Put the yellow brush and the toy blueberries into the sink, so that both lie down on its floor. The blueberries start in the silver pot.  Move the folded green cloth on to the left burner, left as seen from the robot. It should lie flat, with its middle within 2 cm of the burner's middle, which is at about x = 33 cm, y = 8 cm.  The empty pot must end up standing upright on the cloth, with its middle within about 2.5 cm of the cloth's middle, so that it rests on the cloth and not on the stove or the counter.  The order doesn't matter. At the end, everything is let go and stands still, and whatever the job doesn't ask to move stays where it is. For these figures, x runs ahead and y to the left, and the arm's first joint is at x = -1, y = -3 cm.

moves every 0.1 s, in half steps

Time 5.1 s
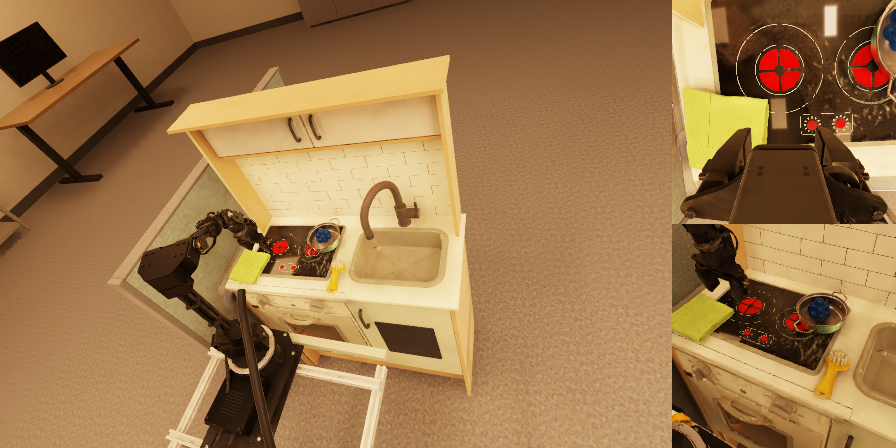C543 R389664409504598520406497534056

R479508502494492499494
R457514505490482500494
R438528504484474499500
R428536506482472501500
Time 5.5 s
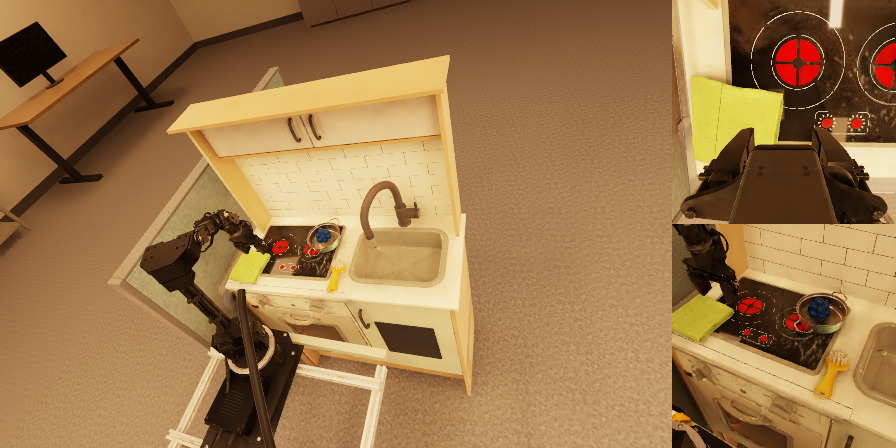C543 R384666409504599514404500528051

R430542506482470501500
R437548503483470503500
R449544501485474504500
R459536503487480502500
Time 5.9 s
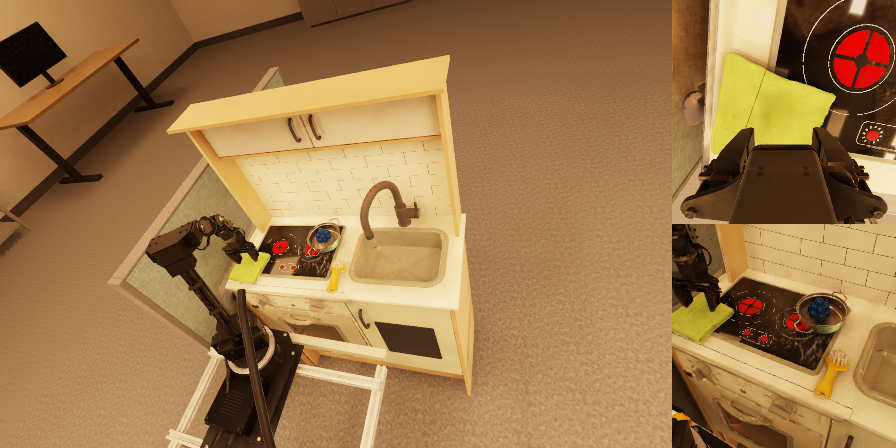C543 R372675411501600502400501509051

R473520501494488501500
R486510498498494502500
R492500501
R494502499
R494502499
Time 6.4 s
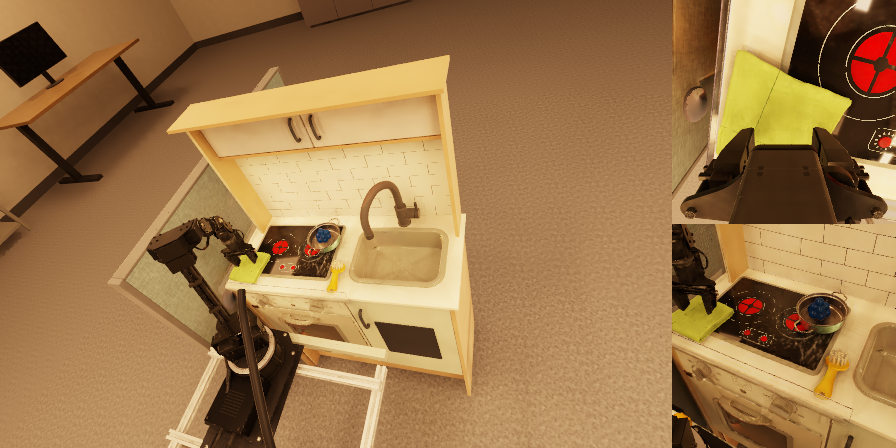C543 R370677411501600500400501507051

R494500501
R494500501
hold
hold
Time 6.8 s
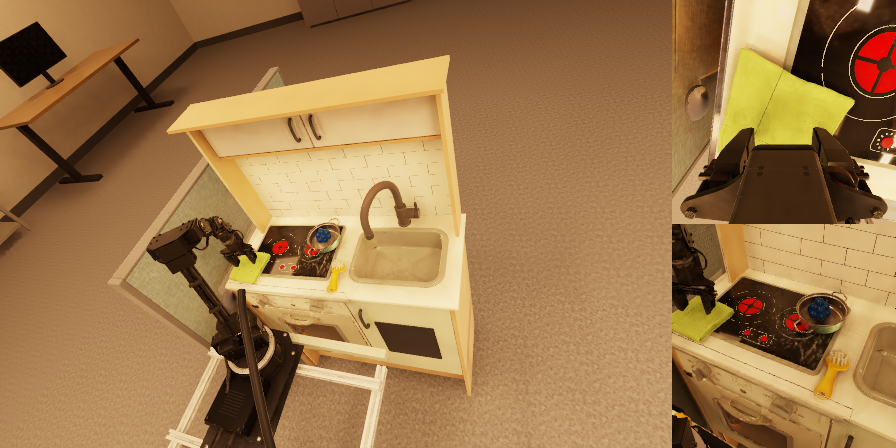C543 R369677410500600499400500506051

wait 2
R504514503
R508528503
R510534500
R508532499
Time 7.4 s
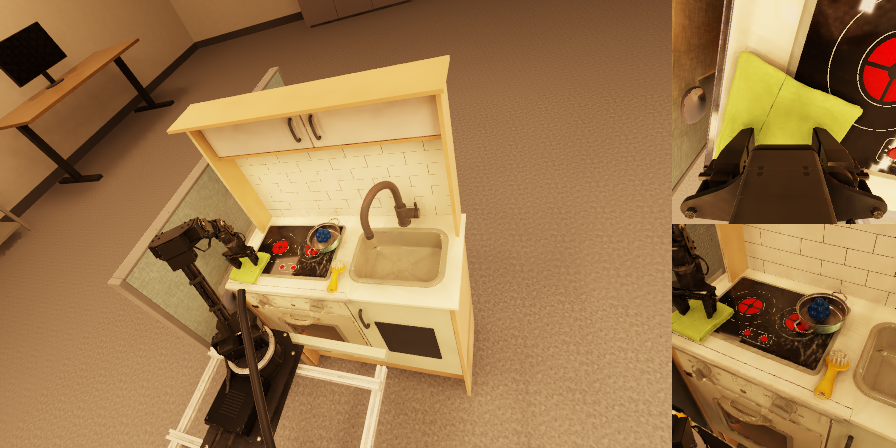C543 R369680411500600499400500504051

R522520512
R541512521
R556510530
R564510531
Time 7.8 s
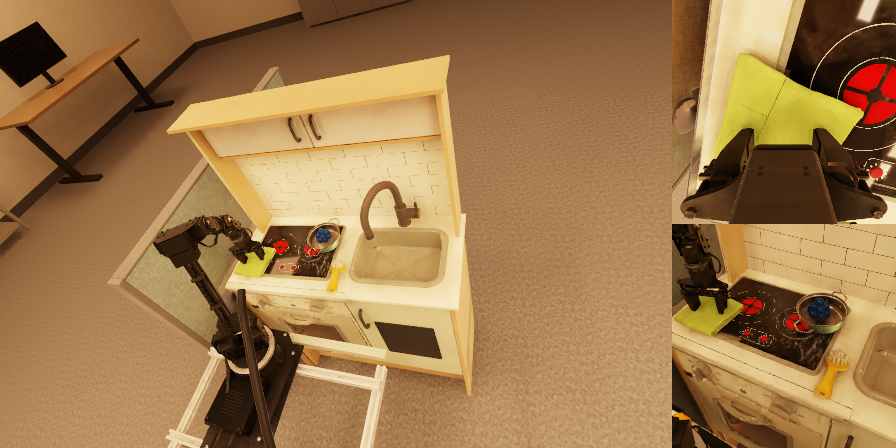C543 R373681415499600501400499502051

R566510532496506497500
R566512532496506497500
R564512529496504499500
R564510529
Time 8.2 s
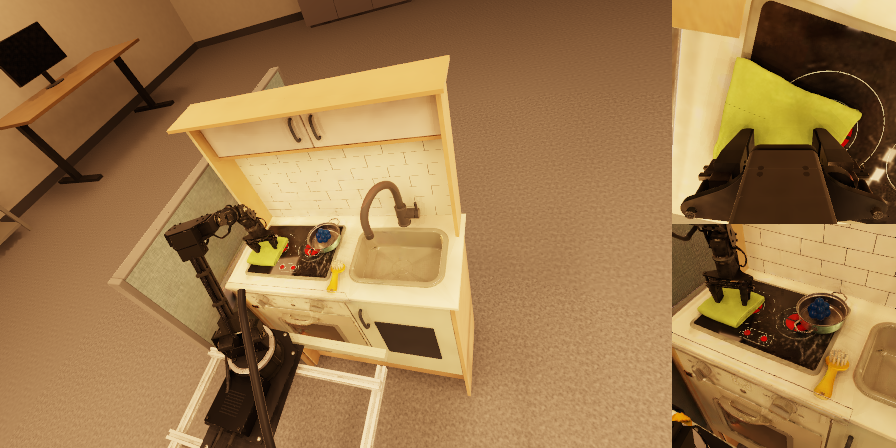C543 R384681424499600504400499502051

R559510522496504499500
R554512517494506499500
R535510508494504499500
R518512499
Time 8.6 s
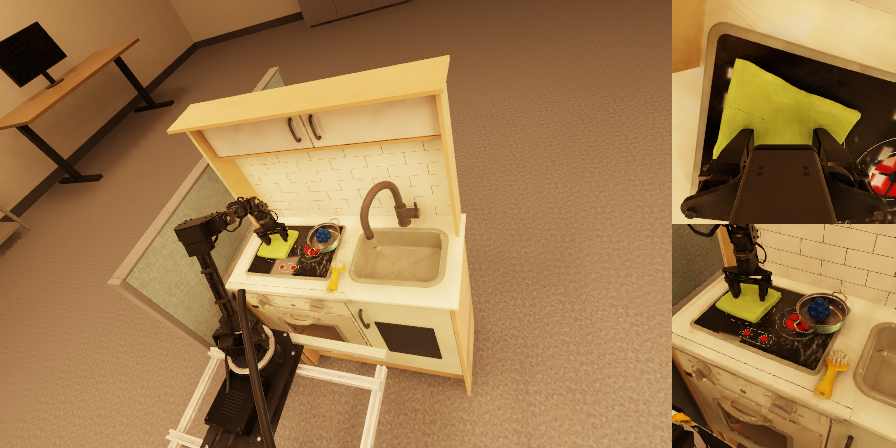C543 R391681428500600503400500503051

R511510494
R509508493
R509510493
R510510492
R507508493
R505508495
R505506495
R505506497
R503504496
R503504496
R503504496
R500482498498500500492
R498462498498500500492
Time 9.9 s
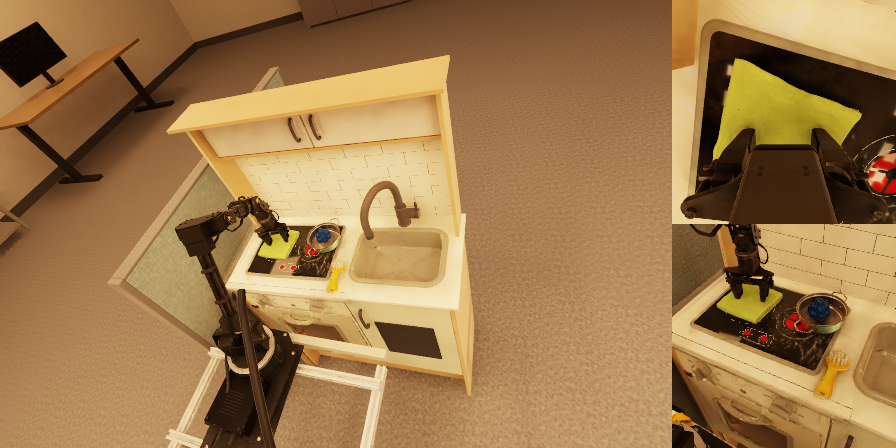C543 R392681427499600500400499505047

R506444489500502500494
R510428488506502499500
R536440468508506499500
R558460447510510500500
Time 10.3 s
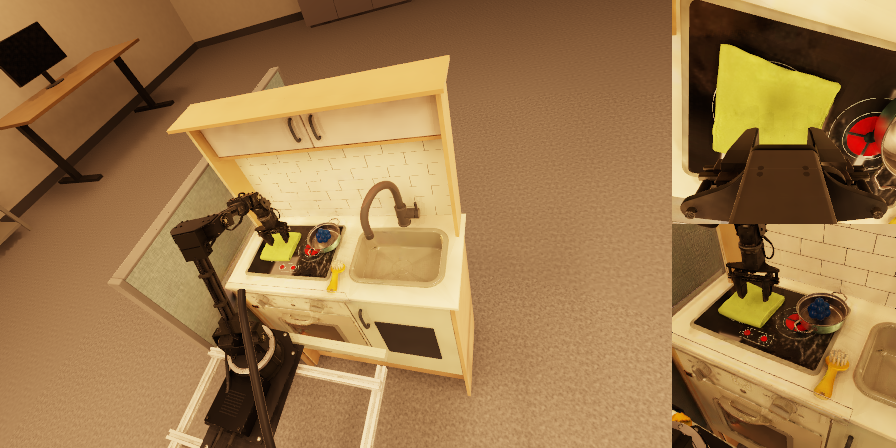C543 R398675419499600494400500508043

R577474428508514499500
R586474426511514498500
R590474424511516498500
R592476425511518498500
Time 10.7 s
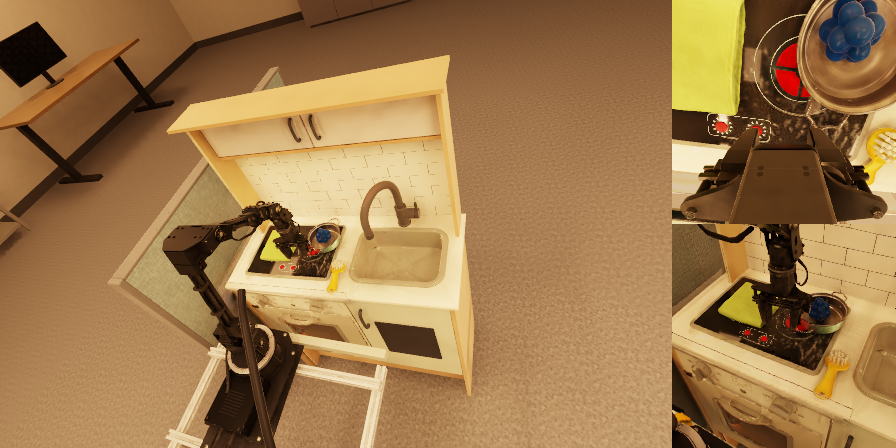C543 R415674402498600493401499517043

R593480423511518496500
R592480425511516496500
R580486435509516495500
R570494447509514495500
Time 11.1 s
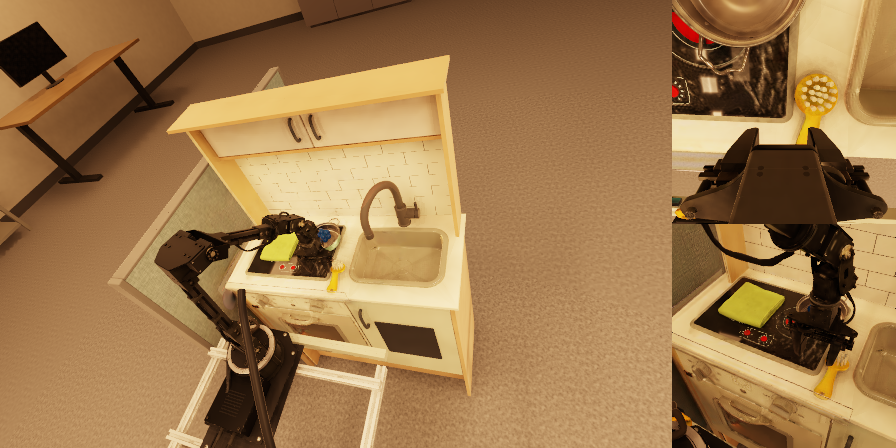C543 R431674386496600494403498526043

R544506471509508495500
R526516488509508493500
R510508502507502495500
R503496509505500497500
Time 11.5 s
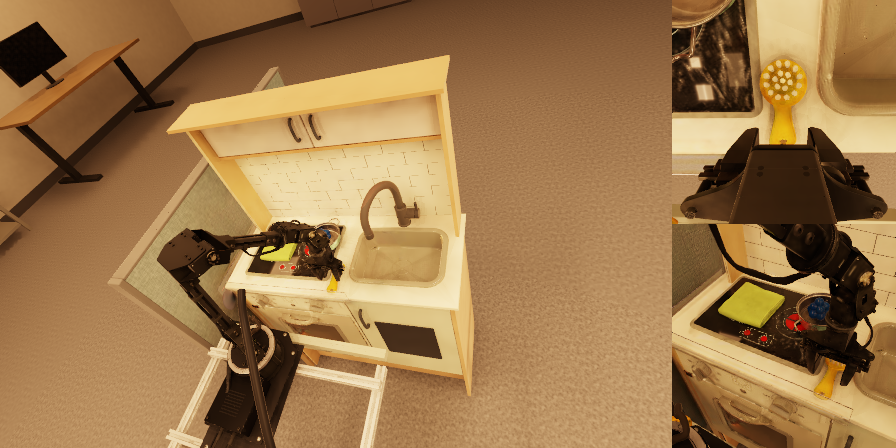C543 R435677382497600497405499530043

R502490513505498495500
R502490513505498495500
R502488513507498495500
R502488513507500495500
R504490511505500495500
R501494508
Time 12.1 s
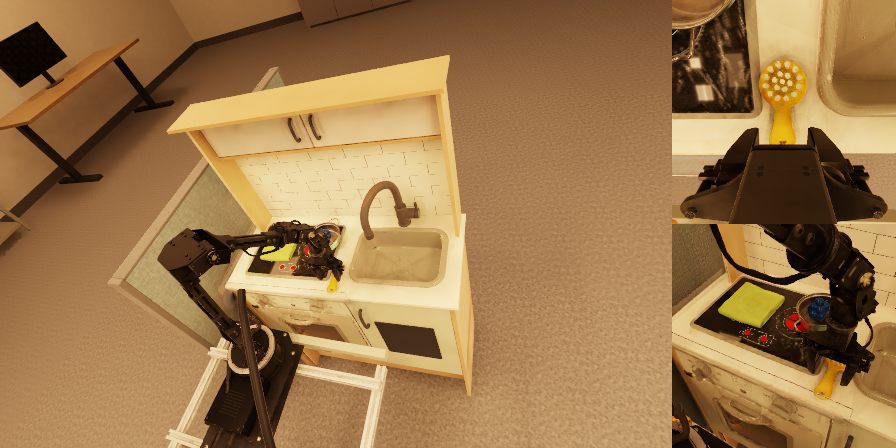C543 R436677382498600497405499530043

R501496504
R500496502
R502496502
hold
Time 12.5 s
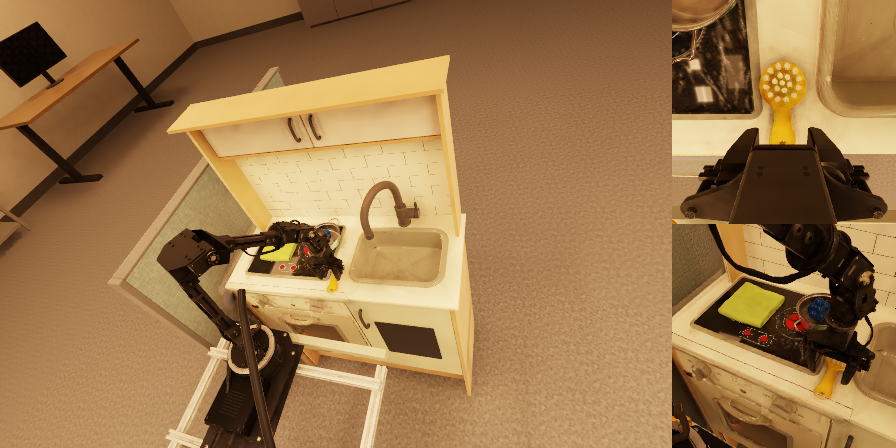C543 R436677382498600498405499530043

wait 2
R500522502
R502546502
R500548500
R493548495495500505500
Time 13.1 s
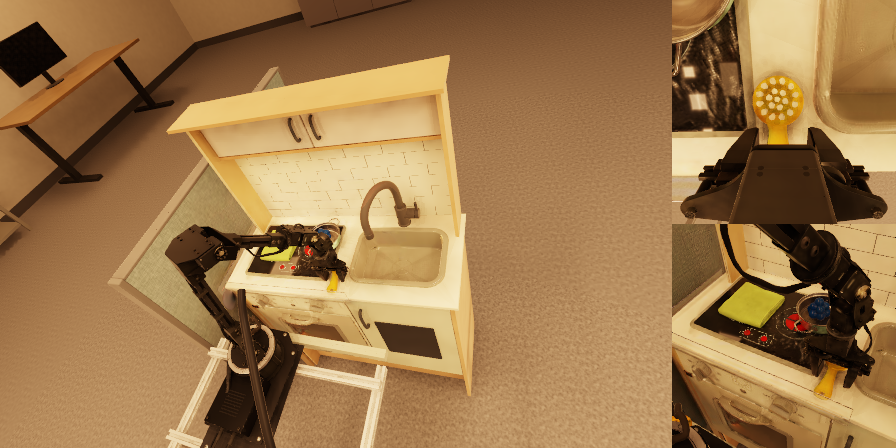C543 R437682384501600500405501530043

R495528495
R495514495
R495508495
R495508495
R495508495
R495508495
R496506497
R497506495
R496506497
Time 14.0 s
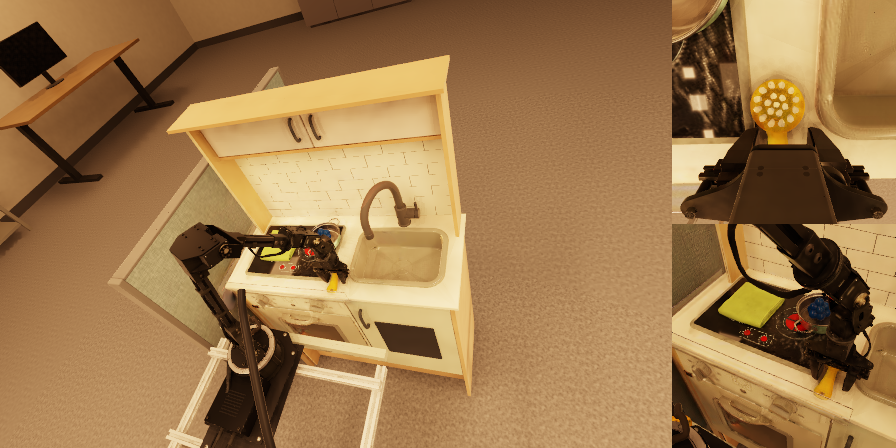C543 R437684384501600500405501530043

R496508497498500502460
R496508497498500502460
R498506498500498500471
R500506498500500500480
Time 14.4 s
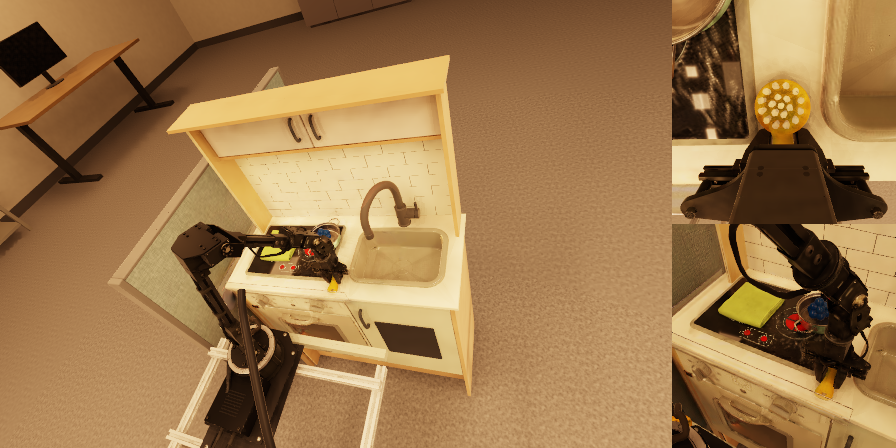C543 R436684384500600500405500531021

R503506496500500500480
R503506496500500500480
R502504498
R502504498
R500506498
R501506496
R502504498
R500506498
R500506498
R502504498
R504482499
R504460501498502500490
R541446495500518498490
R581442492503534496490
R624454489503548494490
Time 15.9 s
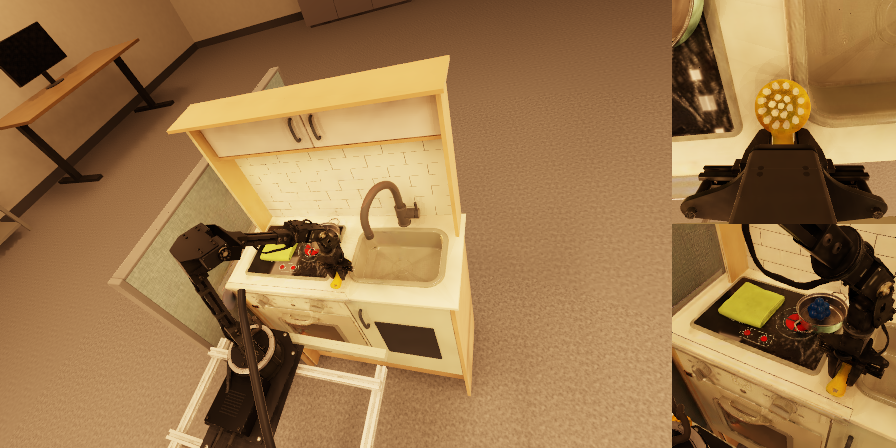C543 R444678383498600499410498543021

R642472488501552496490
R648490491500552498490
R647500495500548498490
R629522504500544498490
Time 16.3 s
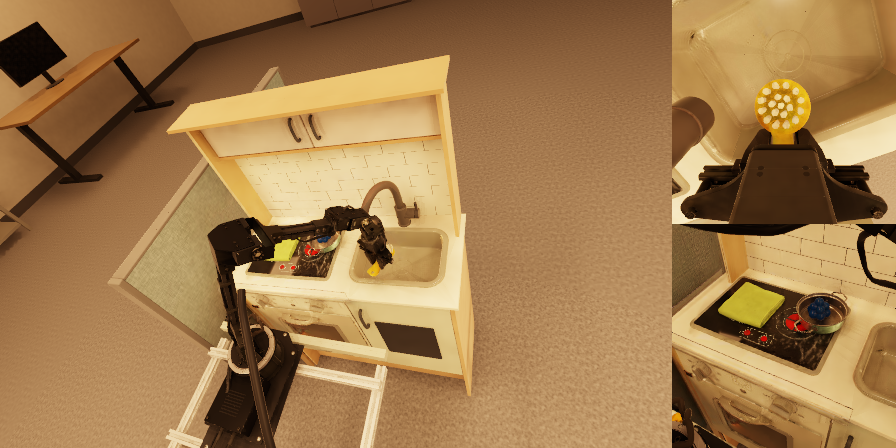C543 R471677384499600501428499570021

R614540512498540498490
R574566521498522500490
R544580528500508500490
R524574526
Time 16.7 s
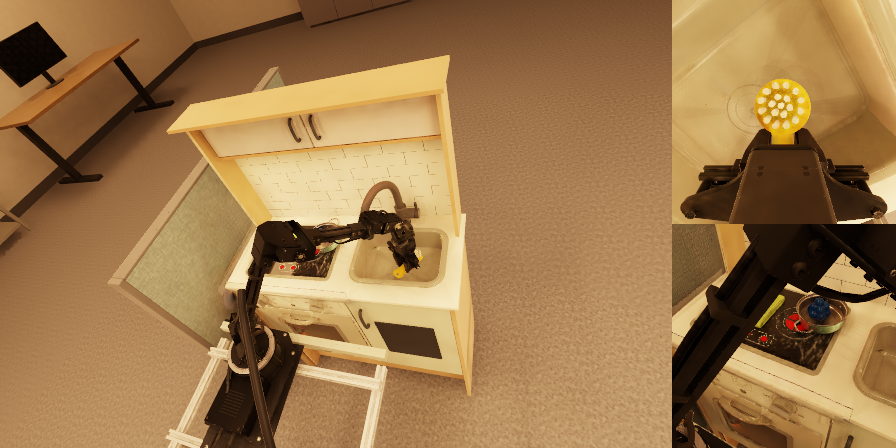C543 R483691387496600499438499579021

R522558528
R516540523
R513526520
R512506512
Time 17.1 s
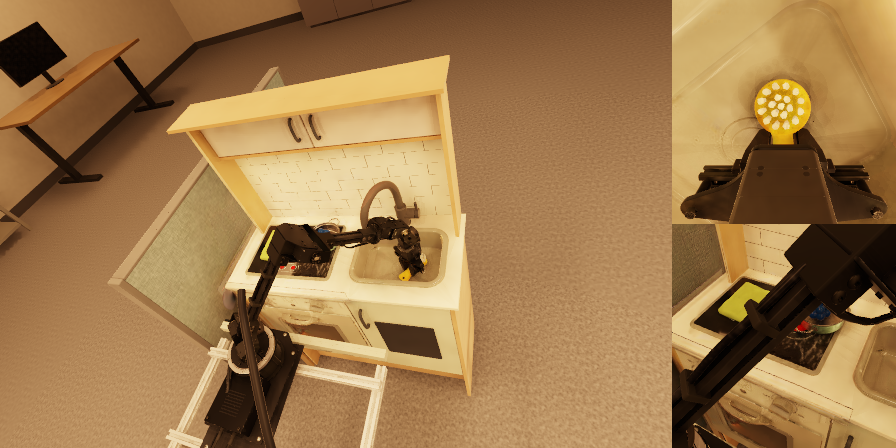C543 R485700390497600499439499579021

R509496506
R508494503
R506496503
R508494503
R508494503
R506494501
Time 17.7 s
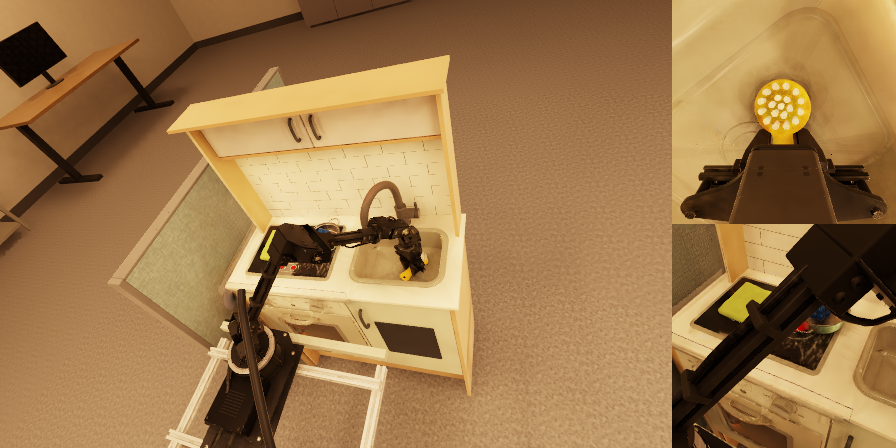C543 R485700391497600499439499579021

R504496503
hold
R504496501
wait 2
R500498500500500500535
R500498500500500500535
R502498500500500500529
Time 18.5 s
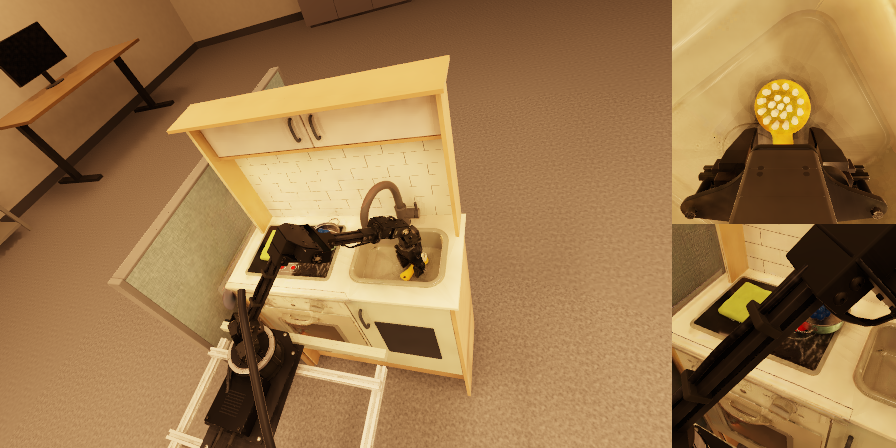C543 R486699391498600499439499579050

R500500500500500500510
hold
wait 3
R499478496
R497454493
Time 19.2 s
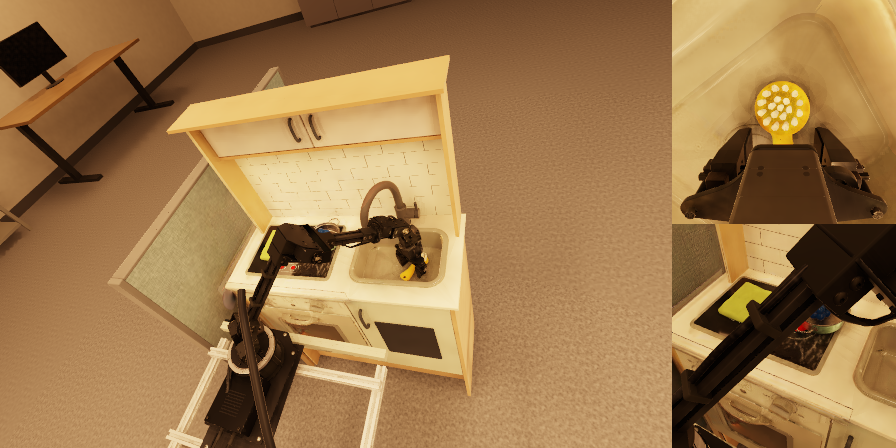C543 R486698391499600500439499579055

R489426484
R478402474500498500500
R446410462502476500500
R417426453506454501500
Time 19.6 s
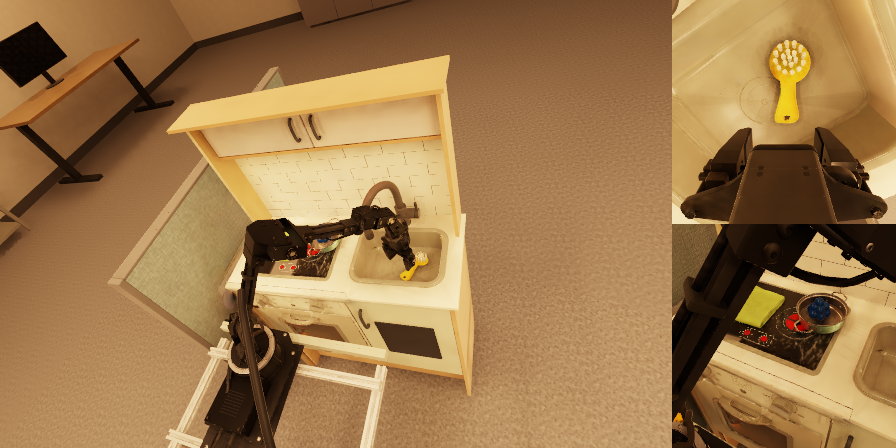C543 R478683386497600500430498572055

R392450455508440499500
R382462467513436498500
R381466508513432498500
R386462549513430496500
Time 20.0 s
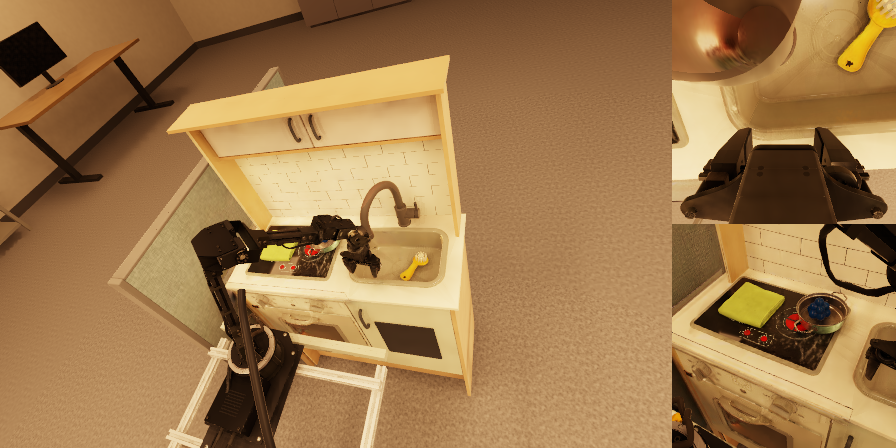C543 R455677383494600505406493535055

R401464588513430496500
R414468607511434496500
R421470614511436496500
R423470617513436496500
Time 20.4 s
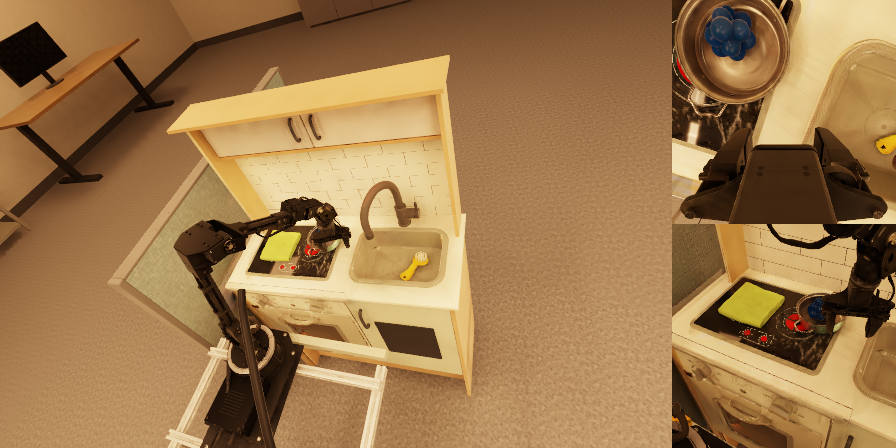C543 R440670403496599513400497491055

R428480599509446497500
R436494586507454497500
R458514556502468498500
R474528532500480500500
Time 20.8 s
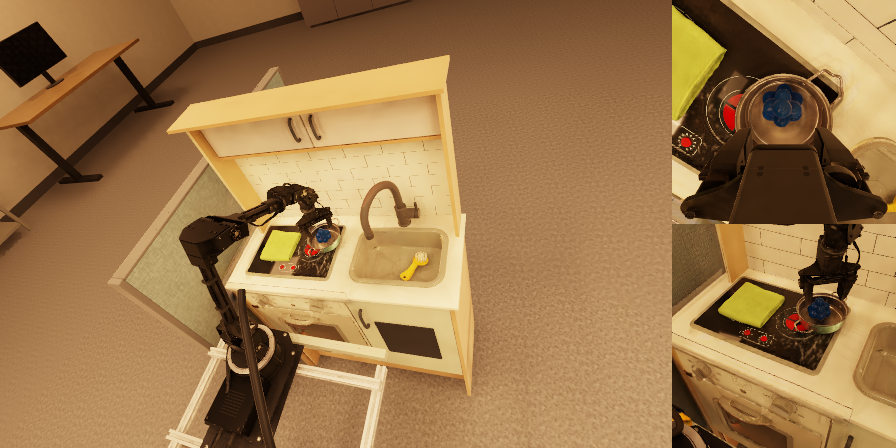C543 R430670418494599515406499466055

R490522512500490500500
R495508503
hold
hold
hold
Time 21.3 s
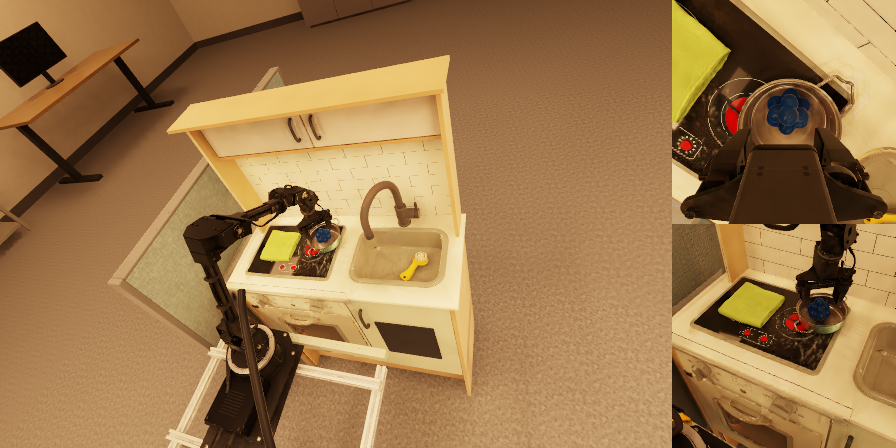C543 R429672418493599514407498464055

R501522504
R499542506
R497548504
R497540504
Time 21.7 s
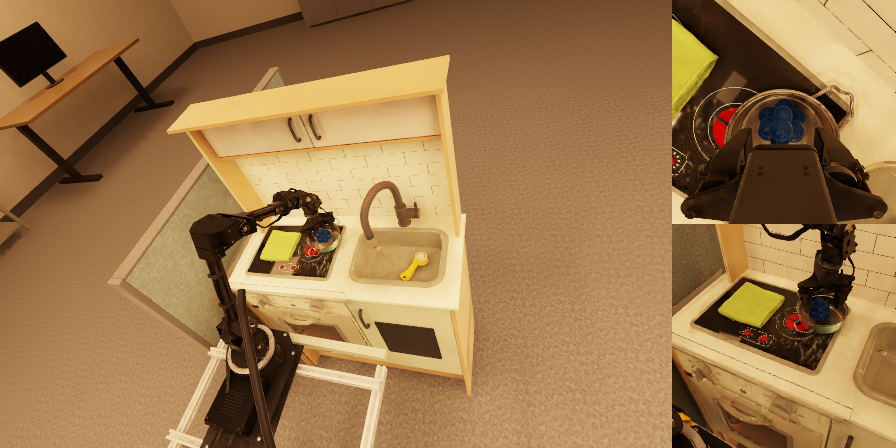C543 R430677421494599516407500463055

R496524499
R496512497
R498504498
R498504498
R498504498
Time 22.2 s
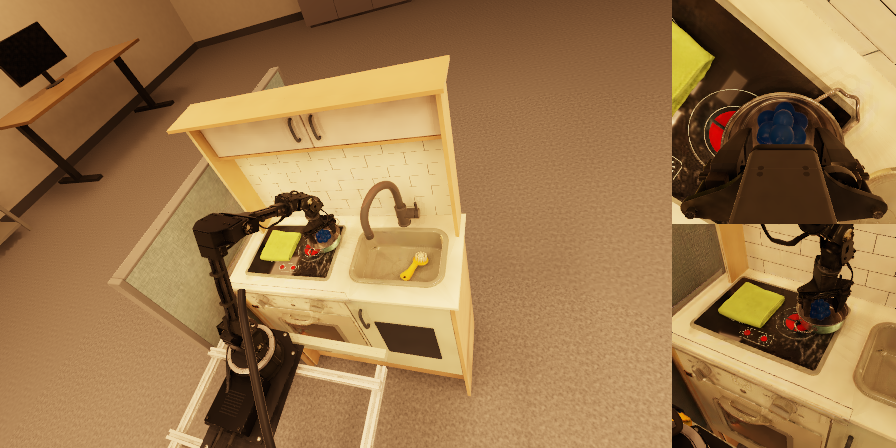C543 R429679421494599516407500463055

hold
hold
hold
hold
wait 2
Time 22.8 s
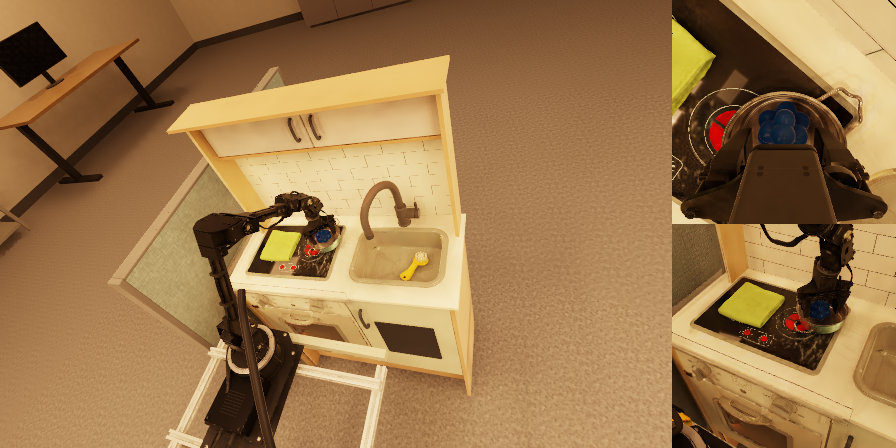C543 R429679420493599515407499463055

R500500500500500500460
R500500500500500500460
R500500500500500500460
R500500500500500500462
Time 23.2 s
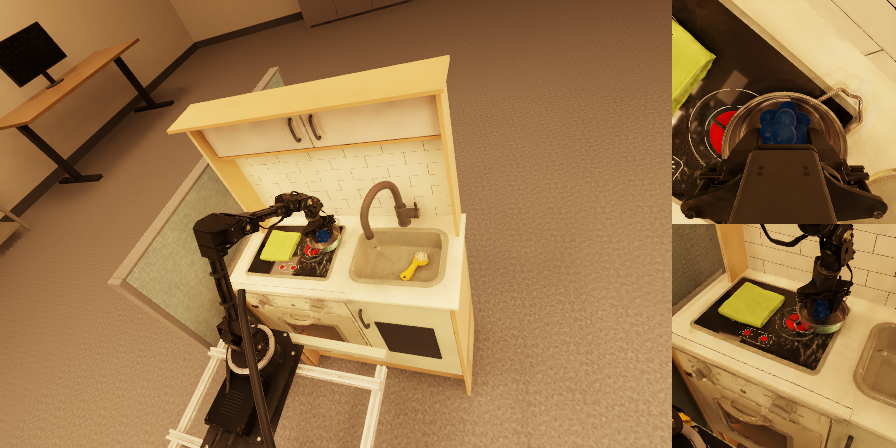C543 R429679420493599515407499463039

R500500500500500500462
R500500500500500500462
R502476498
R507450495
R519418485
R529396473502506498490
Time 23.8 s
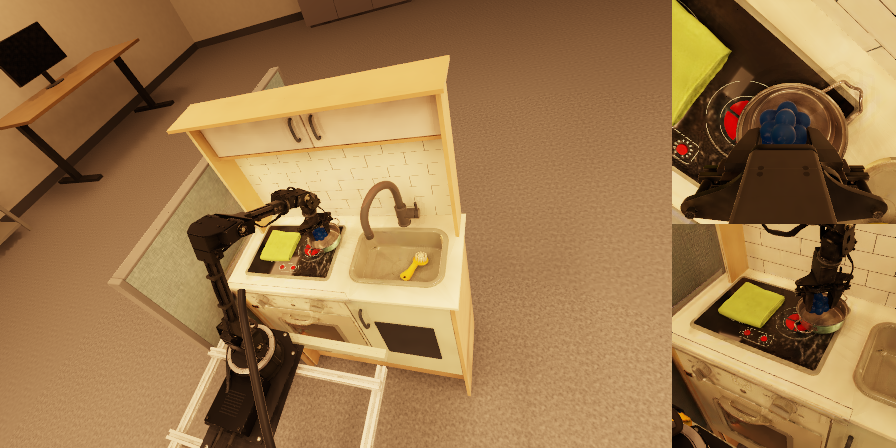C543 R428675419491599513408497462039

R549424439509530495490
R564464410513550494490
R573498383511558498490
R578516378512556500490
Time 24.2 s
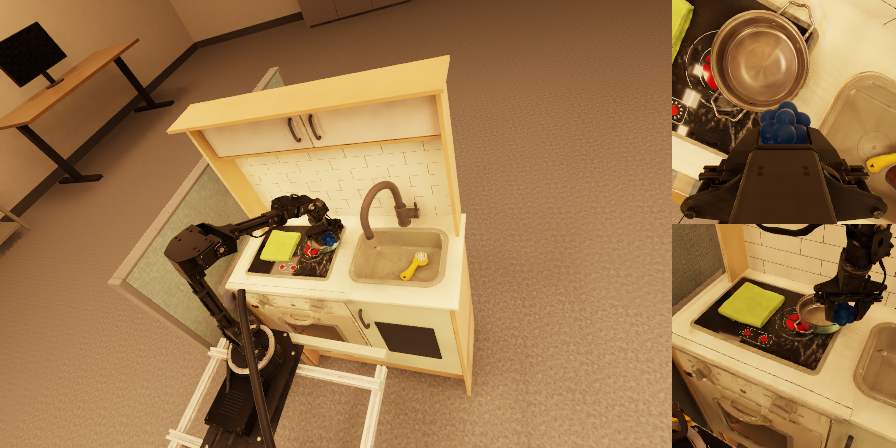C543 R440667401498598521401500489039

R579522394514558500490
R579522410514558498490
R573534452512548500490
R572546482510538502490
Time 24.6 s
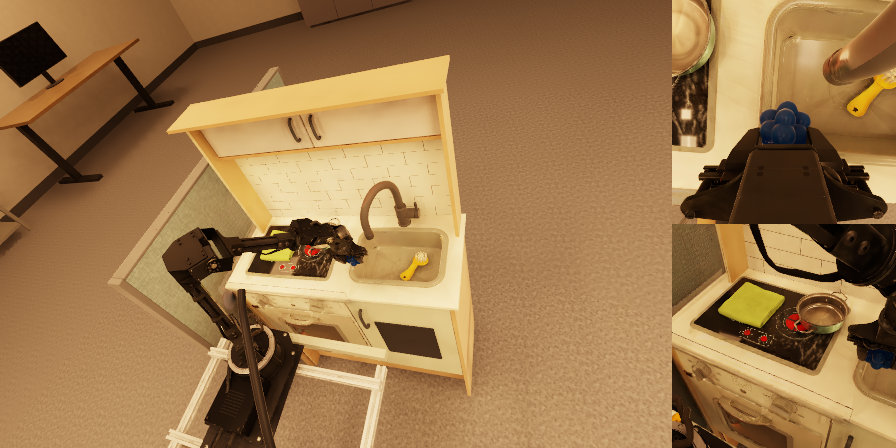C543 R454673388507595530403499524039

R560572504506520503490
R554588515502508500490
R542586515
R534578514
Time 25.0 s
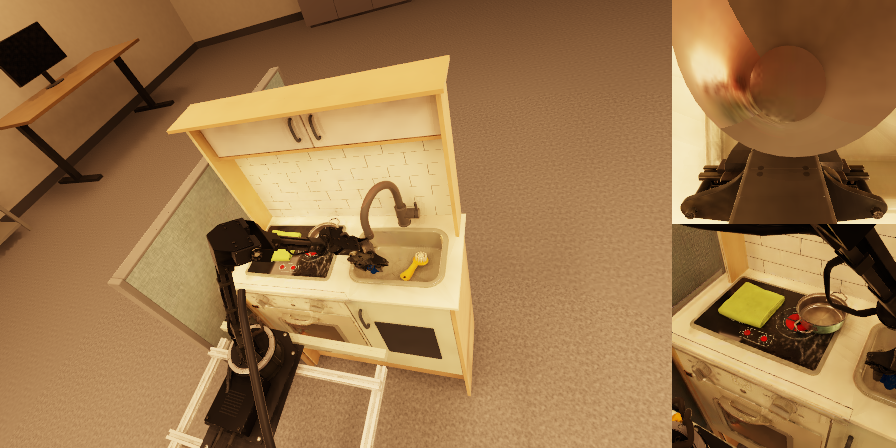C543 R462687390508595531404498529039

R527554511
R523538508
R514516502
R508504499
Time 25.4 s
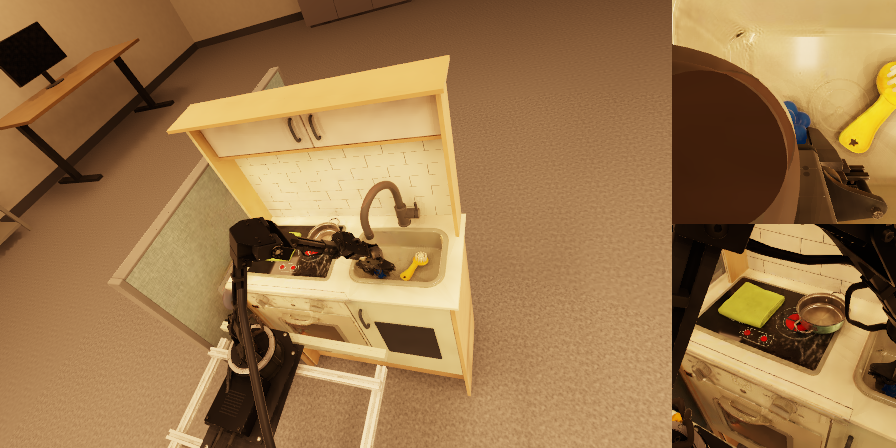C543 R465696392507595531404498529039

R508496499
R508496499
R508496499
R506496501
R506498501
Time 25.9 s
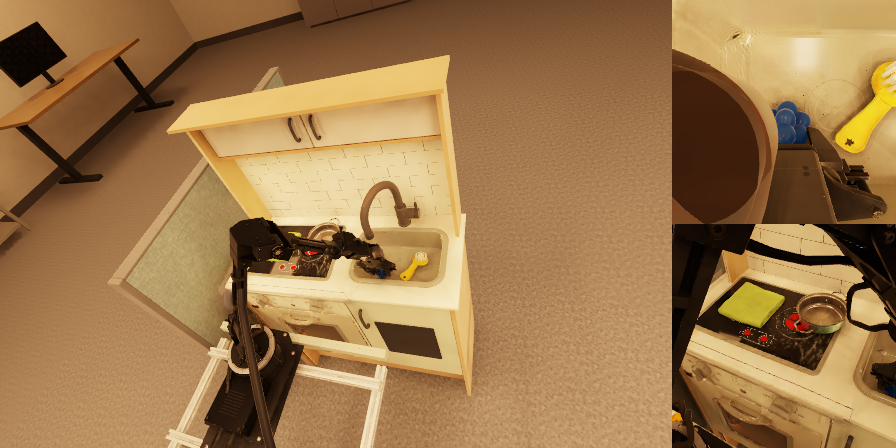C543 R466696392507595531404498529039

hold
hold
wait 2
R500500500500500502514
R498500500498500502513
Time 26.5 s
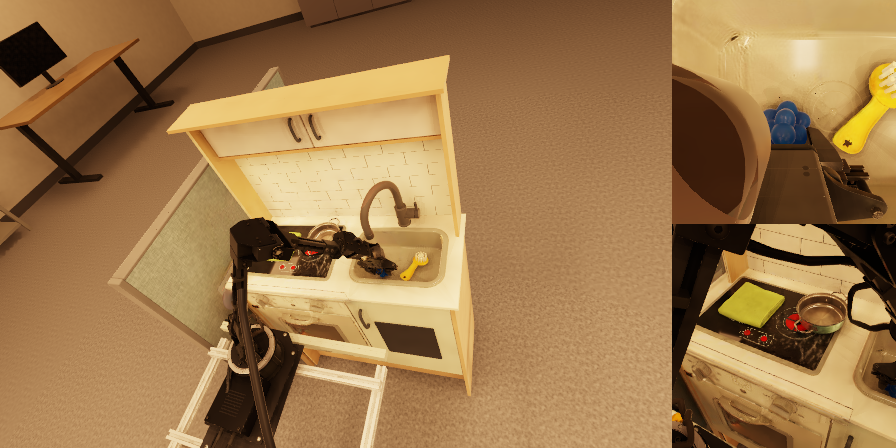C543 R466695392508595531404498529044

R500500500500500500512
hold
hold
hold
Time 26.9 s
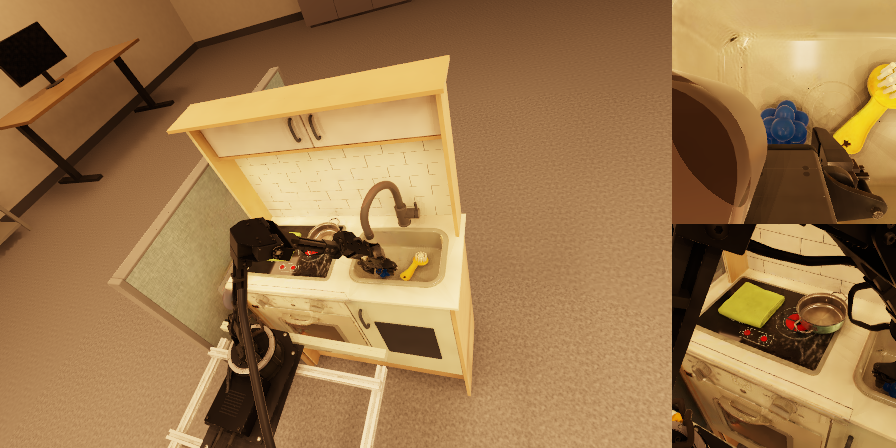C543 R466695392508595531404498530051

hold
R501474494
R502450488
R484420485495500503500
R462398485493500505500
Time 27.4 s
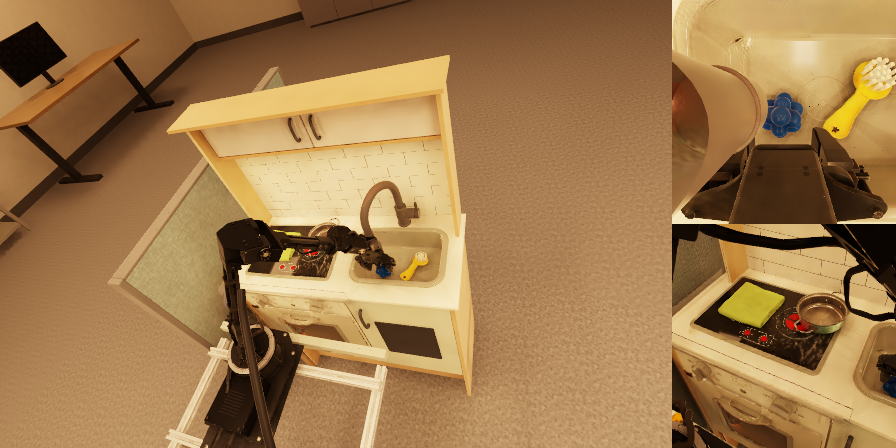C543 R466686389507596528405498530051

R420410504488498510500
R383432520483498515500
R385450565479492519500
R410454600478490521500
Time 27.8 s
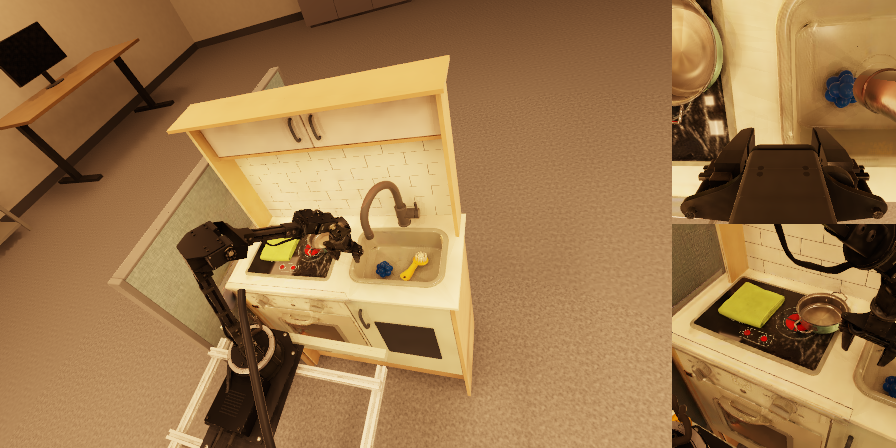C543 R447673395495599515406490533051

R449468617483490517500
R472488613483492513500
R482516578486496510500
R484534546491496507500
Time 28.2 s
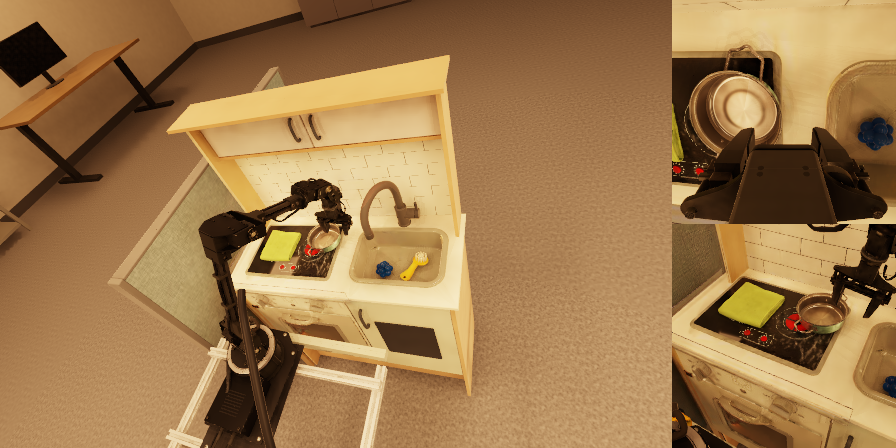C543 R443670413487599508406485531051

R489526516493498505500
R493510505
R496498501
R496498501
R496498501
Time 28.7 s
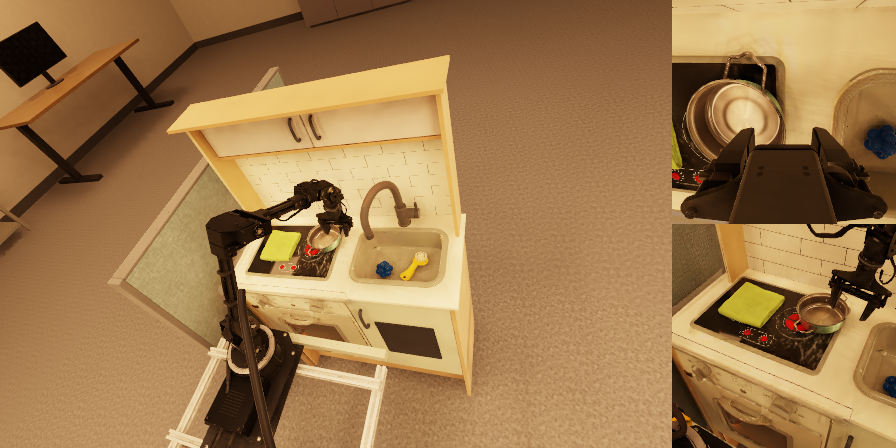C543 R442673415485599505406484530051

R496498499
hold
hold
hold
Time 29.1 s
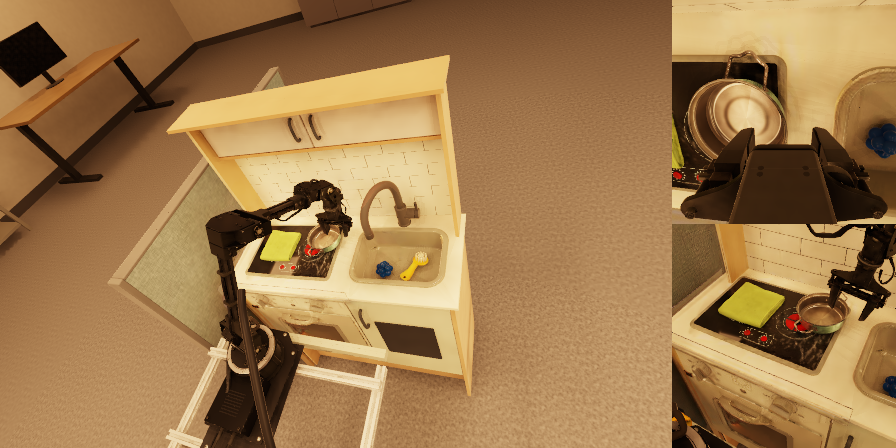C543 R441673415485599505406484531051

R496522499500498500486
R496542499500500500486
R492548501500500500491
R494544499
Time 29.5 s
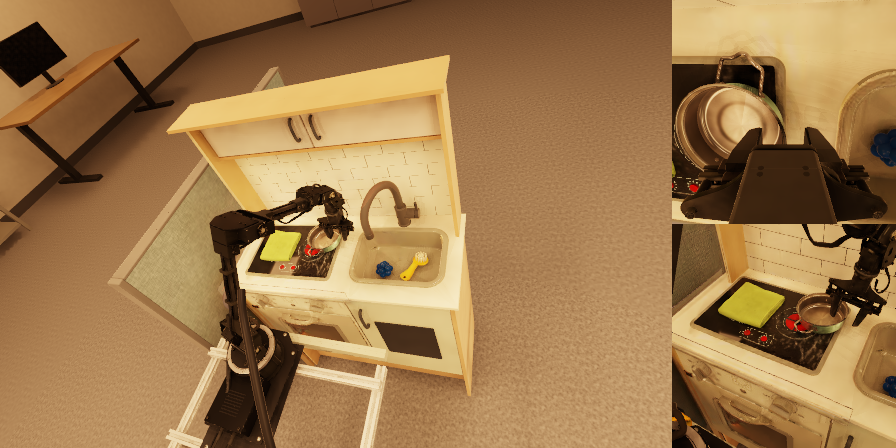C543 R441679415485599504406484531038

R496524501
R498510500
R498506500
R500504500
R498504500
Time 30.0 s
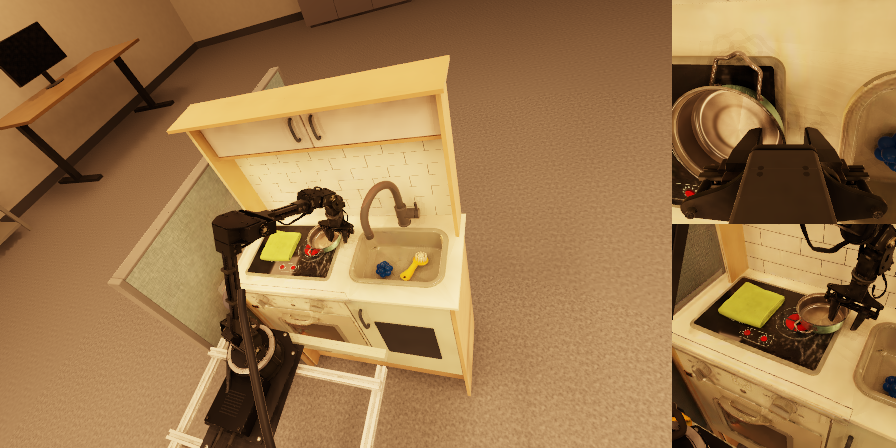C543 R440680415485599503406484531038

R498504502
hold
hold
hold
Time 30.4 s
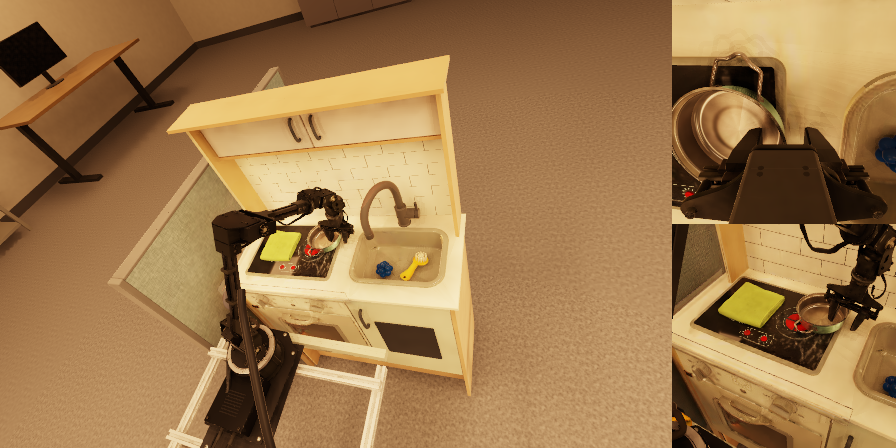C543 R440681415485599504406485531038

hold
hold
R500502500500498500463
R500502500500498500463
R500500500500500500476
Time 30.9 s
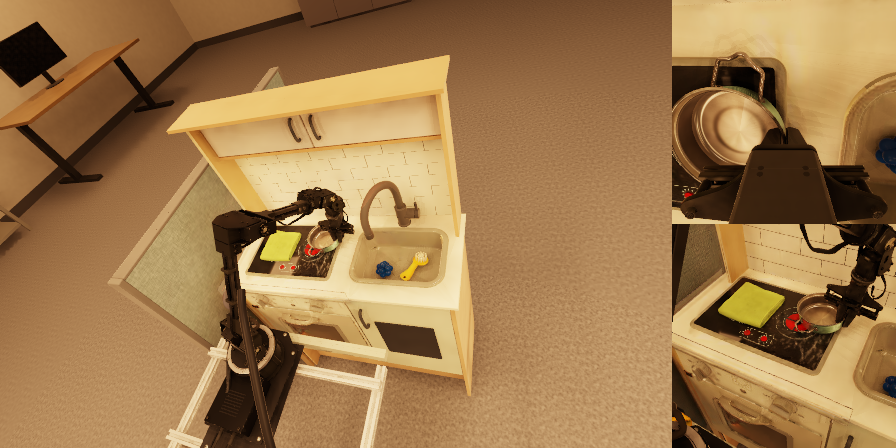C543 R440681415485599504406484531006

R500500498500500500495
R500500498500500500495
R500500500500500500495
R502478498
R505458497
R487436502
R467422502
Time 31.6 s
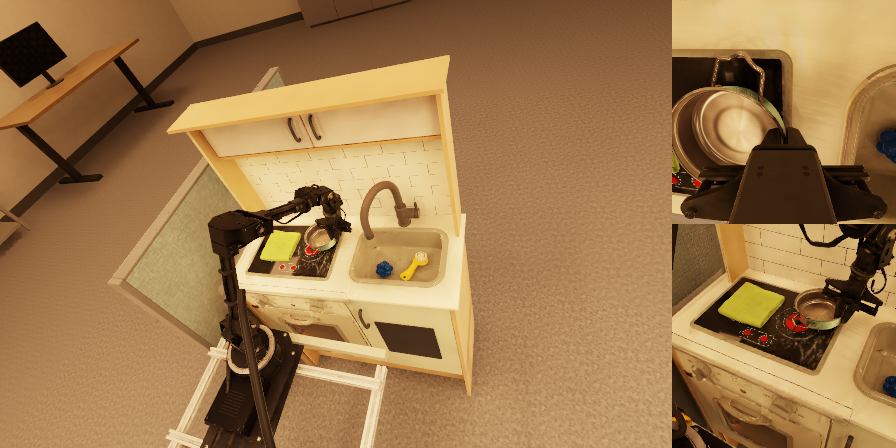C543 R438676415483599503406483531006

R431434512
R398458517
R377476517
R373482517
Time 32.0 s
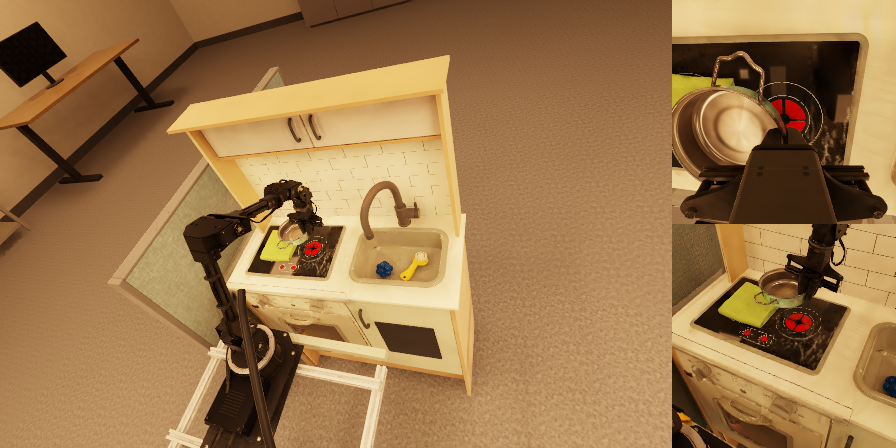C543 R419669417483599502407484532006

R392494516
R408504515
R442516508
R467522504
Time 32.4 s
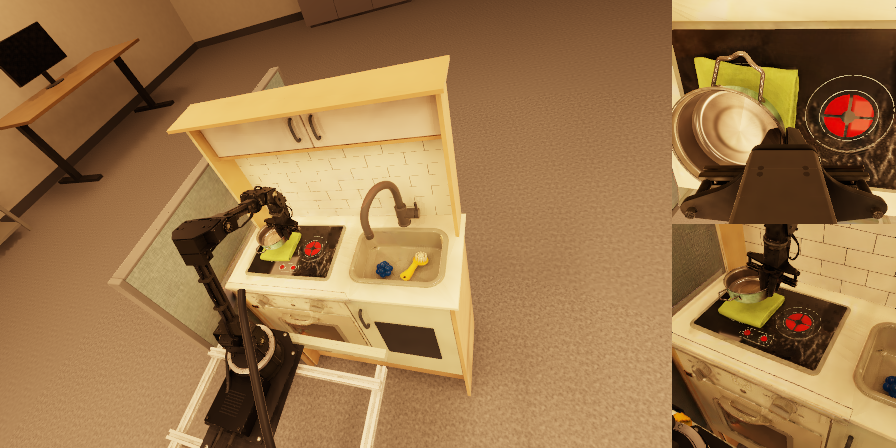C543 R404670420484599502406484529006

R487516502
R498504502
hold
hold
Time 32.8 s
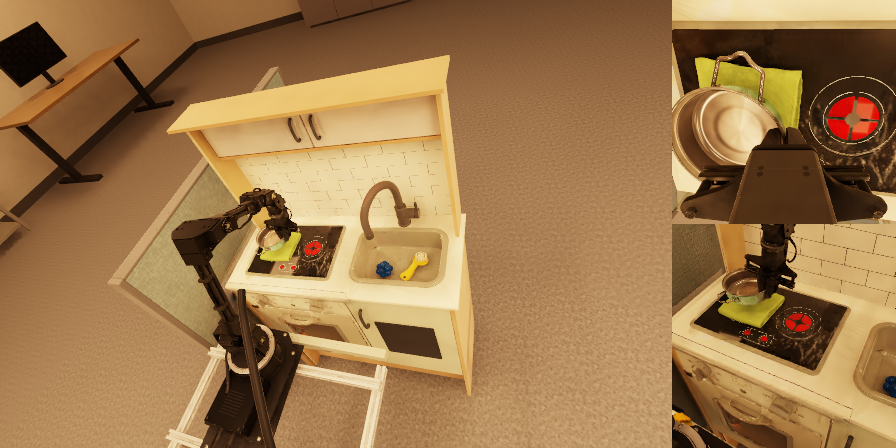C543 R403672420485599503406485529006

hold
R502514502
R500528502
R498534500
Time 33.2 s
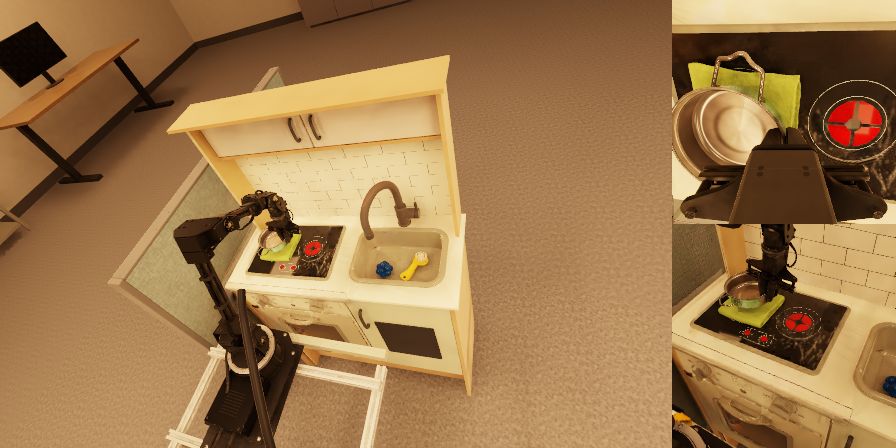C543 R403675420486599504406485530006

R500530500
R500516500
R498506500
hold
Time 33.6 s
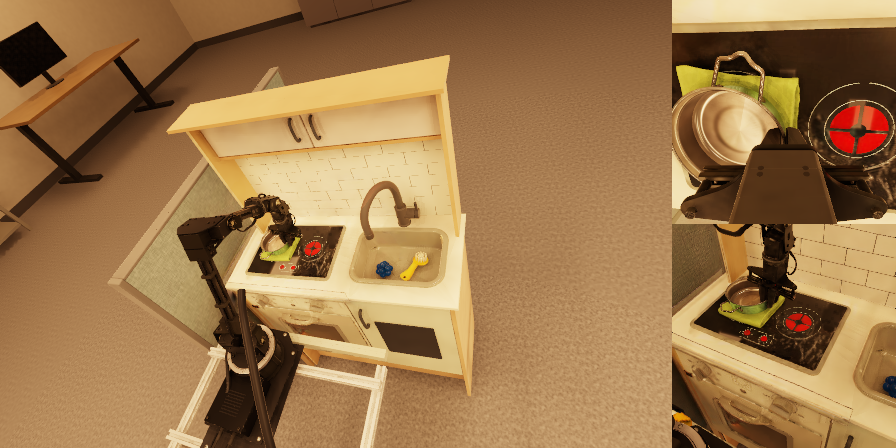C543 R403678420485599503406485531006

hold
R498498500500498500531
R500498500500500500531
R500500500500500500524
R500500500500500500506
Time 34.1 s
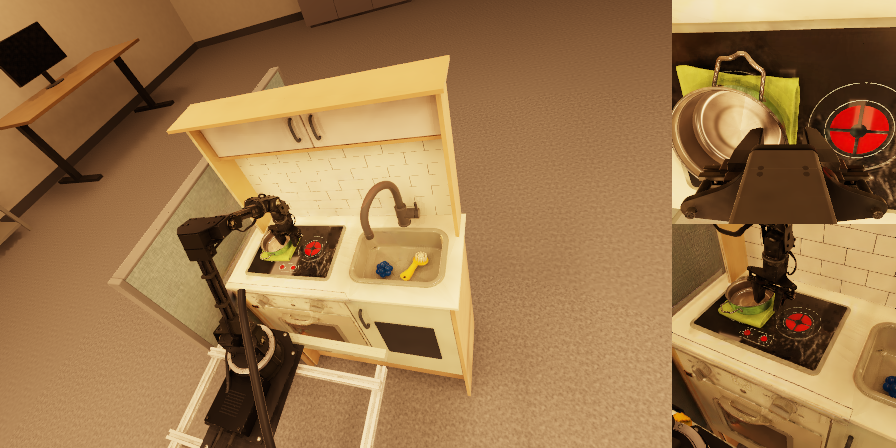C543 R403678420485599503406485531036

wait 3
R502480500
R502460498
R507442493
R512426492
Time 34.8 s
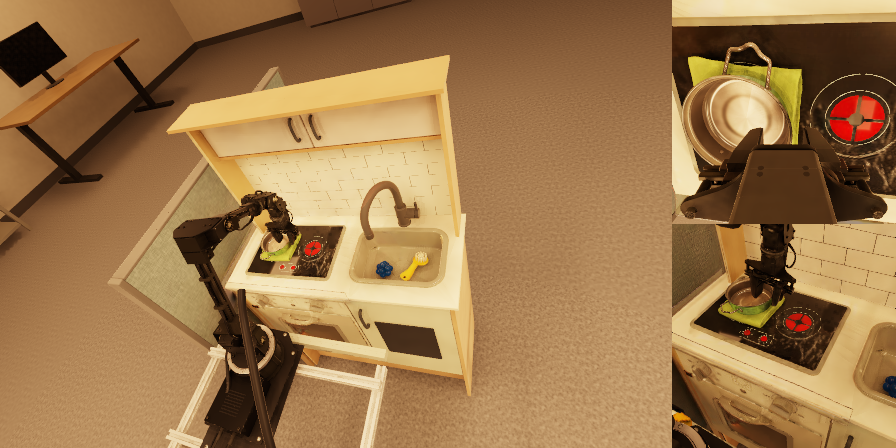C543 R403674419484599502406484530036

R520426479
R526432468
R529450464
R524466468
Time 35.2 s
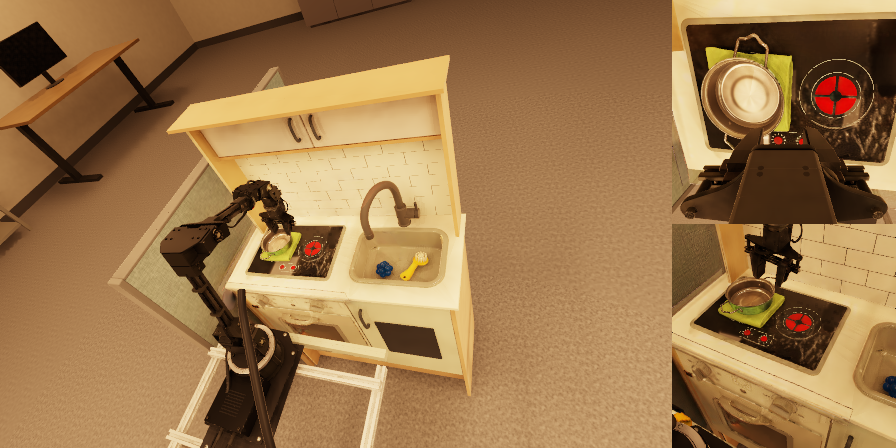C543 R406660415485599505406484530036

R514484476
R508492487
R505498493
R505500493
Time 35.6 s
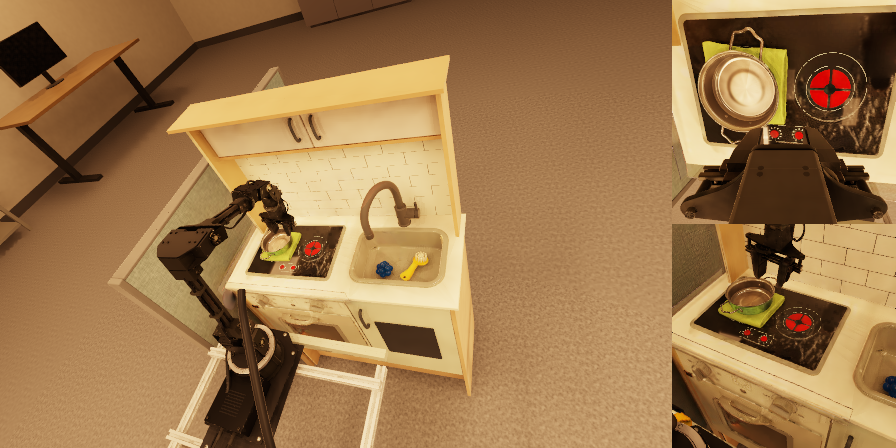C543 R407659414485599505406484531036

R505498493
R503498496
hold
hold
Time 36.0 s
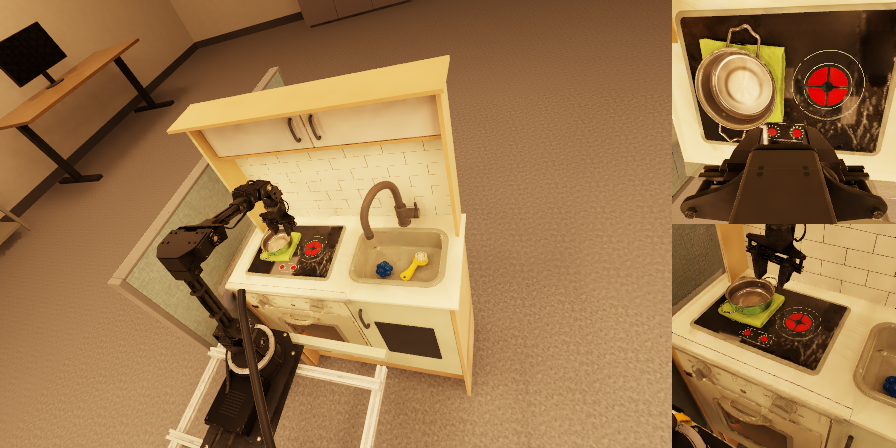C543 R408659413485599505406484531036

hold
hold
hold
hold
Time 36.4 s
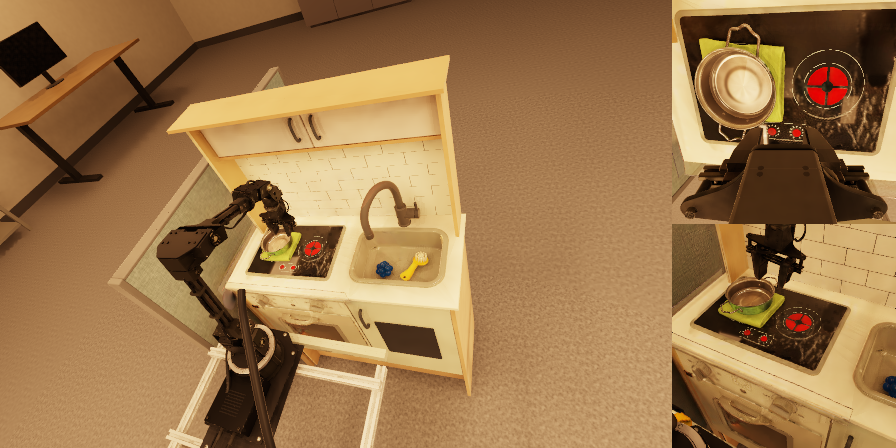C543 R408659413485599504406485531036

hold
hold
hold
hold
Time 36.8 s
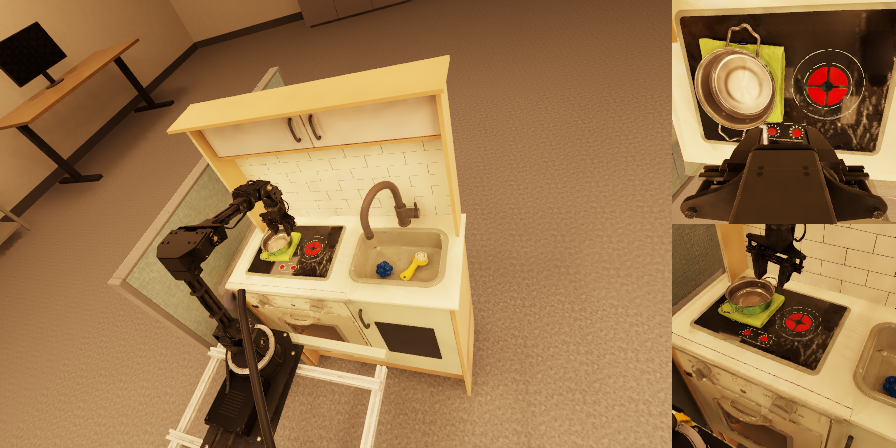C543 R408659413485599504406485531036

hold
hold
hold
hold
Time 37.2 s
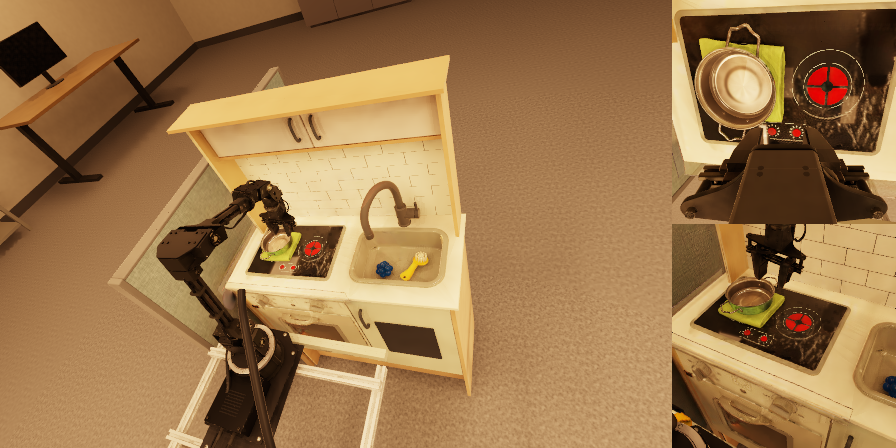C543 R408659413485599504406485531036

done
